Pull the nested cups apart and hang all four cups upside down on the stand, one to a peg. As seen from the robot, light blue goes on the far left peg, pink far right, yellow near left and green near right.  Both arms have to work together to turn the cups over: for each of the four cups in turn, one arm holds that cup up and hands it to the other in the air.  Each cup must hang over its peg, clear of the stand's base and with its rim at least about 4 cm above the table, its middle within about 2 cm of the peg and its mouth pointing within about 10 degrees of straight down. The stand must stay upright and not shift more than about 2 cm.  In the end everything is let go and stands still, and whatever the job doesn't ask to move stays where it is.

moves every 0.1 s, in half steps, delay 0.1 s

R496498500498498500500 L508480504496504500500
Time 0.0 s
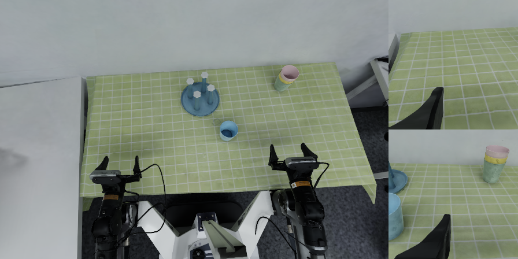C570 R581672298499531595600494503101 L434675288498533594600504500101

R494496502494496500500 L516458509492508498500
R490494503490494499500 L523434517488514497500
R486490503488492499500 L529420524486516497500
R488488503492492500500 L523442519488514497500
R484488505488490497500 L523450521488512497500
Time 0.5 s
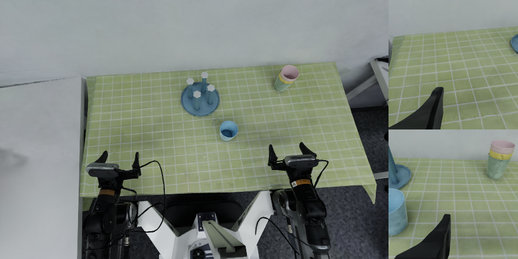C570 R579672298495537593600494508101 L438663291506540591600504492101

R480486507484488497500 L525452525486512497500
R475484511480486497500 L528444534486514497500
R473484513480486497500 L530440538486514497500
R471486513480484497500 L532444542486514499500
R469486512480484495500 L534448546484514499500
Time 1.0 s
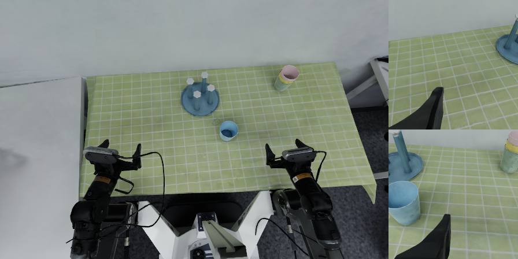C570 R574670299487550586598494518101 L443652298515549586598502482101

R467488514478484495500 L536454548484512499500
R467490516478484495500 L535458550486512499500
R467492516480484495500 L537462552486512499500
R465494516480484495500 L539464554486512501500
R463496518480484495500 L545468554486512501500
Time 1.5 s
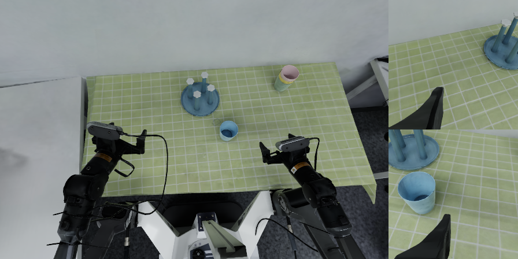C570 R568668302480563575595495530101 L450643308522557579596500474101

R461496518480484495500 L545474556486512501500
R461498518480484495500 L545480556486510501500
R461500518480484495500 L549482557486510501500
R461502516482484495500 L551486555486510501500
R461502516482484495500 L551492555486510503500
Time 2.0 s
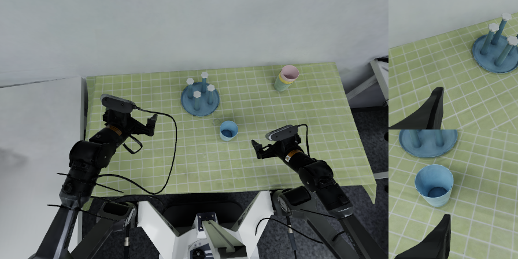C570 R561669305475573564592497539101 L459641319526565571594499467101

R461504516482484493500 L553494553488508503500
R461506516482484493500 L555498553488508503500
R461508514484484493500 L557502551488508503500
R461508512484486495500 L558506549490508503500
R461510512486486495500 L560510547490508503500
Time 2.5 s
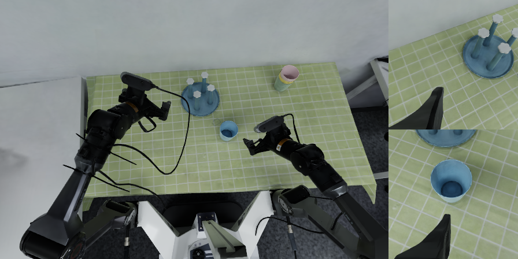C570 R554671308473581552587498549101 L469640330528572564592499461101

R461512512486486495500 L560512545490508503500
R461514512488488495500 L562516543490508503500
R463516512488488495500 L562518541490508505500
R465520512490490495500 L562522539490508505500
R467522514492492496500 L562524535490506505500
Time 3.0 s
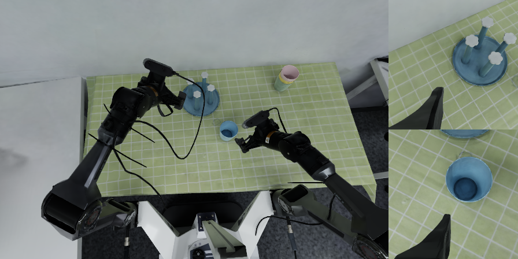C570 R546676310472587540583500556101 L482645340529578556590499455101

R469524514494494498500 L562526533490506503500
R473520519 L559526529492506504500
R479512517 L543520520494504504500
R483508517 L537518514494504504500
R485506515 L533514512
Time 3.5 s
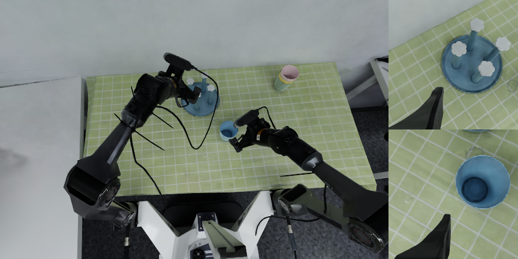C570 R543680311472589537581501558101 L491650345528581551588500452101

R487508513 L533512512
R489506511 L530512510496502502500
R493504510 L520508505
R496504508 L516506503
R496504508 L518506503
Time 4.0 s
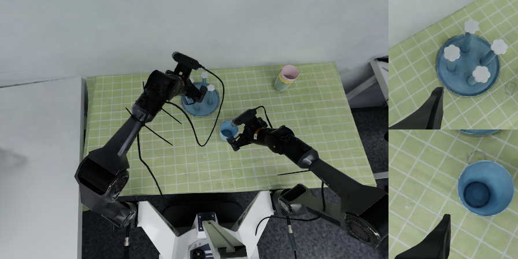C570 R541681313472588537582502558101 L495653347527583549587500451101

R494504508 L520506505
R494506506 L522508505498502500500
R494506506 L522506507
R496504506 L516504505
R498504506 L512502501
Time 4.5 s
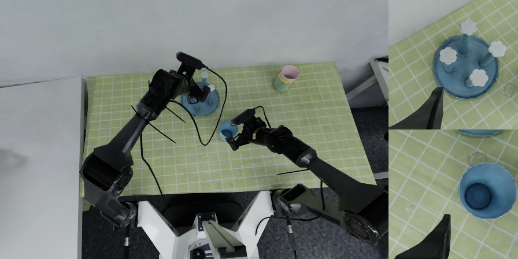C570 R540682313472588537582502557101 L498654348527583548587500451101

R500502504 L508498498
R500502504 L508498498
R500502504 L508498498
R500502504 L508498498
L506498498
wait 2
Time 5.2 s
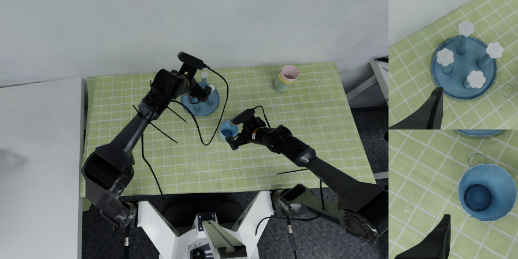C570 R540682314472588538582501558101 L499654348528583548587499451101

hold
hold
R492504506 L496498496498496498500
R483506513 L494496492494492492500
R471512527 L489494483491486486500
R460514536504500502500 L483490475489482479500
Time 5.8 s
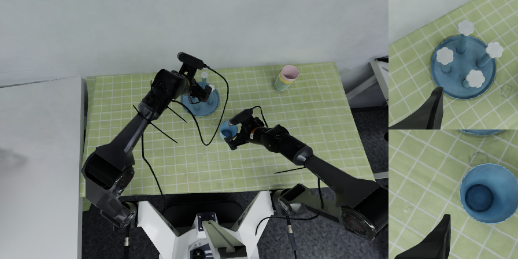C570 R538685316473589537581501558101 L499654346529584547589495454101

R462524540 L480488469487478473500
R466532538 L478486469488476469500
R476530531 L479484471488474467500
R481524525 L481482473488474467500
R489510517504500502468 L481482473488474469500
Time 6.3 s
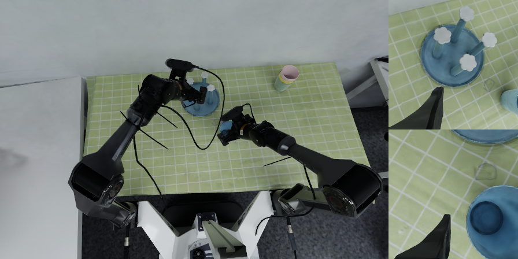C570 R533692321473589537581501558094 L495652340537582544592474471101

R491500512502500502468 L481484471488474469500
R496472508502500502482 L481484471488474469485
R496452506502500502494 L479484471488474467485
R492426502494506508494 L481484473490476469492
R486410499489512515494 L481484475490476469500
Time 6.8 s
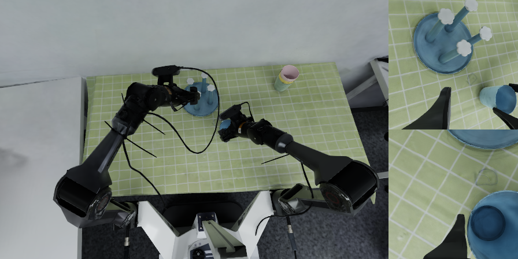C570 R531686322472589537582502558075 L491649334544578543589455491086

R486424497487510515504 L487486481493482478500
R482440495481516521500 L485486481493480478500
R478452495475518525500 L483486477491478474500
R472454495472522531500 L479486473490474469500
R470458494470522533500 L479486473488474469500
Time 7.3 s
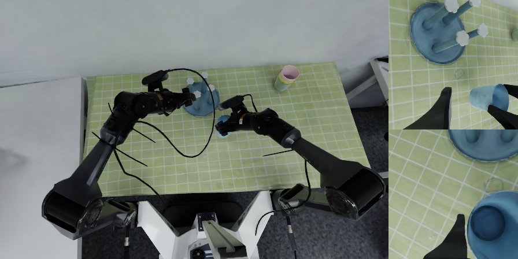C570 R527676322464588529586519548075 L489647329550575544582443505085

R468464494468522532500 L479484473488474469500
R468464492466524532500 L479484473488474469500
R466462492466524534500 L479484473488474469500
R466462494466524534500 L479484473488474469500
R466460494466524534500 L479486473488472469500
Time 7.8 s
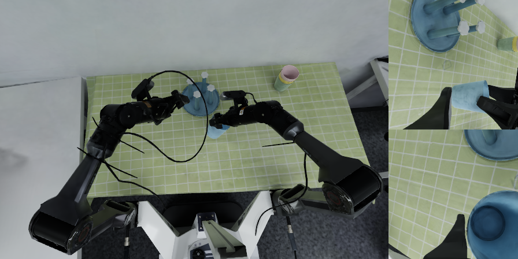C570 R519670321448584517585548524075 L485644323556568547564428527085

R466460494466522534500 L479486473488472469500
R466458494466522534500 L479486473488472469500
R464458496466522534500 L479486473488474469500
R464458496466524534500 L479486473488474469500
R464456496468524536500 L477486473488474469500
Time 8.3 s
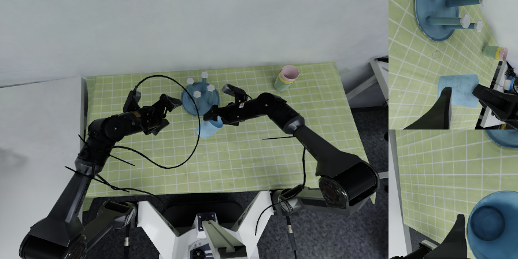C570 R513664320435575510576565500075 L481642317560562551545422543085

R466456494468522536500 L477486473488472469500
R466454496468522536500 L477488473488472469500
R466456494466522534500 L479488473488472469500
R466456494466522534500 L479488473488474469500
R466458494466522536500 L479488473488474469500
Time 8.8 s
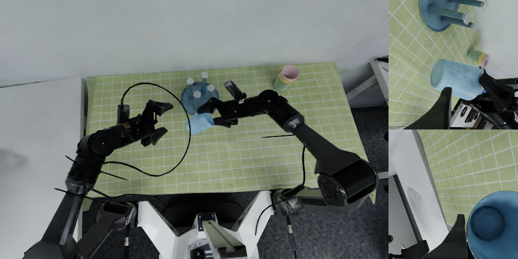C570 R506657321422562509558577474075 L477639311562555556520420556085

R466458492466520536500 L479490473488474469500
R466460492466520536500 L481492473488474469500
R466460494468520534500 L483494477487474471500
R476468497477516525500 L487496485491482480500
R478470497481514521500 L492500496493484482500
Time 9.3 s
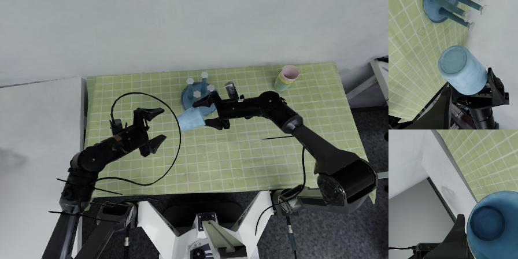C570 R500651320412546511535579449075 L474637306561549562495424565085

R482472495483512521500 L498504500495486486500
R482472495483510521500 L500506502495486486500
R484472495485508519500 L500504502497488488500
R484472495487508517500 L502506504498492492500
R486474495489508515500 L506508506
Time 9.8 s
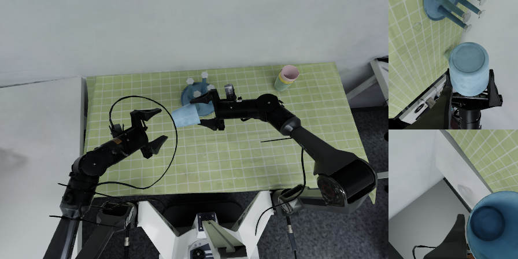C570 R497649321409539514523576439075 L474638307560546565485427566085

R486474495489508515500 L507510510
R490476495491506514500 L506510508
R494478494495502510500 L502510506
R498480494498500508500 L500510504
R498482494500500508500 L498510504
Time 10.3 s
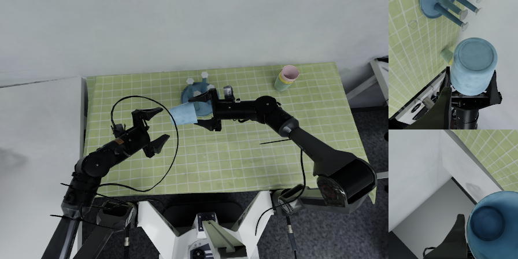C570 R496648321408537515519574435075 L475637307561544566484426565085

R498482494500500508500 L498510504
R498482494500498506500 L498510502
R498482494 L498506502
R500486494 L498504502
R498488496
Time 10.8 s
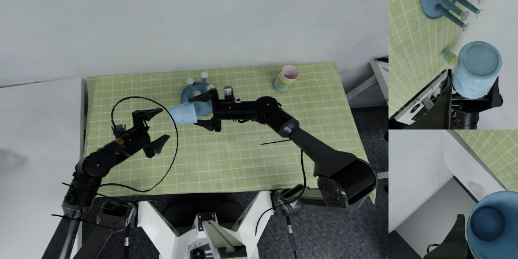C570 R496647320408535515517574435075 L475638307560545566483426565085

R498492498
R498494500
R500496502
hold
hold
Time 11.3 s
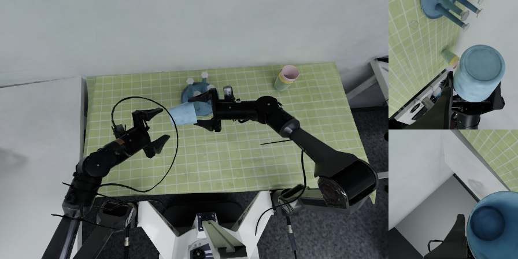C570 R496646320407534514517574435075 L475638307561545566483426565085

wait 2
L506506506
L511510513
L521520525
L528526532502500496500
L532530536
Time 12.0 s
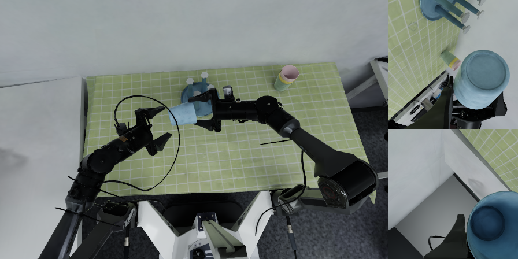C570 R496646320407534514517574435075 L478641311560545566483427566085

L532530536
L529522530502498496500
L523516523
L515508513502500498468
L508502504502502498468
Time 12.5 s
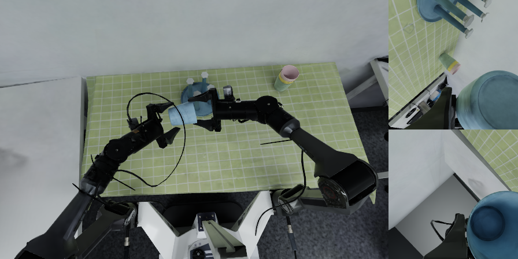C570 R496646320407534514517574435075 L483647318560543567480427565066

L506500498500502500483
L504498496500502500494
L504498496500502500494
L504498496500502500494
R500502498500500500518 L504498496500502500504
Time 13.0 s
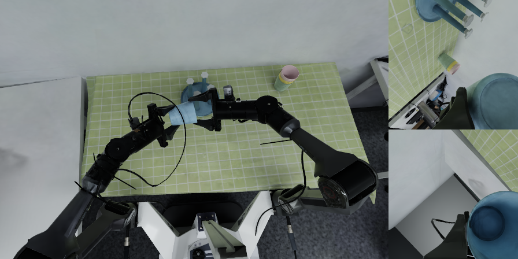C570 R496646320407534514517574435079 L483647318560543567480427565060

R500502498500500500518 L504498496
R500502498500500500510
R500502498
hold
hold
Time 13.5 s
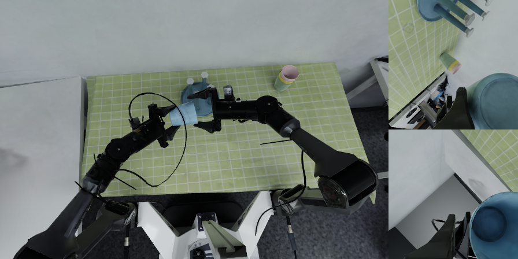C570 R496646320407534514517574435092 L483648317561543566481427565060

R512498497 L494498502502500502500
R524492495 L488498501502502504500
R546494502504502494508 L487498511503506512500
R564500511509504488508 L491496520507508518500
R567518525515504481500 L496496530509512526500
R564530535519504475500 L500498536509512528500
R560538541522504471500 L502500538508512530500
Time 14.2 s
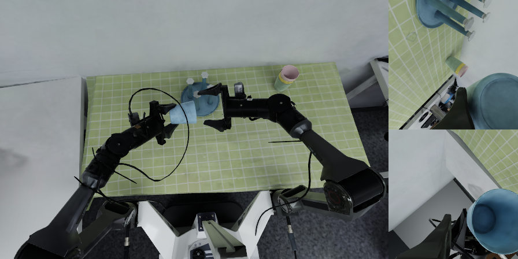C570 R506646323410538519520577439100 L483648321560549563496423564060

R558540545524504469500 L504500540508512530500
R558536549526504469500 L504500540508512530500
R559536555526506467500 L508500536508514530500
R561536559526506467500 L508500536508514530500
R563538561524506467500 L508500536510514531500
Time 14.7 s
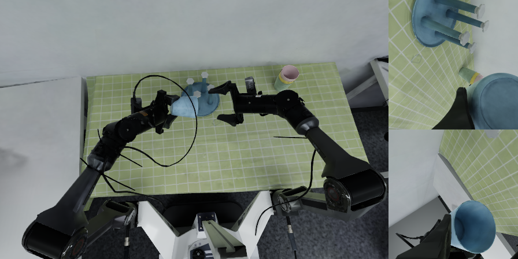C570 R517652330418551526534580450100 L484649328554559561519421559060

R567536560524506467500 L508500536510514531500
R569534558522506465500 L508500538510514531500
R571532556522506465500 L508498538509512528500
R573530556522504465500 L508498538509512528500
R573528554522504465500 L508498538511512529500
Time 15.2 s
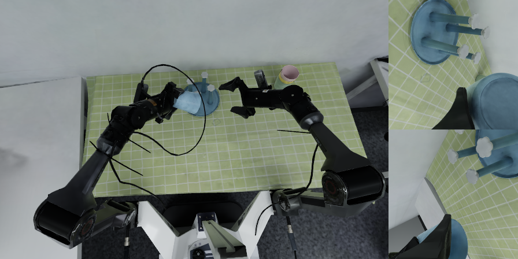C570 R531659340432564536551576460100 L486650337546567559543426551060

R575526552522504465500 L508498538510514531500
R578524550520504465500 L508498538510514531500
R580522550520502465500 L508496538510514531500
R582520550518502465500 L508496538510514531500
R582518548518502465500 L508496538510514531500
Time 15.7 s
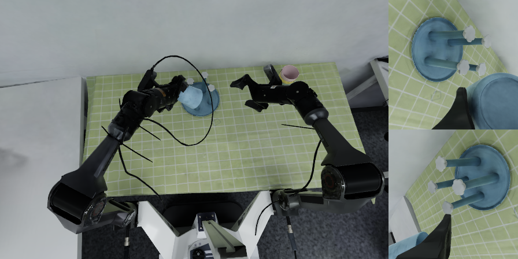C570 R544664347446572543566568468100 L488650344537572558563434542060

R584516546518502465500 L508498538510514531500
R584514544518502465500 L508496538510514531500
R586512542518502465500 L508496538512516533500
R586510542516502465500 L508496538512516533500
R588508541516500465500 L508496538512516533500
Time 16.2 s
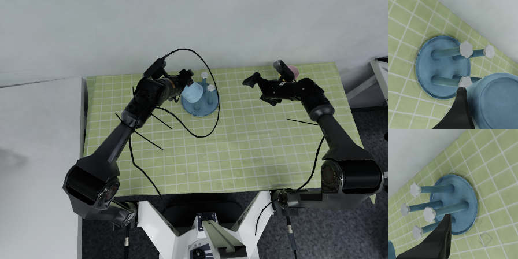C570 R559667353461578550579556474100 L490651352527576559579448531060

R588506539516500463500 L508496538510516533500
R588506537514500463500 L506494538510516533500
R588504535514500463500 L506494538510516531500
R590502533512500463500 L506494538510516531500
R592500533512498463500 L508494538510516533500
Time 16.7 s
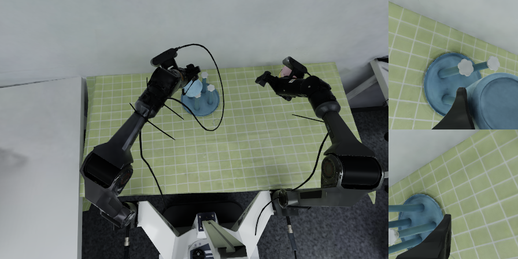C570 R575669358478581554589539478100 L492652359517577561592465520060

R593496531512498463500 L508494538512516533500
R593496529512498463500 L508494538512516533500
R591494529512498463500 L506494538510516533500
R591494529510498462500 L506494538510516533500
R591496531508498462500 L506498536510516531500
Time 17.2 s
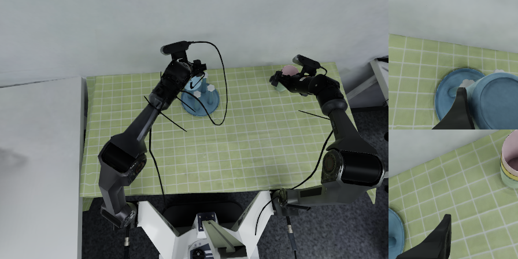C570 R591669362494582557596520481100 L494652367507576564599485508060

R585498530508498464500 L506500534511514529500
R565496525507498472500 L505500526509510522500
R551502529507498478500 L503504518507508516500
R540506532507498482500 L501508512505506510500
R536508534507498482500 L501508512506504508500
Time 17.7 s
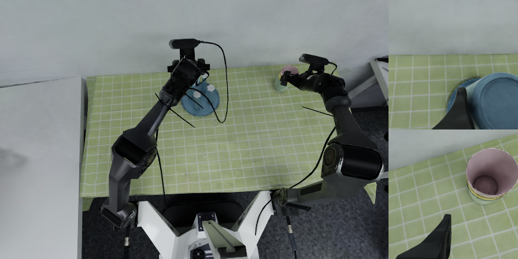C570 R600671365504581558598507483100 L494655371501575566600497502060

R533506530505498484500 L501510512506504506500
R527502525505500488500 L503508510504504506500
R521500523507500490500 L504508506504504504500
R517502525506500492500 L504506504
R515502525506500494500 L502504504
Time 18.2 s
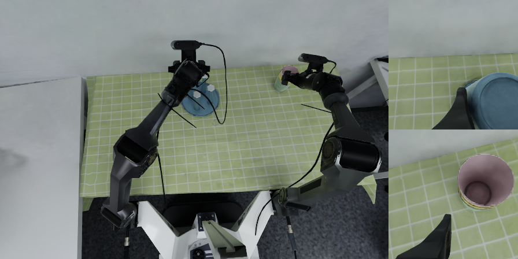C570 R603674368507581558599503484100 L494658372499575566600501500060

R513504525506500494500 L502500504
R511502525506500494500 L502498504
R509498520506500494500 L502492504
R509494516506500494500 L502490504
R507492514506500494500 L500488504
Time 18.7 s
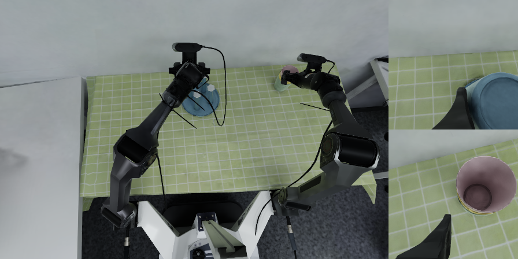C570 R603676370507581558599503484100 L494660372499575566600502500060

R507492514506500496500 L500488504
R507492514506500496500 L502488502
R507492514506500496500 L500488502
R505494510 L500488502
R504496506 L500494500
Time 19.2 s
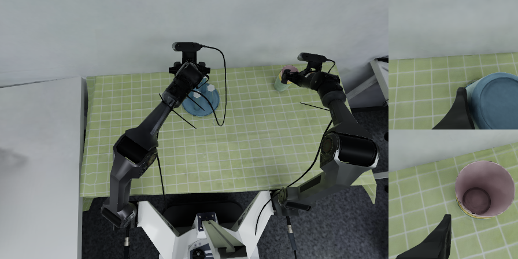C570 R604675371508580560599502484100 L495658372499574568600501499060

R502498502 L500496500
L500498500
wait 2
R498500508 L500514500
R495500514 L500526502
R493504528 L500550502
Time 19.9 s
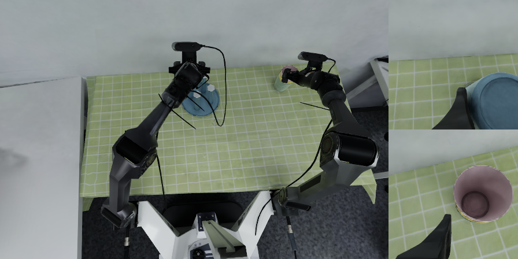C570 R605674373509579561599501483100 L495659372500573568600501499060

R488506533 L500566502
R488516537 L498574502
R490524538 L498576504
R494532532 L498570504
R497538528 L498566506
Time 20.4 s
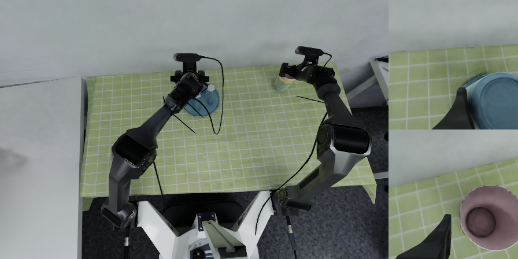C570 R604678381510579561599501483100 L495673372500573568600501499060

R499532520 L498558506
R499522518 L496552504
R497510512500500498469 L494538504496498500514
R498502506500498498469 L494524504496498500506
R496498502500498500483 L494516502
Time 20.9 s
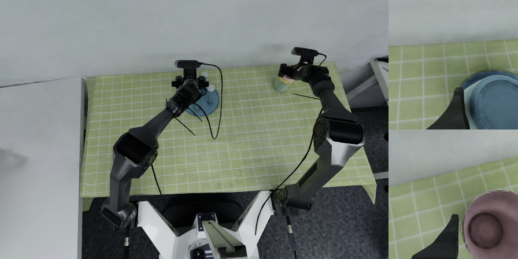C570 R604683384510579560598501483075 L495680372501573569600500499068

R496498500500498500494 L496516502
R496498500500498500494 L496516500
R496498500500500500494 L496516500
R496498500500500500504 L496514500
R498478498 L496492498
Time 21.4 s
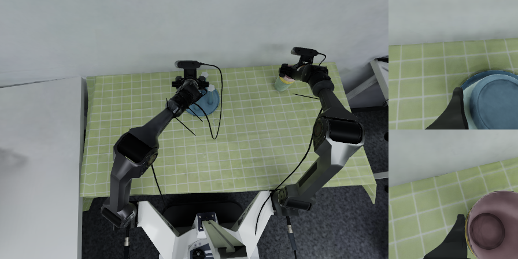C570 R604683384510579560599501483075 L495681372501573568600500499066

R498458496 L498470498
R498434494 L498434492498500498500
R498414492 L499406486498500496500
R499402490 L505406474493498484500
R499402486 L512420467487498473500
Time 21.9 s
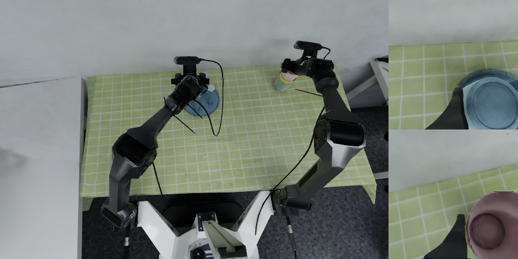C570 R603669384509579560599501484075 L496669370504575566600494500066

R487414475497504510500 L516446461484496465500
R476424465497508520500 L516462459482496463500
R460446454494512532500 L516468459482496463500
R449464449494516542500 L516470457480498463500
R443478447494518548500 L518474455480498463519
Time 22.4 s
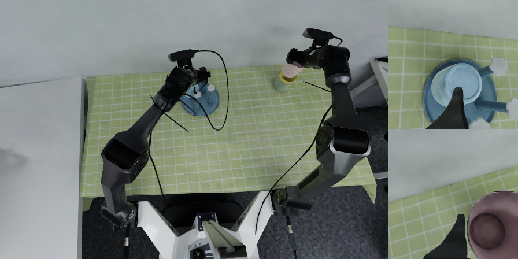C570 R597656378500581558596516477075 L500662363523579557595468506071

R439488443493518550500 L518474455480498463519
R437492443493518550500 L518474455480498463510
R439492443494518548500 L520472455480498461500
R439490443494518548500 L520472455480498461500
R439490443493518550500 L520470455480498461500
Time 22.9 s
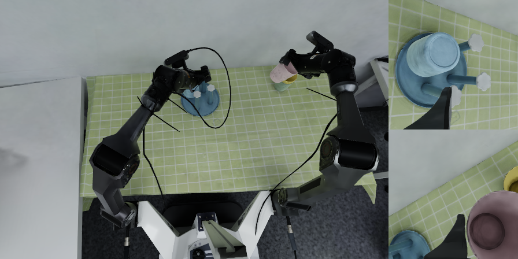C570 R586654369484580557584541466075 L503657356541578547584447515085

R437488443493516550500 L520470457482498461500
R437488443491516550500 L520468459482498461500
R439488445491518550500 L522466459484498461500
R439490445491518550500 L522466461484498459500
R439490445493518550500 L522464459484498459500
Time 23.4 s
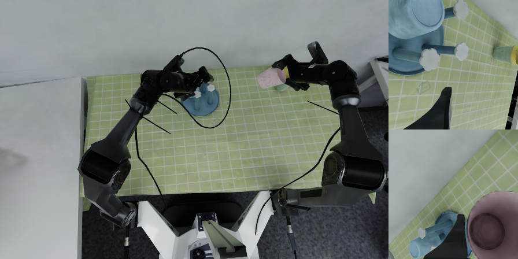C570 R573651358464574557559565453075 L508652347562569537564428527085

R439488445494518548500 L522464461484498459500
R441486449496518548500 L522464461484498459500
R441484449496518548500 L522464461484496461500
R440484451495518550500 L520464461484496461500
R440486451495518550500 L520464461484496459500
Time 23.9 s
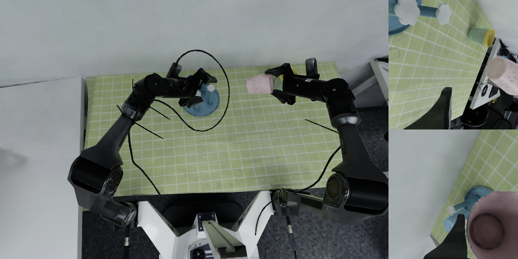C570 R561649347450562560529578445075 L512646339578554532541418540085

R440486451495518550500 L520464461484498459500
R446486453496516546500 L522466465486498461500
R462488466496512534500 L515472475491498474500
R467490472497510528500 L519478481493498478500
R471492474497510526500 L521484485495498482500
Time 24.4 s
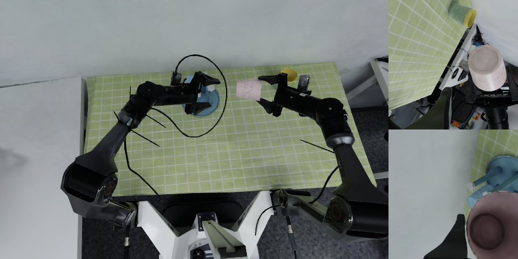C570 R552647340442550564505581442075 L516642335587539530521416549085

R471494474497510524500 L521486485495500484500
R475494477497508522500 L521488483497500486500
R481494481497506518500 L519490485499502488500
R485496483497504516500 L519494489500502492500
R485498483497504516500 L518496493
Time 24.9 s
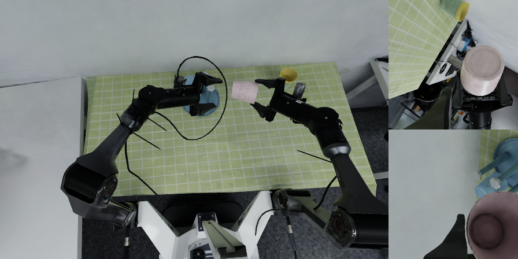C570 R549645337440544567493580441075 L519640334589533531513415552085

R485498483497504516500 L518500495
R483498481497506516500 L520504497
R487498485497504512500 L516502497
R493498490498502508500 L512498497
R496500492498500506500 L510494495
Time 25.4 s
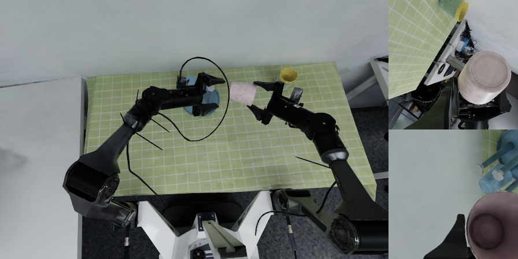C570 R547645335439541568486579441075 L520642335589533531513416552085

R496500494 L510492495
R496500494 L508492494
R496500492 L508492496
R498500494 L506496496
R498500496 L504498496
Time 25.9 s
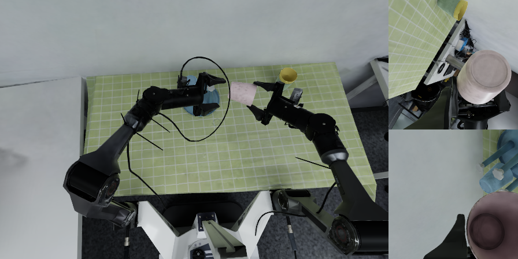C570 R546645335439540568485579440075 L521641334589532531513415551085

hold
hold
hold
L510504503
L518508507
L531512514498502498500
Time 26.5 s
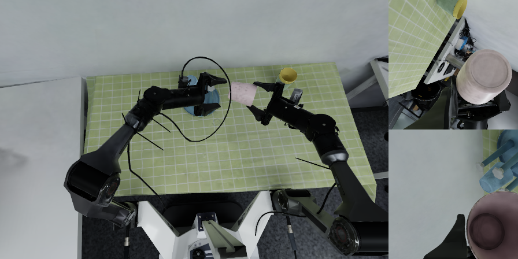C570 R546645335439540568485579440075 L523642335590532530513415551085

L541516520
L547520524
L549520527500498498500
L539516524
L529512520500498498500
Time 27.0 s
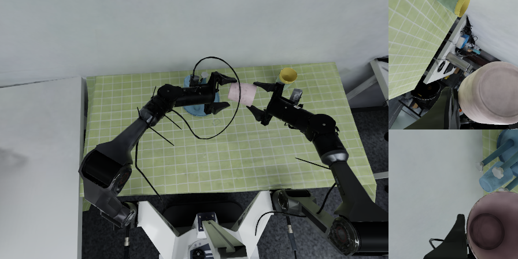C570 R546645334438540568485579440075 L532646338591531529513416552085

L515504513500498498468
L506500508500498498468
L500498504500498498482
L500500504500500500494
L498500504500500500494
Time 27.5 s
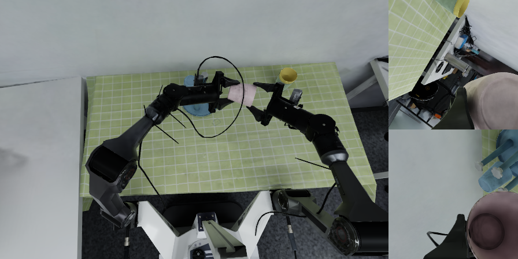C570 R546645334438540568485579440075 L534647340591531529512416552061

L498498502500498500494
R500498500500500500518 L498498502500498500504
R500498500500500500518
R500498500500500500510
hold
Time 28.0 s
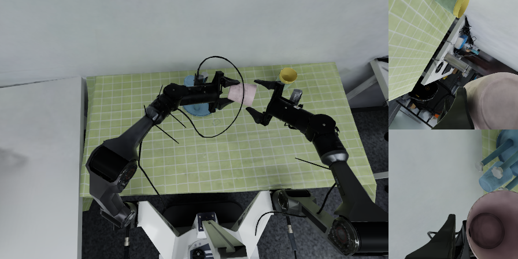C570 R546645334438540568484578440092 L534647340591531529512416552061

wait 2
R508494492 L490500505504502504500
R517490483 L479500511506502506500
R537490480503498490508 L473502521515506517500
R555494481501494480508 L470502529525510525500
R562510499502490466500 L472504531530512532500
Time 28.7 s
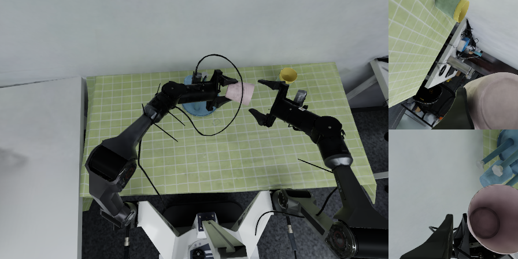C570 R552642331439542567489580441100 L531646343588536530521412543061

R561522517504486456500 L476508531530512534500
R560532531504484452500 L478510531530512536490
R560542539503482450500 L478512533530512536504
R560542539503482450500 L476512533530512536500
R562542539503482450500 L476512533530512536500
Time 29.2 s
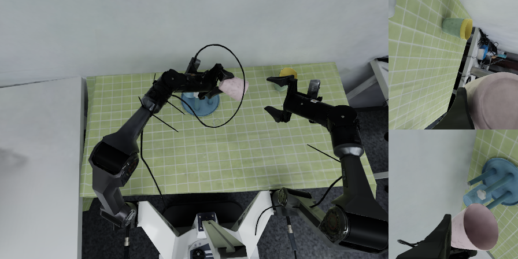C570 R563647337446557562522581445100 L527647349581549531544413521061

R562542541503484450500 L476510535530510536500
R562542541505484450500 L476510537532510536500
R564542541505484450500 L476510537532510538500
R566540543505484448500 L474510537532510538500
R570538546505484448500 L474510537532512538500
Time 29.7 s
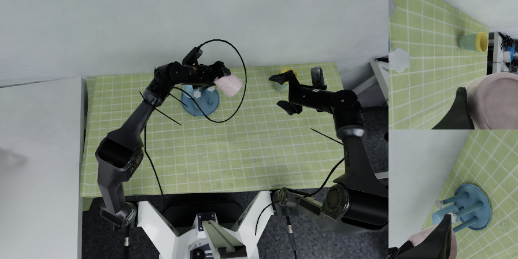C570 R573654344459571557554570452100 L523649357571560538565424499061

R570536546507484448500 L474508537534512538500
R568536546507484448500 L476508537534512538500
R570536546507484448500 L478508535534512538500
R568536548507484448500 L480506535534512536500
R566536547507484448500 L480506535534512536500
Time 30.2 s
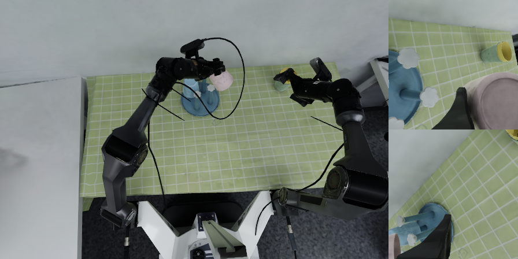C570 R584660352475579556577552462100 L519650363560566545579442480061

R566534547507484448500 L480504535534512538500
R564532547509482448500 L480504537534512538500
R564532549509482448500 L480502537534512538500
R562532549509482448500 L478502537534512536500
R559534553507482450500 L480502539536512536500
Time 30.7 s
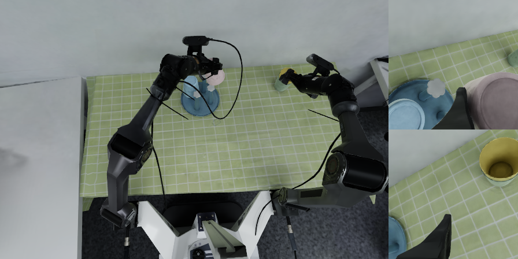C570 R597667361496582557594522475100 L514652371547569556588471462061

R553534553506484454500 L482498539536510534500
R538524542506488466500 L488498529527508525500
R524524537505492476500 L491504526523506521500
R516522537505494482500 L491510522519506517500
R512522537505494486500 L493512520519506515500
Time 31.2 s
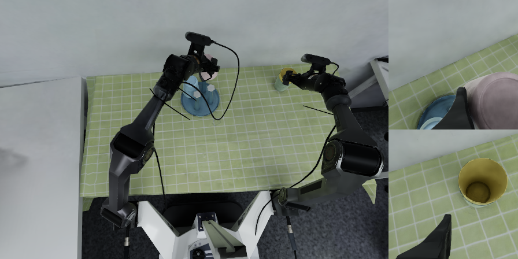C570 R603673367506581559598505482100 L511654376540566563588491454061

R510520533505496488500 L493514516515506515500
R509516526505496490500 L495508514513504513500
R507512522502498494500 L497504510510502509500
R505512522 L498508506508502504500
R503512522 L500514504506502502500
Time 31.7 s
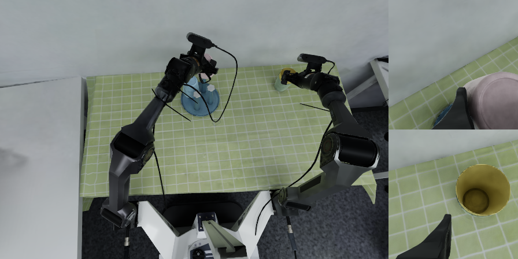C570 R604676371508580559599503483100 L511656377538565566588497452061

R501516520 L500516502
R503514518 L500504502
R503508516 L500494502
R503504512504498496500 L500486502506500500500
R503502510504498496500 L500484502
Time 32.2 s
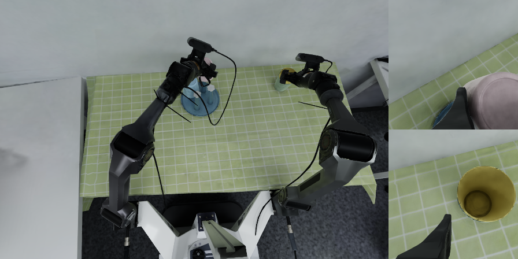C570 R604678372508581558599502483100 L511660377538566565588498452061

R503502510 L500484502
R504504508 L500488502
R502504506 L500494502
R502502504
hold
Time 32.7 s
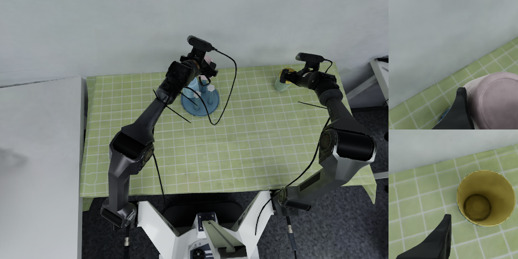C570 R604678374508580560599502484100 L511658377538564567587499451061

hold
hold
hold
R498504506 L500514502496500502500
R497506512 L502526502494500504500
R495510522 L504548506490500507500
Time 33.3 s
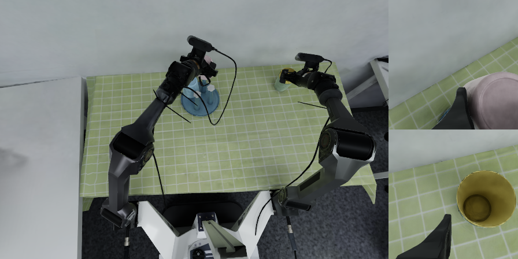C570 R604679374509580560599501485100 L511659378537564567587500451061

R492512530 L504568508486500509500
R494518534 L503580510481500511500
R496522538 L505582510481500511500
R500526534 L504576508482500509500
R502526530 L504570508484500507500
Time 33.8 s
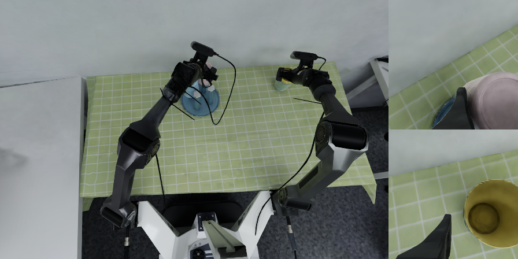C570 R603684381509580559599500485100 L512673379533573560587500452061

R503520524 L502556506486500507500
R503514518 L500544504490500505500
R501504512502502500469 L500526502492500504514
R502498508502502500469 L498514502496500502506
R500494504502502500483 L498508500
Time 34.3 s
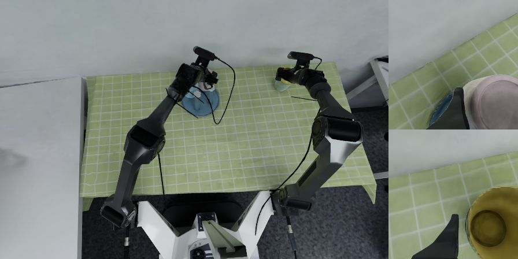C570 R603688384509580559599500485075 L512680380531577556588500452068

R500496502502502502494 L498508500
R500494502502502502494 L498508500
R500494502502502502494 L498508500
R500494502502502502504 L498508498
R500472500 L496484498502500498500
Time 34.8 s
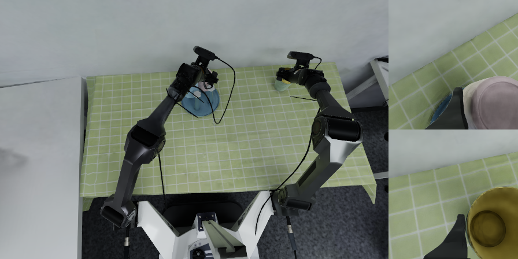C570 R603688384509580559599500485075 L512680380531577556587500451067

R500450498 L496458496508500494500
R498428494 L495424488511496485500
R498410492 L495396484513492477500
R497404488 L495406476500486468500
R495404484498502502500 L496432468486482465500
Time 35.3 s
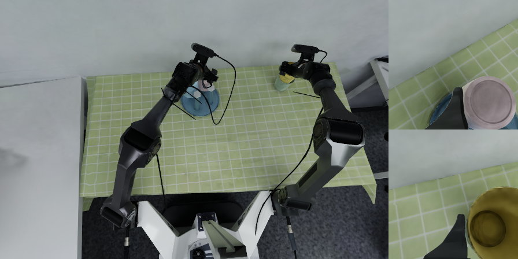C570 R603675384509579560599501485075 L512668377536572560588495453067

R495432484 L497466472483486473500
R483444475495504512500 L494482468475484475500
R470450466493506522500 L492486462469482472500
R452458455492508532500 L492480456466478466500
R438466451492510540500 L492474454464478464500
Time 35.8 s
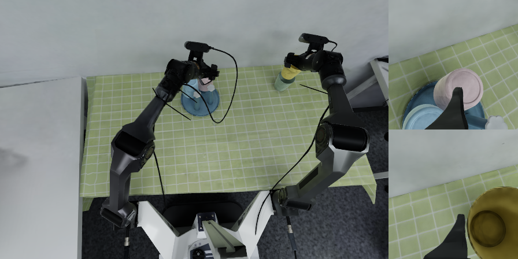C570 R598662380502581558597511480075 L512661370544573552589468468067

R433476448492510544500 L494472454464478464519
R429486444490510548500 L494474452464478464519
R429492442488510547500 L494476452464478464509
R429490442488510547500 L494476452464478464500
R429488444490510548500 L494476452464478464500
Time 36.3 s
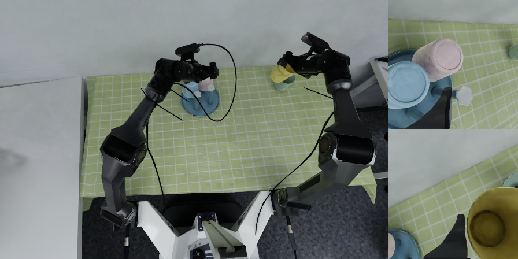C570 R587658372485582555589536471075 L511656362554573543583445489085

R427486444490510548500 L494474452464478464500
R427486444490510548500 L494474452464480464500
R427486444490510548500 L494474454464480466500
R427486444490510548500 L494474454464480466500
R427486444490510548500 L494474452464478466500
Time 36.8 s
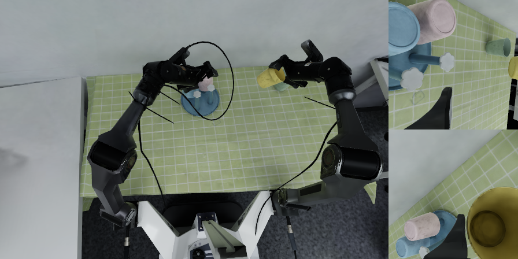C570 R573655362465577554570560461075 L510651353564568535568428516085

R427484444490508548500 L496474452464478464500
R427484444490508548500 L496474452464478464500
R427484444490508548500 L496472454464478464500
R427484444490510548500 L494472456466478464500
R427482446490510548500 L494470458466478464500
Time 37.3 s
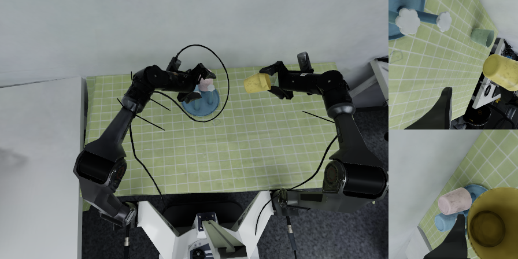C570 R558652351445565553543576451075 L510646342576559529543422545085

R431480448492510548500 L494470460466478464500
R432480450492510548500 L496470460466478464500
R436480455494510546500 L498474462468478466500
R454484468494508534500 L497480474475484475500
R461486472497506528500 L503486482479486479500
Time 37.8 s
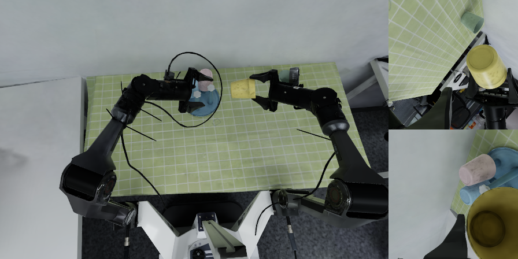C570 R547649343434551555517582445075 L510641335583548528521427565085

R465486474497506526500 L505490484481486481500
R465488472497506524500 L505492484481488481500
R469490474497504522500 L505492486485488483500
R477492481497502516500 L505492490489492487500
R481492483497502514500 L508496494492494492500
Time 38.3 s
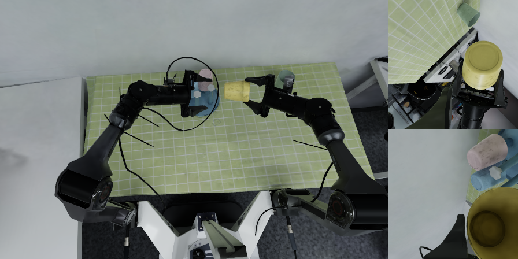C570 R542647340430544557505582443075 L510640333585543530509432572085

R483492483497502514500 L512500497494496496500
R481494481497502514500 L516504499496498496500
R481494481497500514500 L516508501
R483494483497500514500 L516510503
R489494487497500510500 L512510503
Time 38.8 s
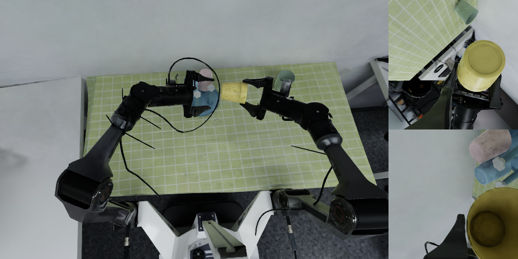C570 R539646338429540559497581442075 L512639333586541530507432573085

R491496489500498506500 L508508500
R492496492 L504504500
R494498492 L504504500
R494498492 L504504500
R494498492 L504504500
R494498492 L502504500
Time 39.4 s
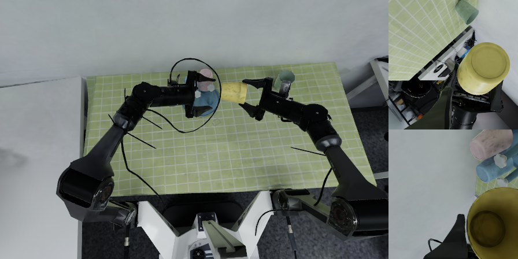C570 R539646337429539559496581441075 L513640333586541530507433574085

R496498494
R496498496
R496500496
hold
hold
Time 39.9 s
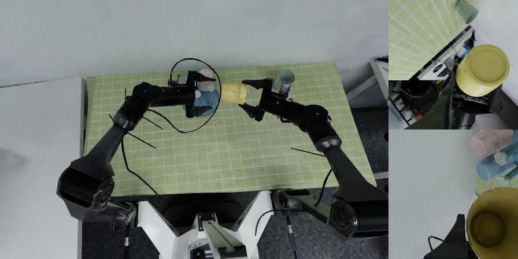C570 R538646337428538558496581442075 L513640333586541530506433574085

hold
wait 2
L508504504
L518510509
L533518516498500498500
L543520522
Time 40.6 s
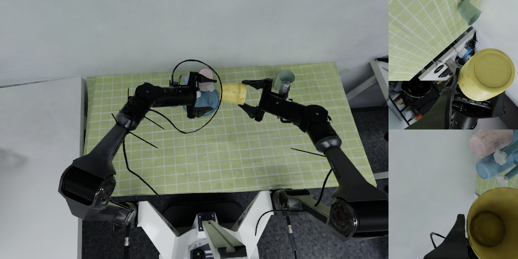C570 R538646337428538558496581442075 L517644334586542529507434575085

L549518527502500496500
L551516527502500494500
L541510524504500494500
L533506520
L519496513504500496469
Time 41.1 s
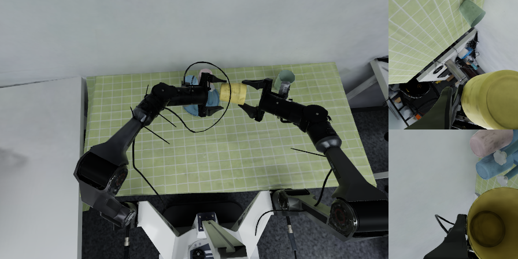C570 R538646337428538558496581441075 L525650339587541529506435575078

L510490509504500498469
L504486504502500498483
R502496502 L504490500502502498494
R502496502 L504490500502502498494
R502496502 L504490500502502500495
R502496502500502500518 L504492500502502500505
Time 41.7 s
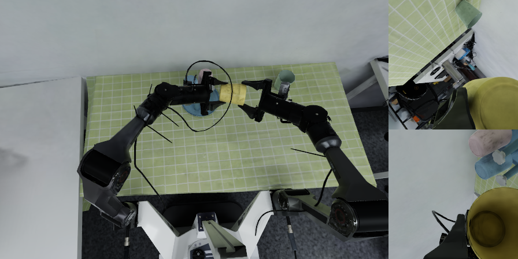C570 R538646336428538558496581441079 L526649340587540530504434575060

R500498502500502500518 L502492498
R500498502500500500510 L500494498
hold
hold
hold
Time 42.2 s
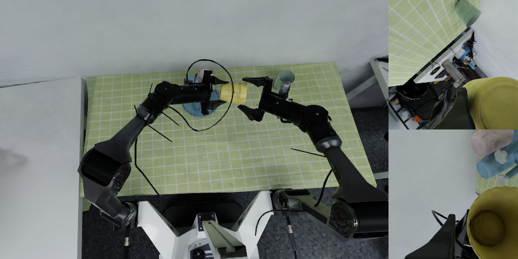C570 R538645336428538558495581442092 L526649340587540530505433574060

R510498493 L490500497504504502500
R521494483 L482502497508506506500
R541494480500498492509 L484506495517514515500
R559498481503496484509 L486508495527520521500
R568514498504492470500 L488512493535524528500
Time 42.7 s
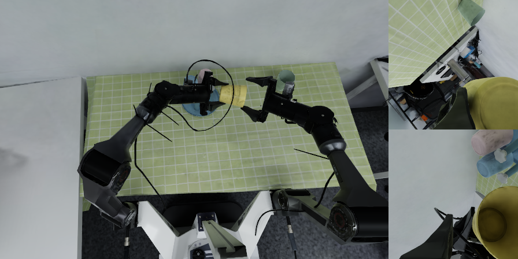C570 R544644334429540558499582443100 L525650338586544526517428567060

R567524513506490460500 L492514496535524530500
R567534525508486454500 L492518498535524530500
R566544533506486452500 L492520500534526532500
R568546536507486450500 L494522500532526532500
R568546536507486450500 L494522500532526532500
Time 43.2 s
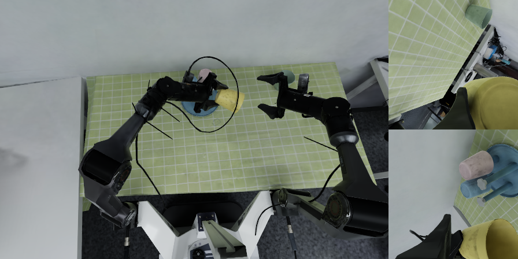C570 R557649340438556555529581449100 L523652338580556522543421544060

R568544536507488450500 L492520502532526532500
R568544536507488450500 L490518505534524532500
R570544538507488450500 L486518509534524532500
R574544540507488450500 L483518511534524534500
R576544542509490450500 L481516515532524534500
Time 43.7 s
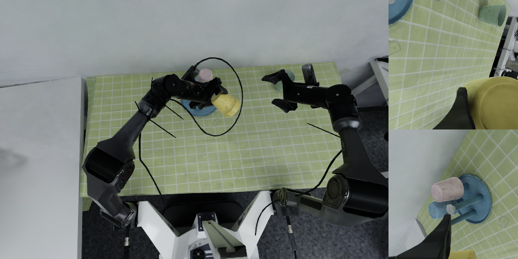C570 R567656345451570552556571457100 L521655338571567522563425520060

R576542542509490448500 L481514517532524534500
R576540542511490448500 L479512519532524534500
R578540542511488448500 L477510521532522536500
R576540542511488448500 L475508523532522536500
R576538544509488448500 L475506527532520536500
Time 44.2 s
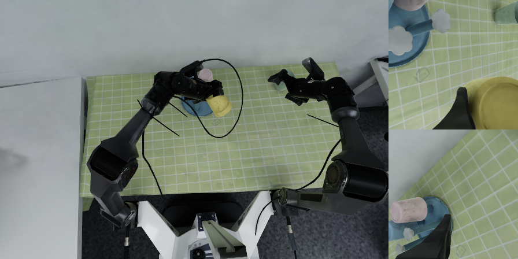C570 R582664354473580553581548468100 L516656342557578528582443492060

R578536544509488448500 L472502529532520536500
R576536544511488448500 L470500531532520538500
R574536544511488448500 L468496532532520538500
R572536544511488450500 L468494534532518538500
R566538547508488452500 L466490536532518538500
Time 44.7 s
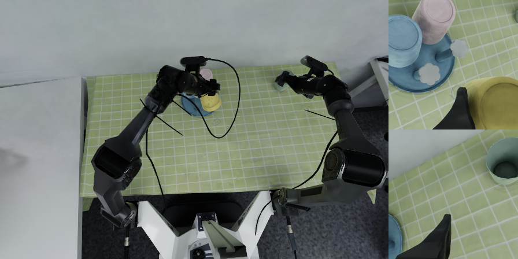C570 R594671361493582556594524476100 L510656347542583537590467472060

R558536547508488456500 L468488534530516538500
R542526536508492468500 L477490527521512527500
R528522534505492478500 L481498523517508523500
R518522533505494484500 L483504521515508521500
R514524533505494486500 L483506521515508519500
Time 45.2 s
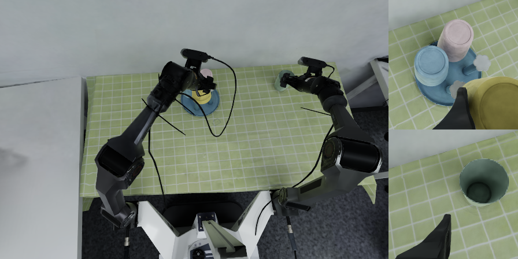C570 R602677367506581559598506482100 L505654352529584546592489462060

R511520529505496488500 L485504519515506517500
R509514522503496490500 L491502516513506513500
R507512520502498492500 L497508512510504509500
R505512520502498494500 L500514508506504504500
R503514520 L502518506
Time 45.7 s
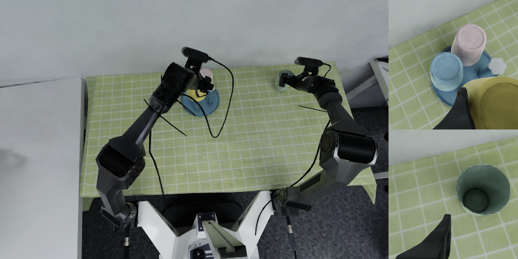C570 R604681371508580559599502484100 L503656354523584550591499459060

R503514520 L502520504
R503512518 L502516506
R503506514 L502508506
R501504510 L500502506
R502502508 L500500504
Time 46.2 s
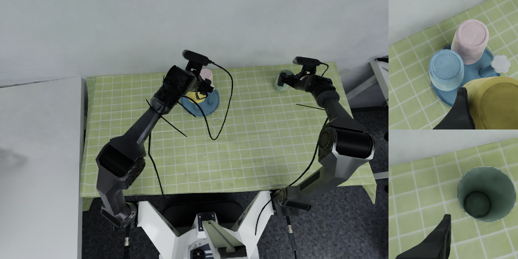C570 R603683373508580559599502484100 L503658354523584549591499459060

R502502506 L500500504
R504502506 L500496504
R504502506 L500494506
R504502504 L500494504
L500496502
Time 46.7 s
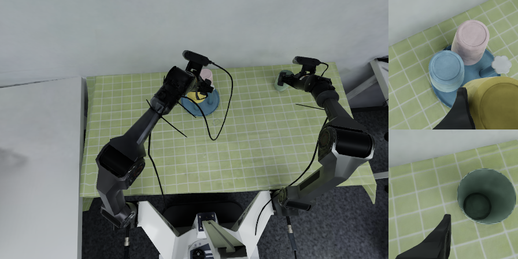C570 R604683374509580560599501484100 L503659354524583550591499458060

hold
hold
hold
hold
R498504506 L500514502
R497506512 L500528502
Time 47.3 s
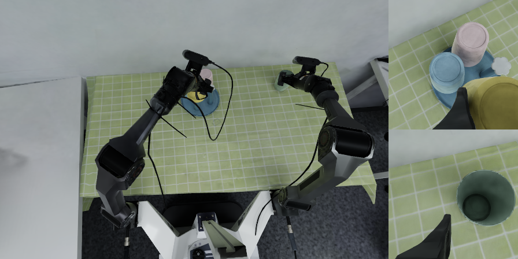C570 R604683374509580560599501484100 L503659354524583551591500458060

R495512524 L500548504
R494514534 L502564504
R494518538 L502572506
R494522540 L502574508
R498526536 L502572508
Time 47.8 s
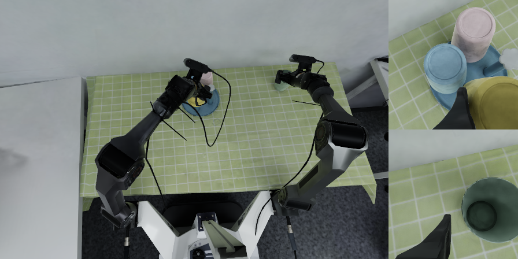C570 R603688381509580559599500485100 L503672355524583551590501456060

R500528532 L502572508
R503522524 L500562508
R503516520 L500550506
R501506512502500500468 L498532504500496498514
R500500508502500500468 L498520504500496500507
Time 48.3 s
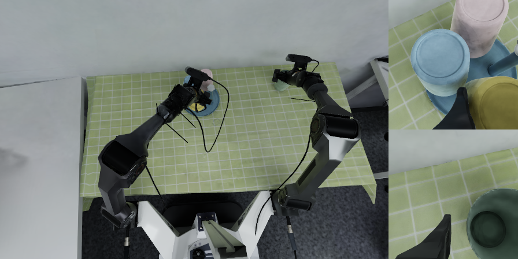C570 R603693385509580559599500484081 L503681355524582552590501457067

R500496504502500500483 L498514504
R500496502502500502494 L498512502
R500496502502500502494 L498512502
R500496502502500500494 L498512502
R498496502502500500504 L500512500
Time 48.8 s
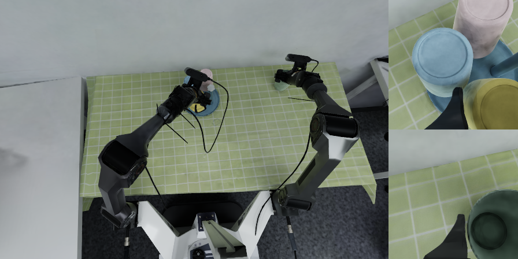C570 R603693385509580560599500485075 L503681355524582552590501457067

R498474502 L498488500
R500452500 L498464498
R489430489498504508500 L496428492496498496500
R479412479497504514500 L497400488494496492500
R464422466495506524500 L497404478489490481500
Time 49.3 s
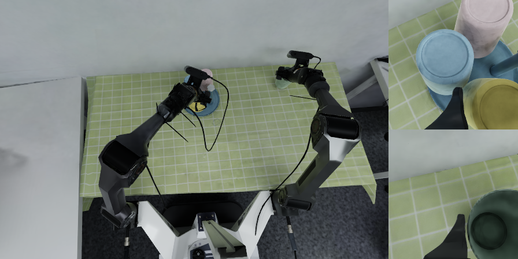C570 R602685385508580559599502484075 L503675355523583551591499459067

R452438459494506530500 L498422468483486473500
R442458453492508536500 L498450464478482467500
R439468449490508538500 L500464464476480465500
R437476445488508537500 L502466464474480465500
R435476443488508537500 L500470462474480465500
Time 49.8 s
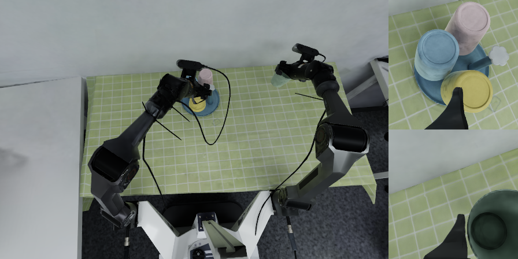C570 R592675377493582557595523478075 L503663350535583544593476472067

R435476443490508540500 L500474460474480465519
R435474443490508540500 L500474460474480465519
R435474443490508540500 L500472460474480465509
R435474443490506538500 L500470460474480465500
R435474443490506538500 L502470460474480465500
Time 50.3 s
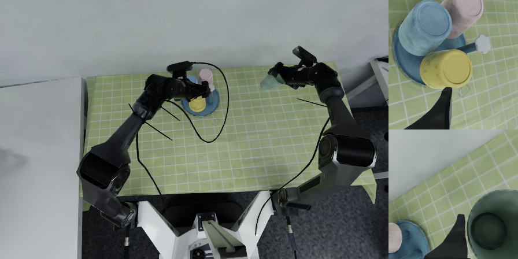C570 R579668367474581553583547469075 L503658343549579537586449495085

R435474443490506540500 L502470460476480463500
R435474443488506539500 L502470460476480463500
R435474443488506539500 L502470462476480463500
R433474442488506539500 L504466466478480463500
R433474442490506540500 L504466468478480463500
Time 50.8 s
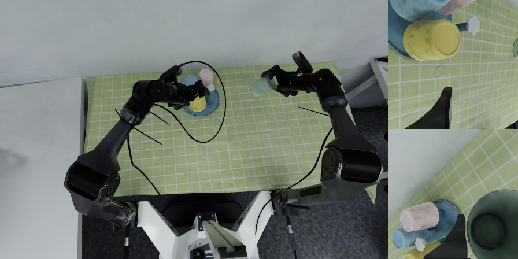C570 R568663358460576552569562462075 L503654337560573532573433515085

R433472442490506540500 L504464468478478463500
R433472442490506540500 L504464468478478463500
R433472442490506540500 L502464468478478463500
R433472442488506539500 L502466468478480463500
R433472442488504539500 L502466468478480463500
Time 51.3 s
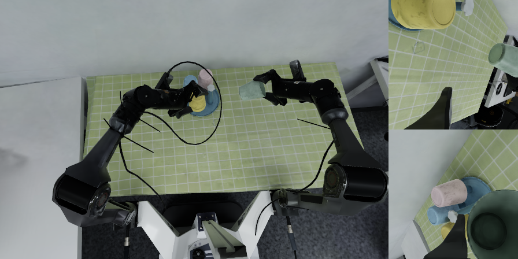C570 R555657348444565552546576454075 L503648330572561532548422540085

R433470442490504540500 L502464468478480463500
R435470443490504542500 L502464468478480463500
R435470443490506542500 L502464468478478463500
R435470443490506540500 L504466470478478463500
R441472447490504538500 L505466472480480465500
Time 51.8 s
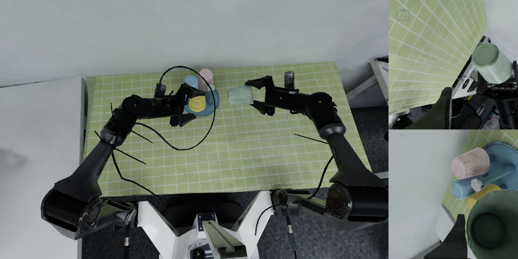C570 R544652338432553551525582449075 L503643325579550535524421556085

R458478464493504528500 L503474480487486473500
R465482470495504524500 L509478486489490477500
R469484472495504520500 L513484489491490480500
R471484472495504520500 L512486491491490482500
R475486475497502518500 L515486489491492484500
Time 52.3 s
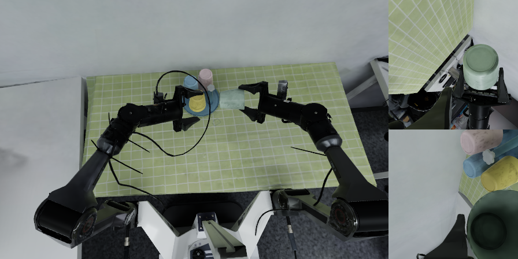C570 R536648332427543552510583445075 L503641323582541540505425566085

R481488479497502514500 L513486489495496488500
R483490481497500512500 L514488493497500490500
R483492481497500512500 L514492495498502494500
R483492481497500512500 L516496497
R483492481497500512500 L518500499
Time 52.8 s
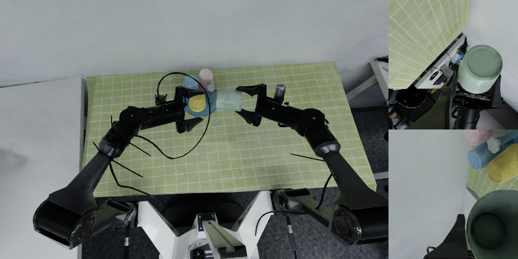C570 R534647331426539554503583444075 L505640323583539541501426567085

R485492481497500510500 L518500501
R489494485498500508500 L516496501
R493496490498498506500 L512492501
R496496492 L508490498
R496498492 L508490498
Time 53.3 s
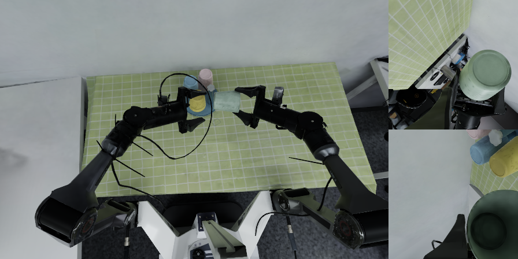C570 R532646330425537554501583444075 L506642323582539541501427568085

R495498490 L508490498
R495496490 L508490498
R495498490 L506492498
R496498492 L504494496
R498498496 L502498498
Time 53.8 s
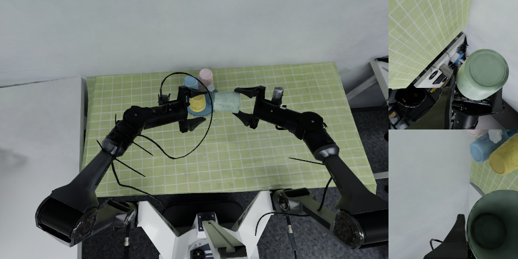C570 R532646329424537553500582443075 L507640323583538541501426567085

hold
hold
hold
hold
L510504505
L518508507500500498500
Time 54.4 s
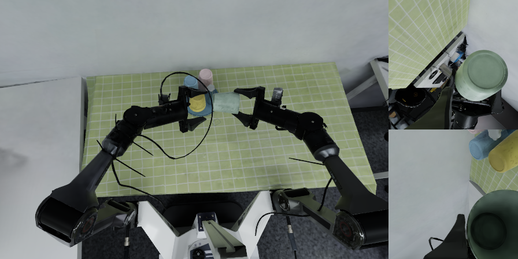C570 R531646328423537553500582443075 L508641323583538540501426567085

L531514516
L539520522500500496500
L545522526
L547524524502498496500
L539518522
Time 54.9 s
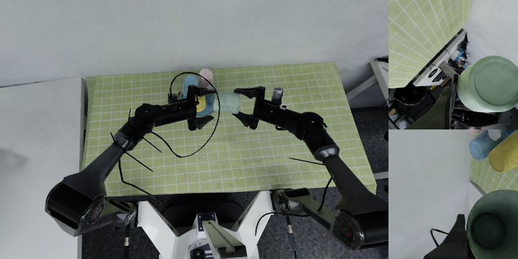C570 R531646328423537553500582443075 L517645327584536540500426567085

L529514518
L515506511500500498469
L508502504500500498469
L502500502500500498483
L500498500500500500493
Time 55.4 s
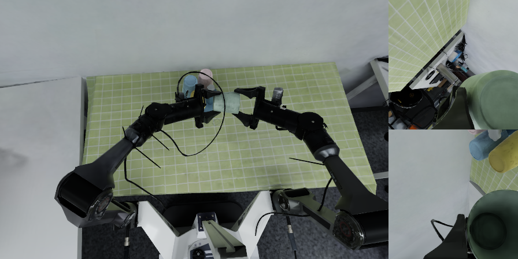C570 R532646328423537553500582443075 L520647329584535541499426567061

L500498498500500500494
L500498500500500500494
R498500498500500500518 L500498500500500500504
R498500500500500500518 L500498498
R498500500500500500510 L500500498
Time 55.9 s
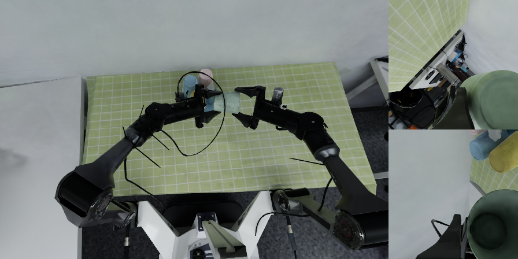C570 R532645328423536553499582443092 L520647329584535541499426567061

L500500498
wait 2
R504500498 L490500503504502504500
R508498496 L482500507508506506500
R512496491500500500509 L481500515515512517500
R517494487500500500509 L485500521523518525500
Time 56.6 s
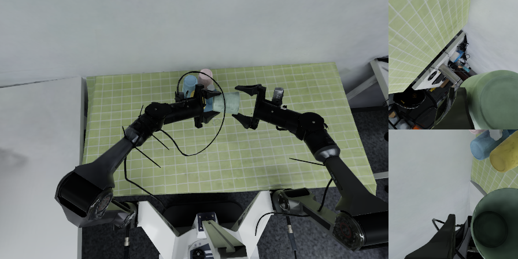C570 R532644328423535554498583444098 L518646331584537539505422562061

R523498481500500496500 L493504524526520531500
R527502477498498494500 L495510524526522533500
R531510476501498488500 L497512526526522533500
R531518474501496484500 L497510526526522533500
R527526475503494478500 L497510528526522533500
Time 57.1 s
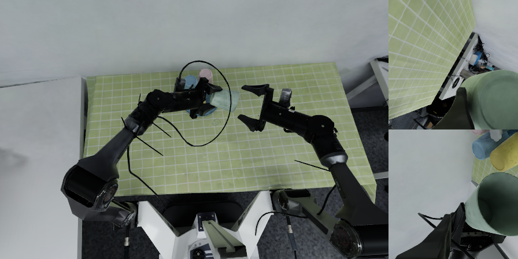C570 R537642325424537554502584446100 L518647335581547535529416545061

R523530477503494476500 L495510528526520533500
R521534481505494474500 L495512528528520534500
R521534485505496474500 L494512530528520536500
R521534487505496472500 L494510530528522536500
R521532489507496472500 L497510528528522536500
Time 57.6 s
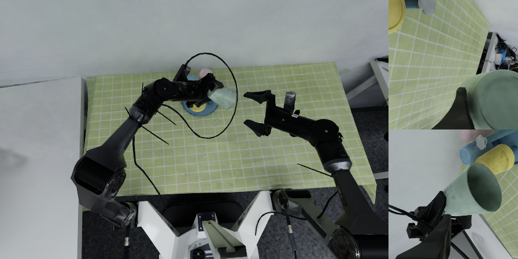C570 R541646321429546552518585450100 L518648342573559534556420521061

R523532489507494472500 L499510526528524536500
R522532491507494472500 L499510526530524536500
R522532491509496472500 L499510526530524536500
R524532493509496472500 L499510526530522536500
R526530493509496472500 L499508528530522536500
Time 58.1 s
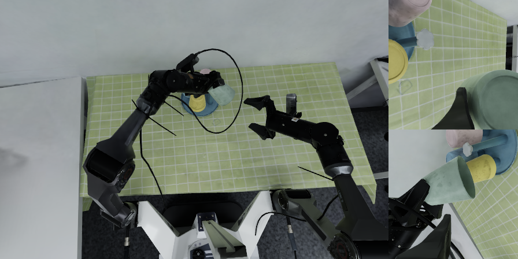C570 R544651318435554553534583456100 L518649347563569536575433496061

R526528493509496472500 L499508528530522536500
R526526493509496472500 L499508528530524536500
R526526495509496472500 L497508528530524536500
R526526495509496472500 L497506528530522536500
R526524495509496472500 L496506530530522536500
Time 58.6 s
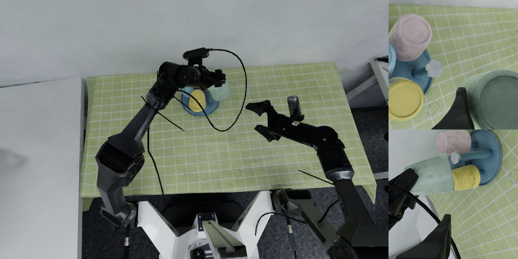C570 R548654317441560554546580461100 L518650352554574540584453474061

R526524495509494472500 L498504530530522536500
R526522497509494472500 L498504530530522536500
R528522497509494472500 L498506530530522536500
R528520497509494472500 L496508530530522536500
R524518497507496476500 L497514528528520532500
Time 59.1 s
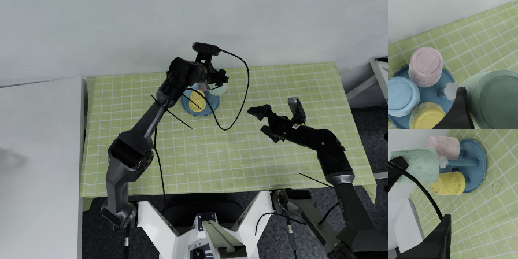C570 R552657316449566555560573468100 L519651358543576548586480453061

R520516499507496480500 L497520524523518527500
R516514499505498484500 L499520522521514521500
R514512501505498488500 L499514518515510515500
R512510501503498490500 L499516512510506509500
R510510501502500492500 L500518508506504506500
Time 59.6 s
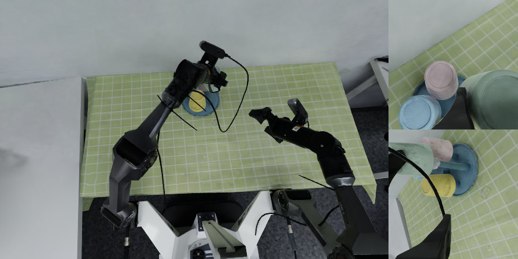C570 R554658316453568556566569472100 L518655361538576553583498444061

R510510501502500492500 L500522506
R512508501503500490500 L500520506
R512508501502500492500 L500516506
R510508501502500494500 L500508504
R508506502 L498502504
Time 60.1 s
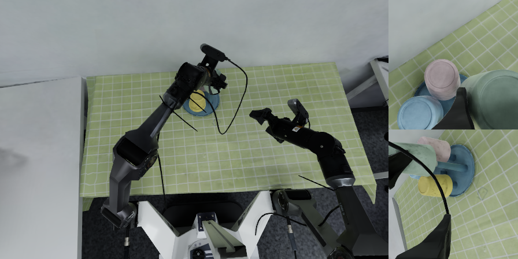C570 R555658315454569556568568473100 L518658361537577552583498444061

R506508502
R506508502
R506506502 L498498504
R504504502 L498498502
L498496502
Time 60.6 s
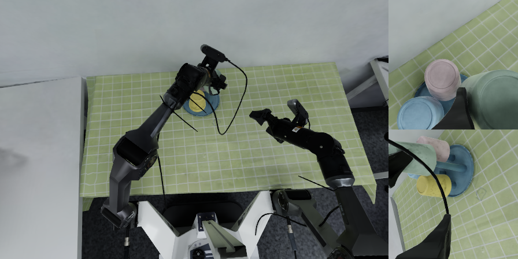C570 R555659315455569556569567473100 L518659361537577553582500443061

L500494500
L500494500
L500496500
hold
hold
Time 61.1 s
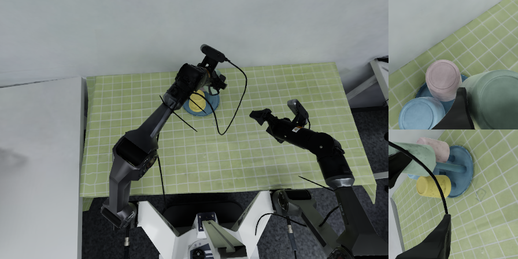C570 R555659315455569557569567473100 L518658361537576553582500443061

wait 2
L500512502
L502526502496500502500
L502550502494500504500
L502572502492500506500
L502590504490500505500
L504600504488500507500
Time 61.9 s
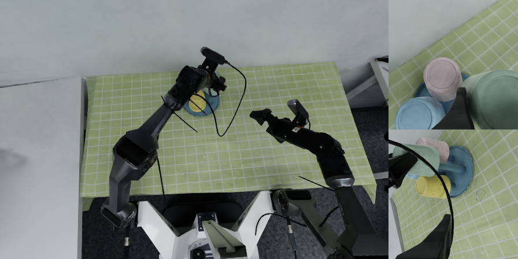C570 R555659315455569557569567473100 L518665362536578552582500443061

L502592504490500507500
L502584504490498505500
L500568502492498504500
L500556502492498504500
L498540502494500504514
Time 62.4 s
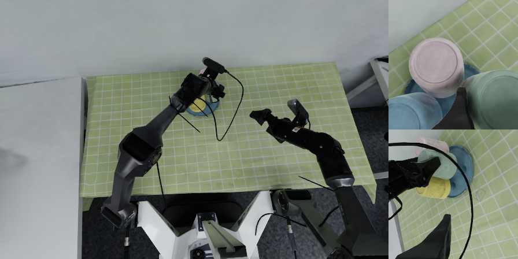C570 R555659315455569557569567473100 L519679362533581548582500443063

L498528500496500502506
L498520500
L498518500
L496518500
L496518498
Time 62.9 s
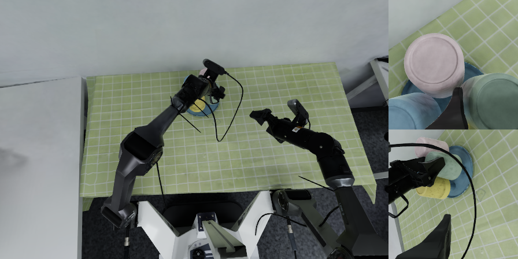C570 R555659315455569557569567473100 L519680362533581548582500443067

L496518498
L494492498498498500500
L496464498502498496500
L491430489508498494500
L483400483512498491500
L467408472514496491534
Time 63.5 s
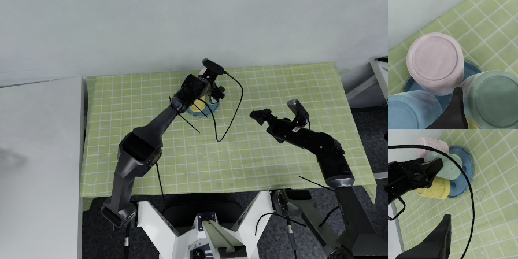C570 R555659315455569557569567473100 L518674361534580549582500443067

L458430462512496491534
L450456457512496491520
L448466455512494491500
L446468457512494491500
L446466457514494491500
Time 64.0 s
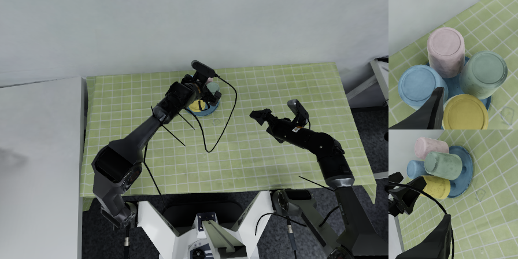C570 R555659315455569557569567473100 L507665350538574556583500444100

L446464457514494491500
L446466455514494491500
L446466455512494491500
L448470459512494491500
L463476472510494493500
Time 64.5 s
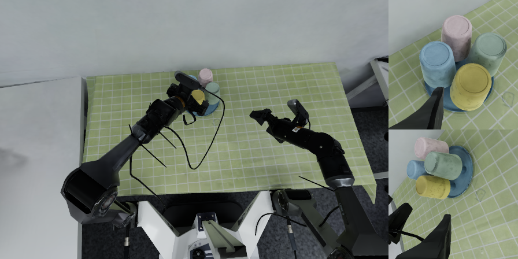C570 R555659315455569557569567473100 L497660341539568562585500447100

L471478476508496492500
L473480479508496494500
L475480479508496494500
L477482483506496494500
L483484487504498494500
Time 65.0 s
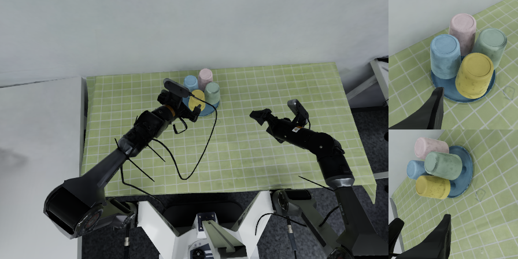C570 R555659315455569557569567473100 L492658336539564566586500449100

L485484489504498496500
L487486489504498496500
L489486489504498496500
L487486489504498496500
L488486491
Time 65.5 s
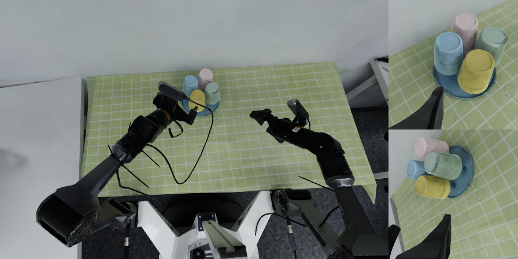C570 R555659315455569557569567473100 L489657333540562567586500449100

L492488496
L496490498
L498492498
L500492500
L500490500
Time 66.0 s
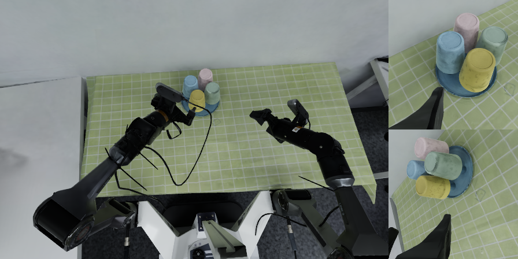C570 R555659315455569557569567473100 L488657333539562568586500450100

L500490500
L500492500
L500494500
hold
hold
hold
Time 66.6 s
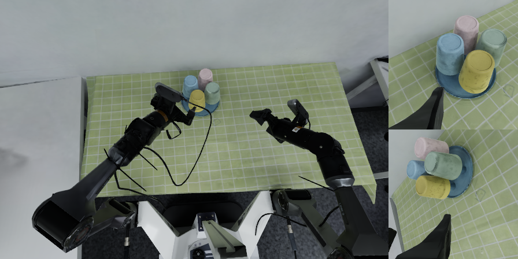C570 R555659315455569557569567473100 L488656333540561568586500450100

hold
hold
hold
hold
hold
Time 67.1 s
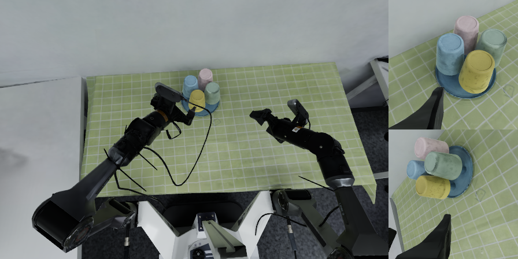C570 R555659315455569557569567473100 L488656333540561568586500450100

hold
hold
hold
hold
hold
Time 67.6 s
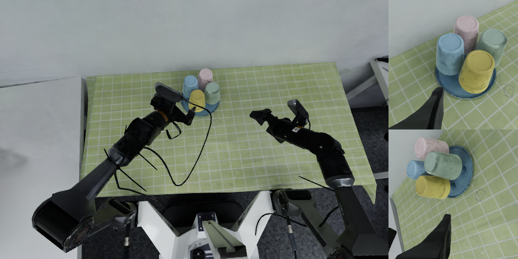C570 R555659315455569557569567473100 L488656333540561568586500450100

done
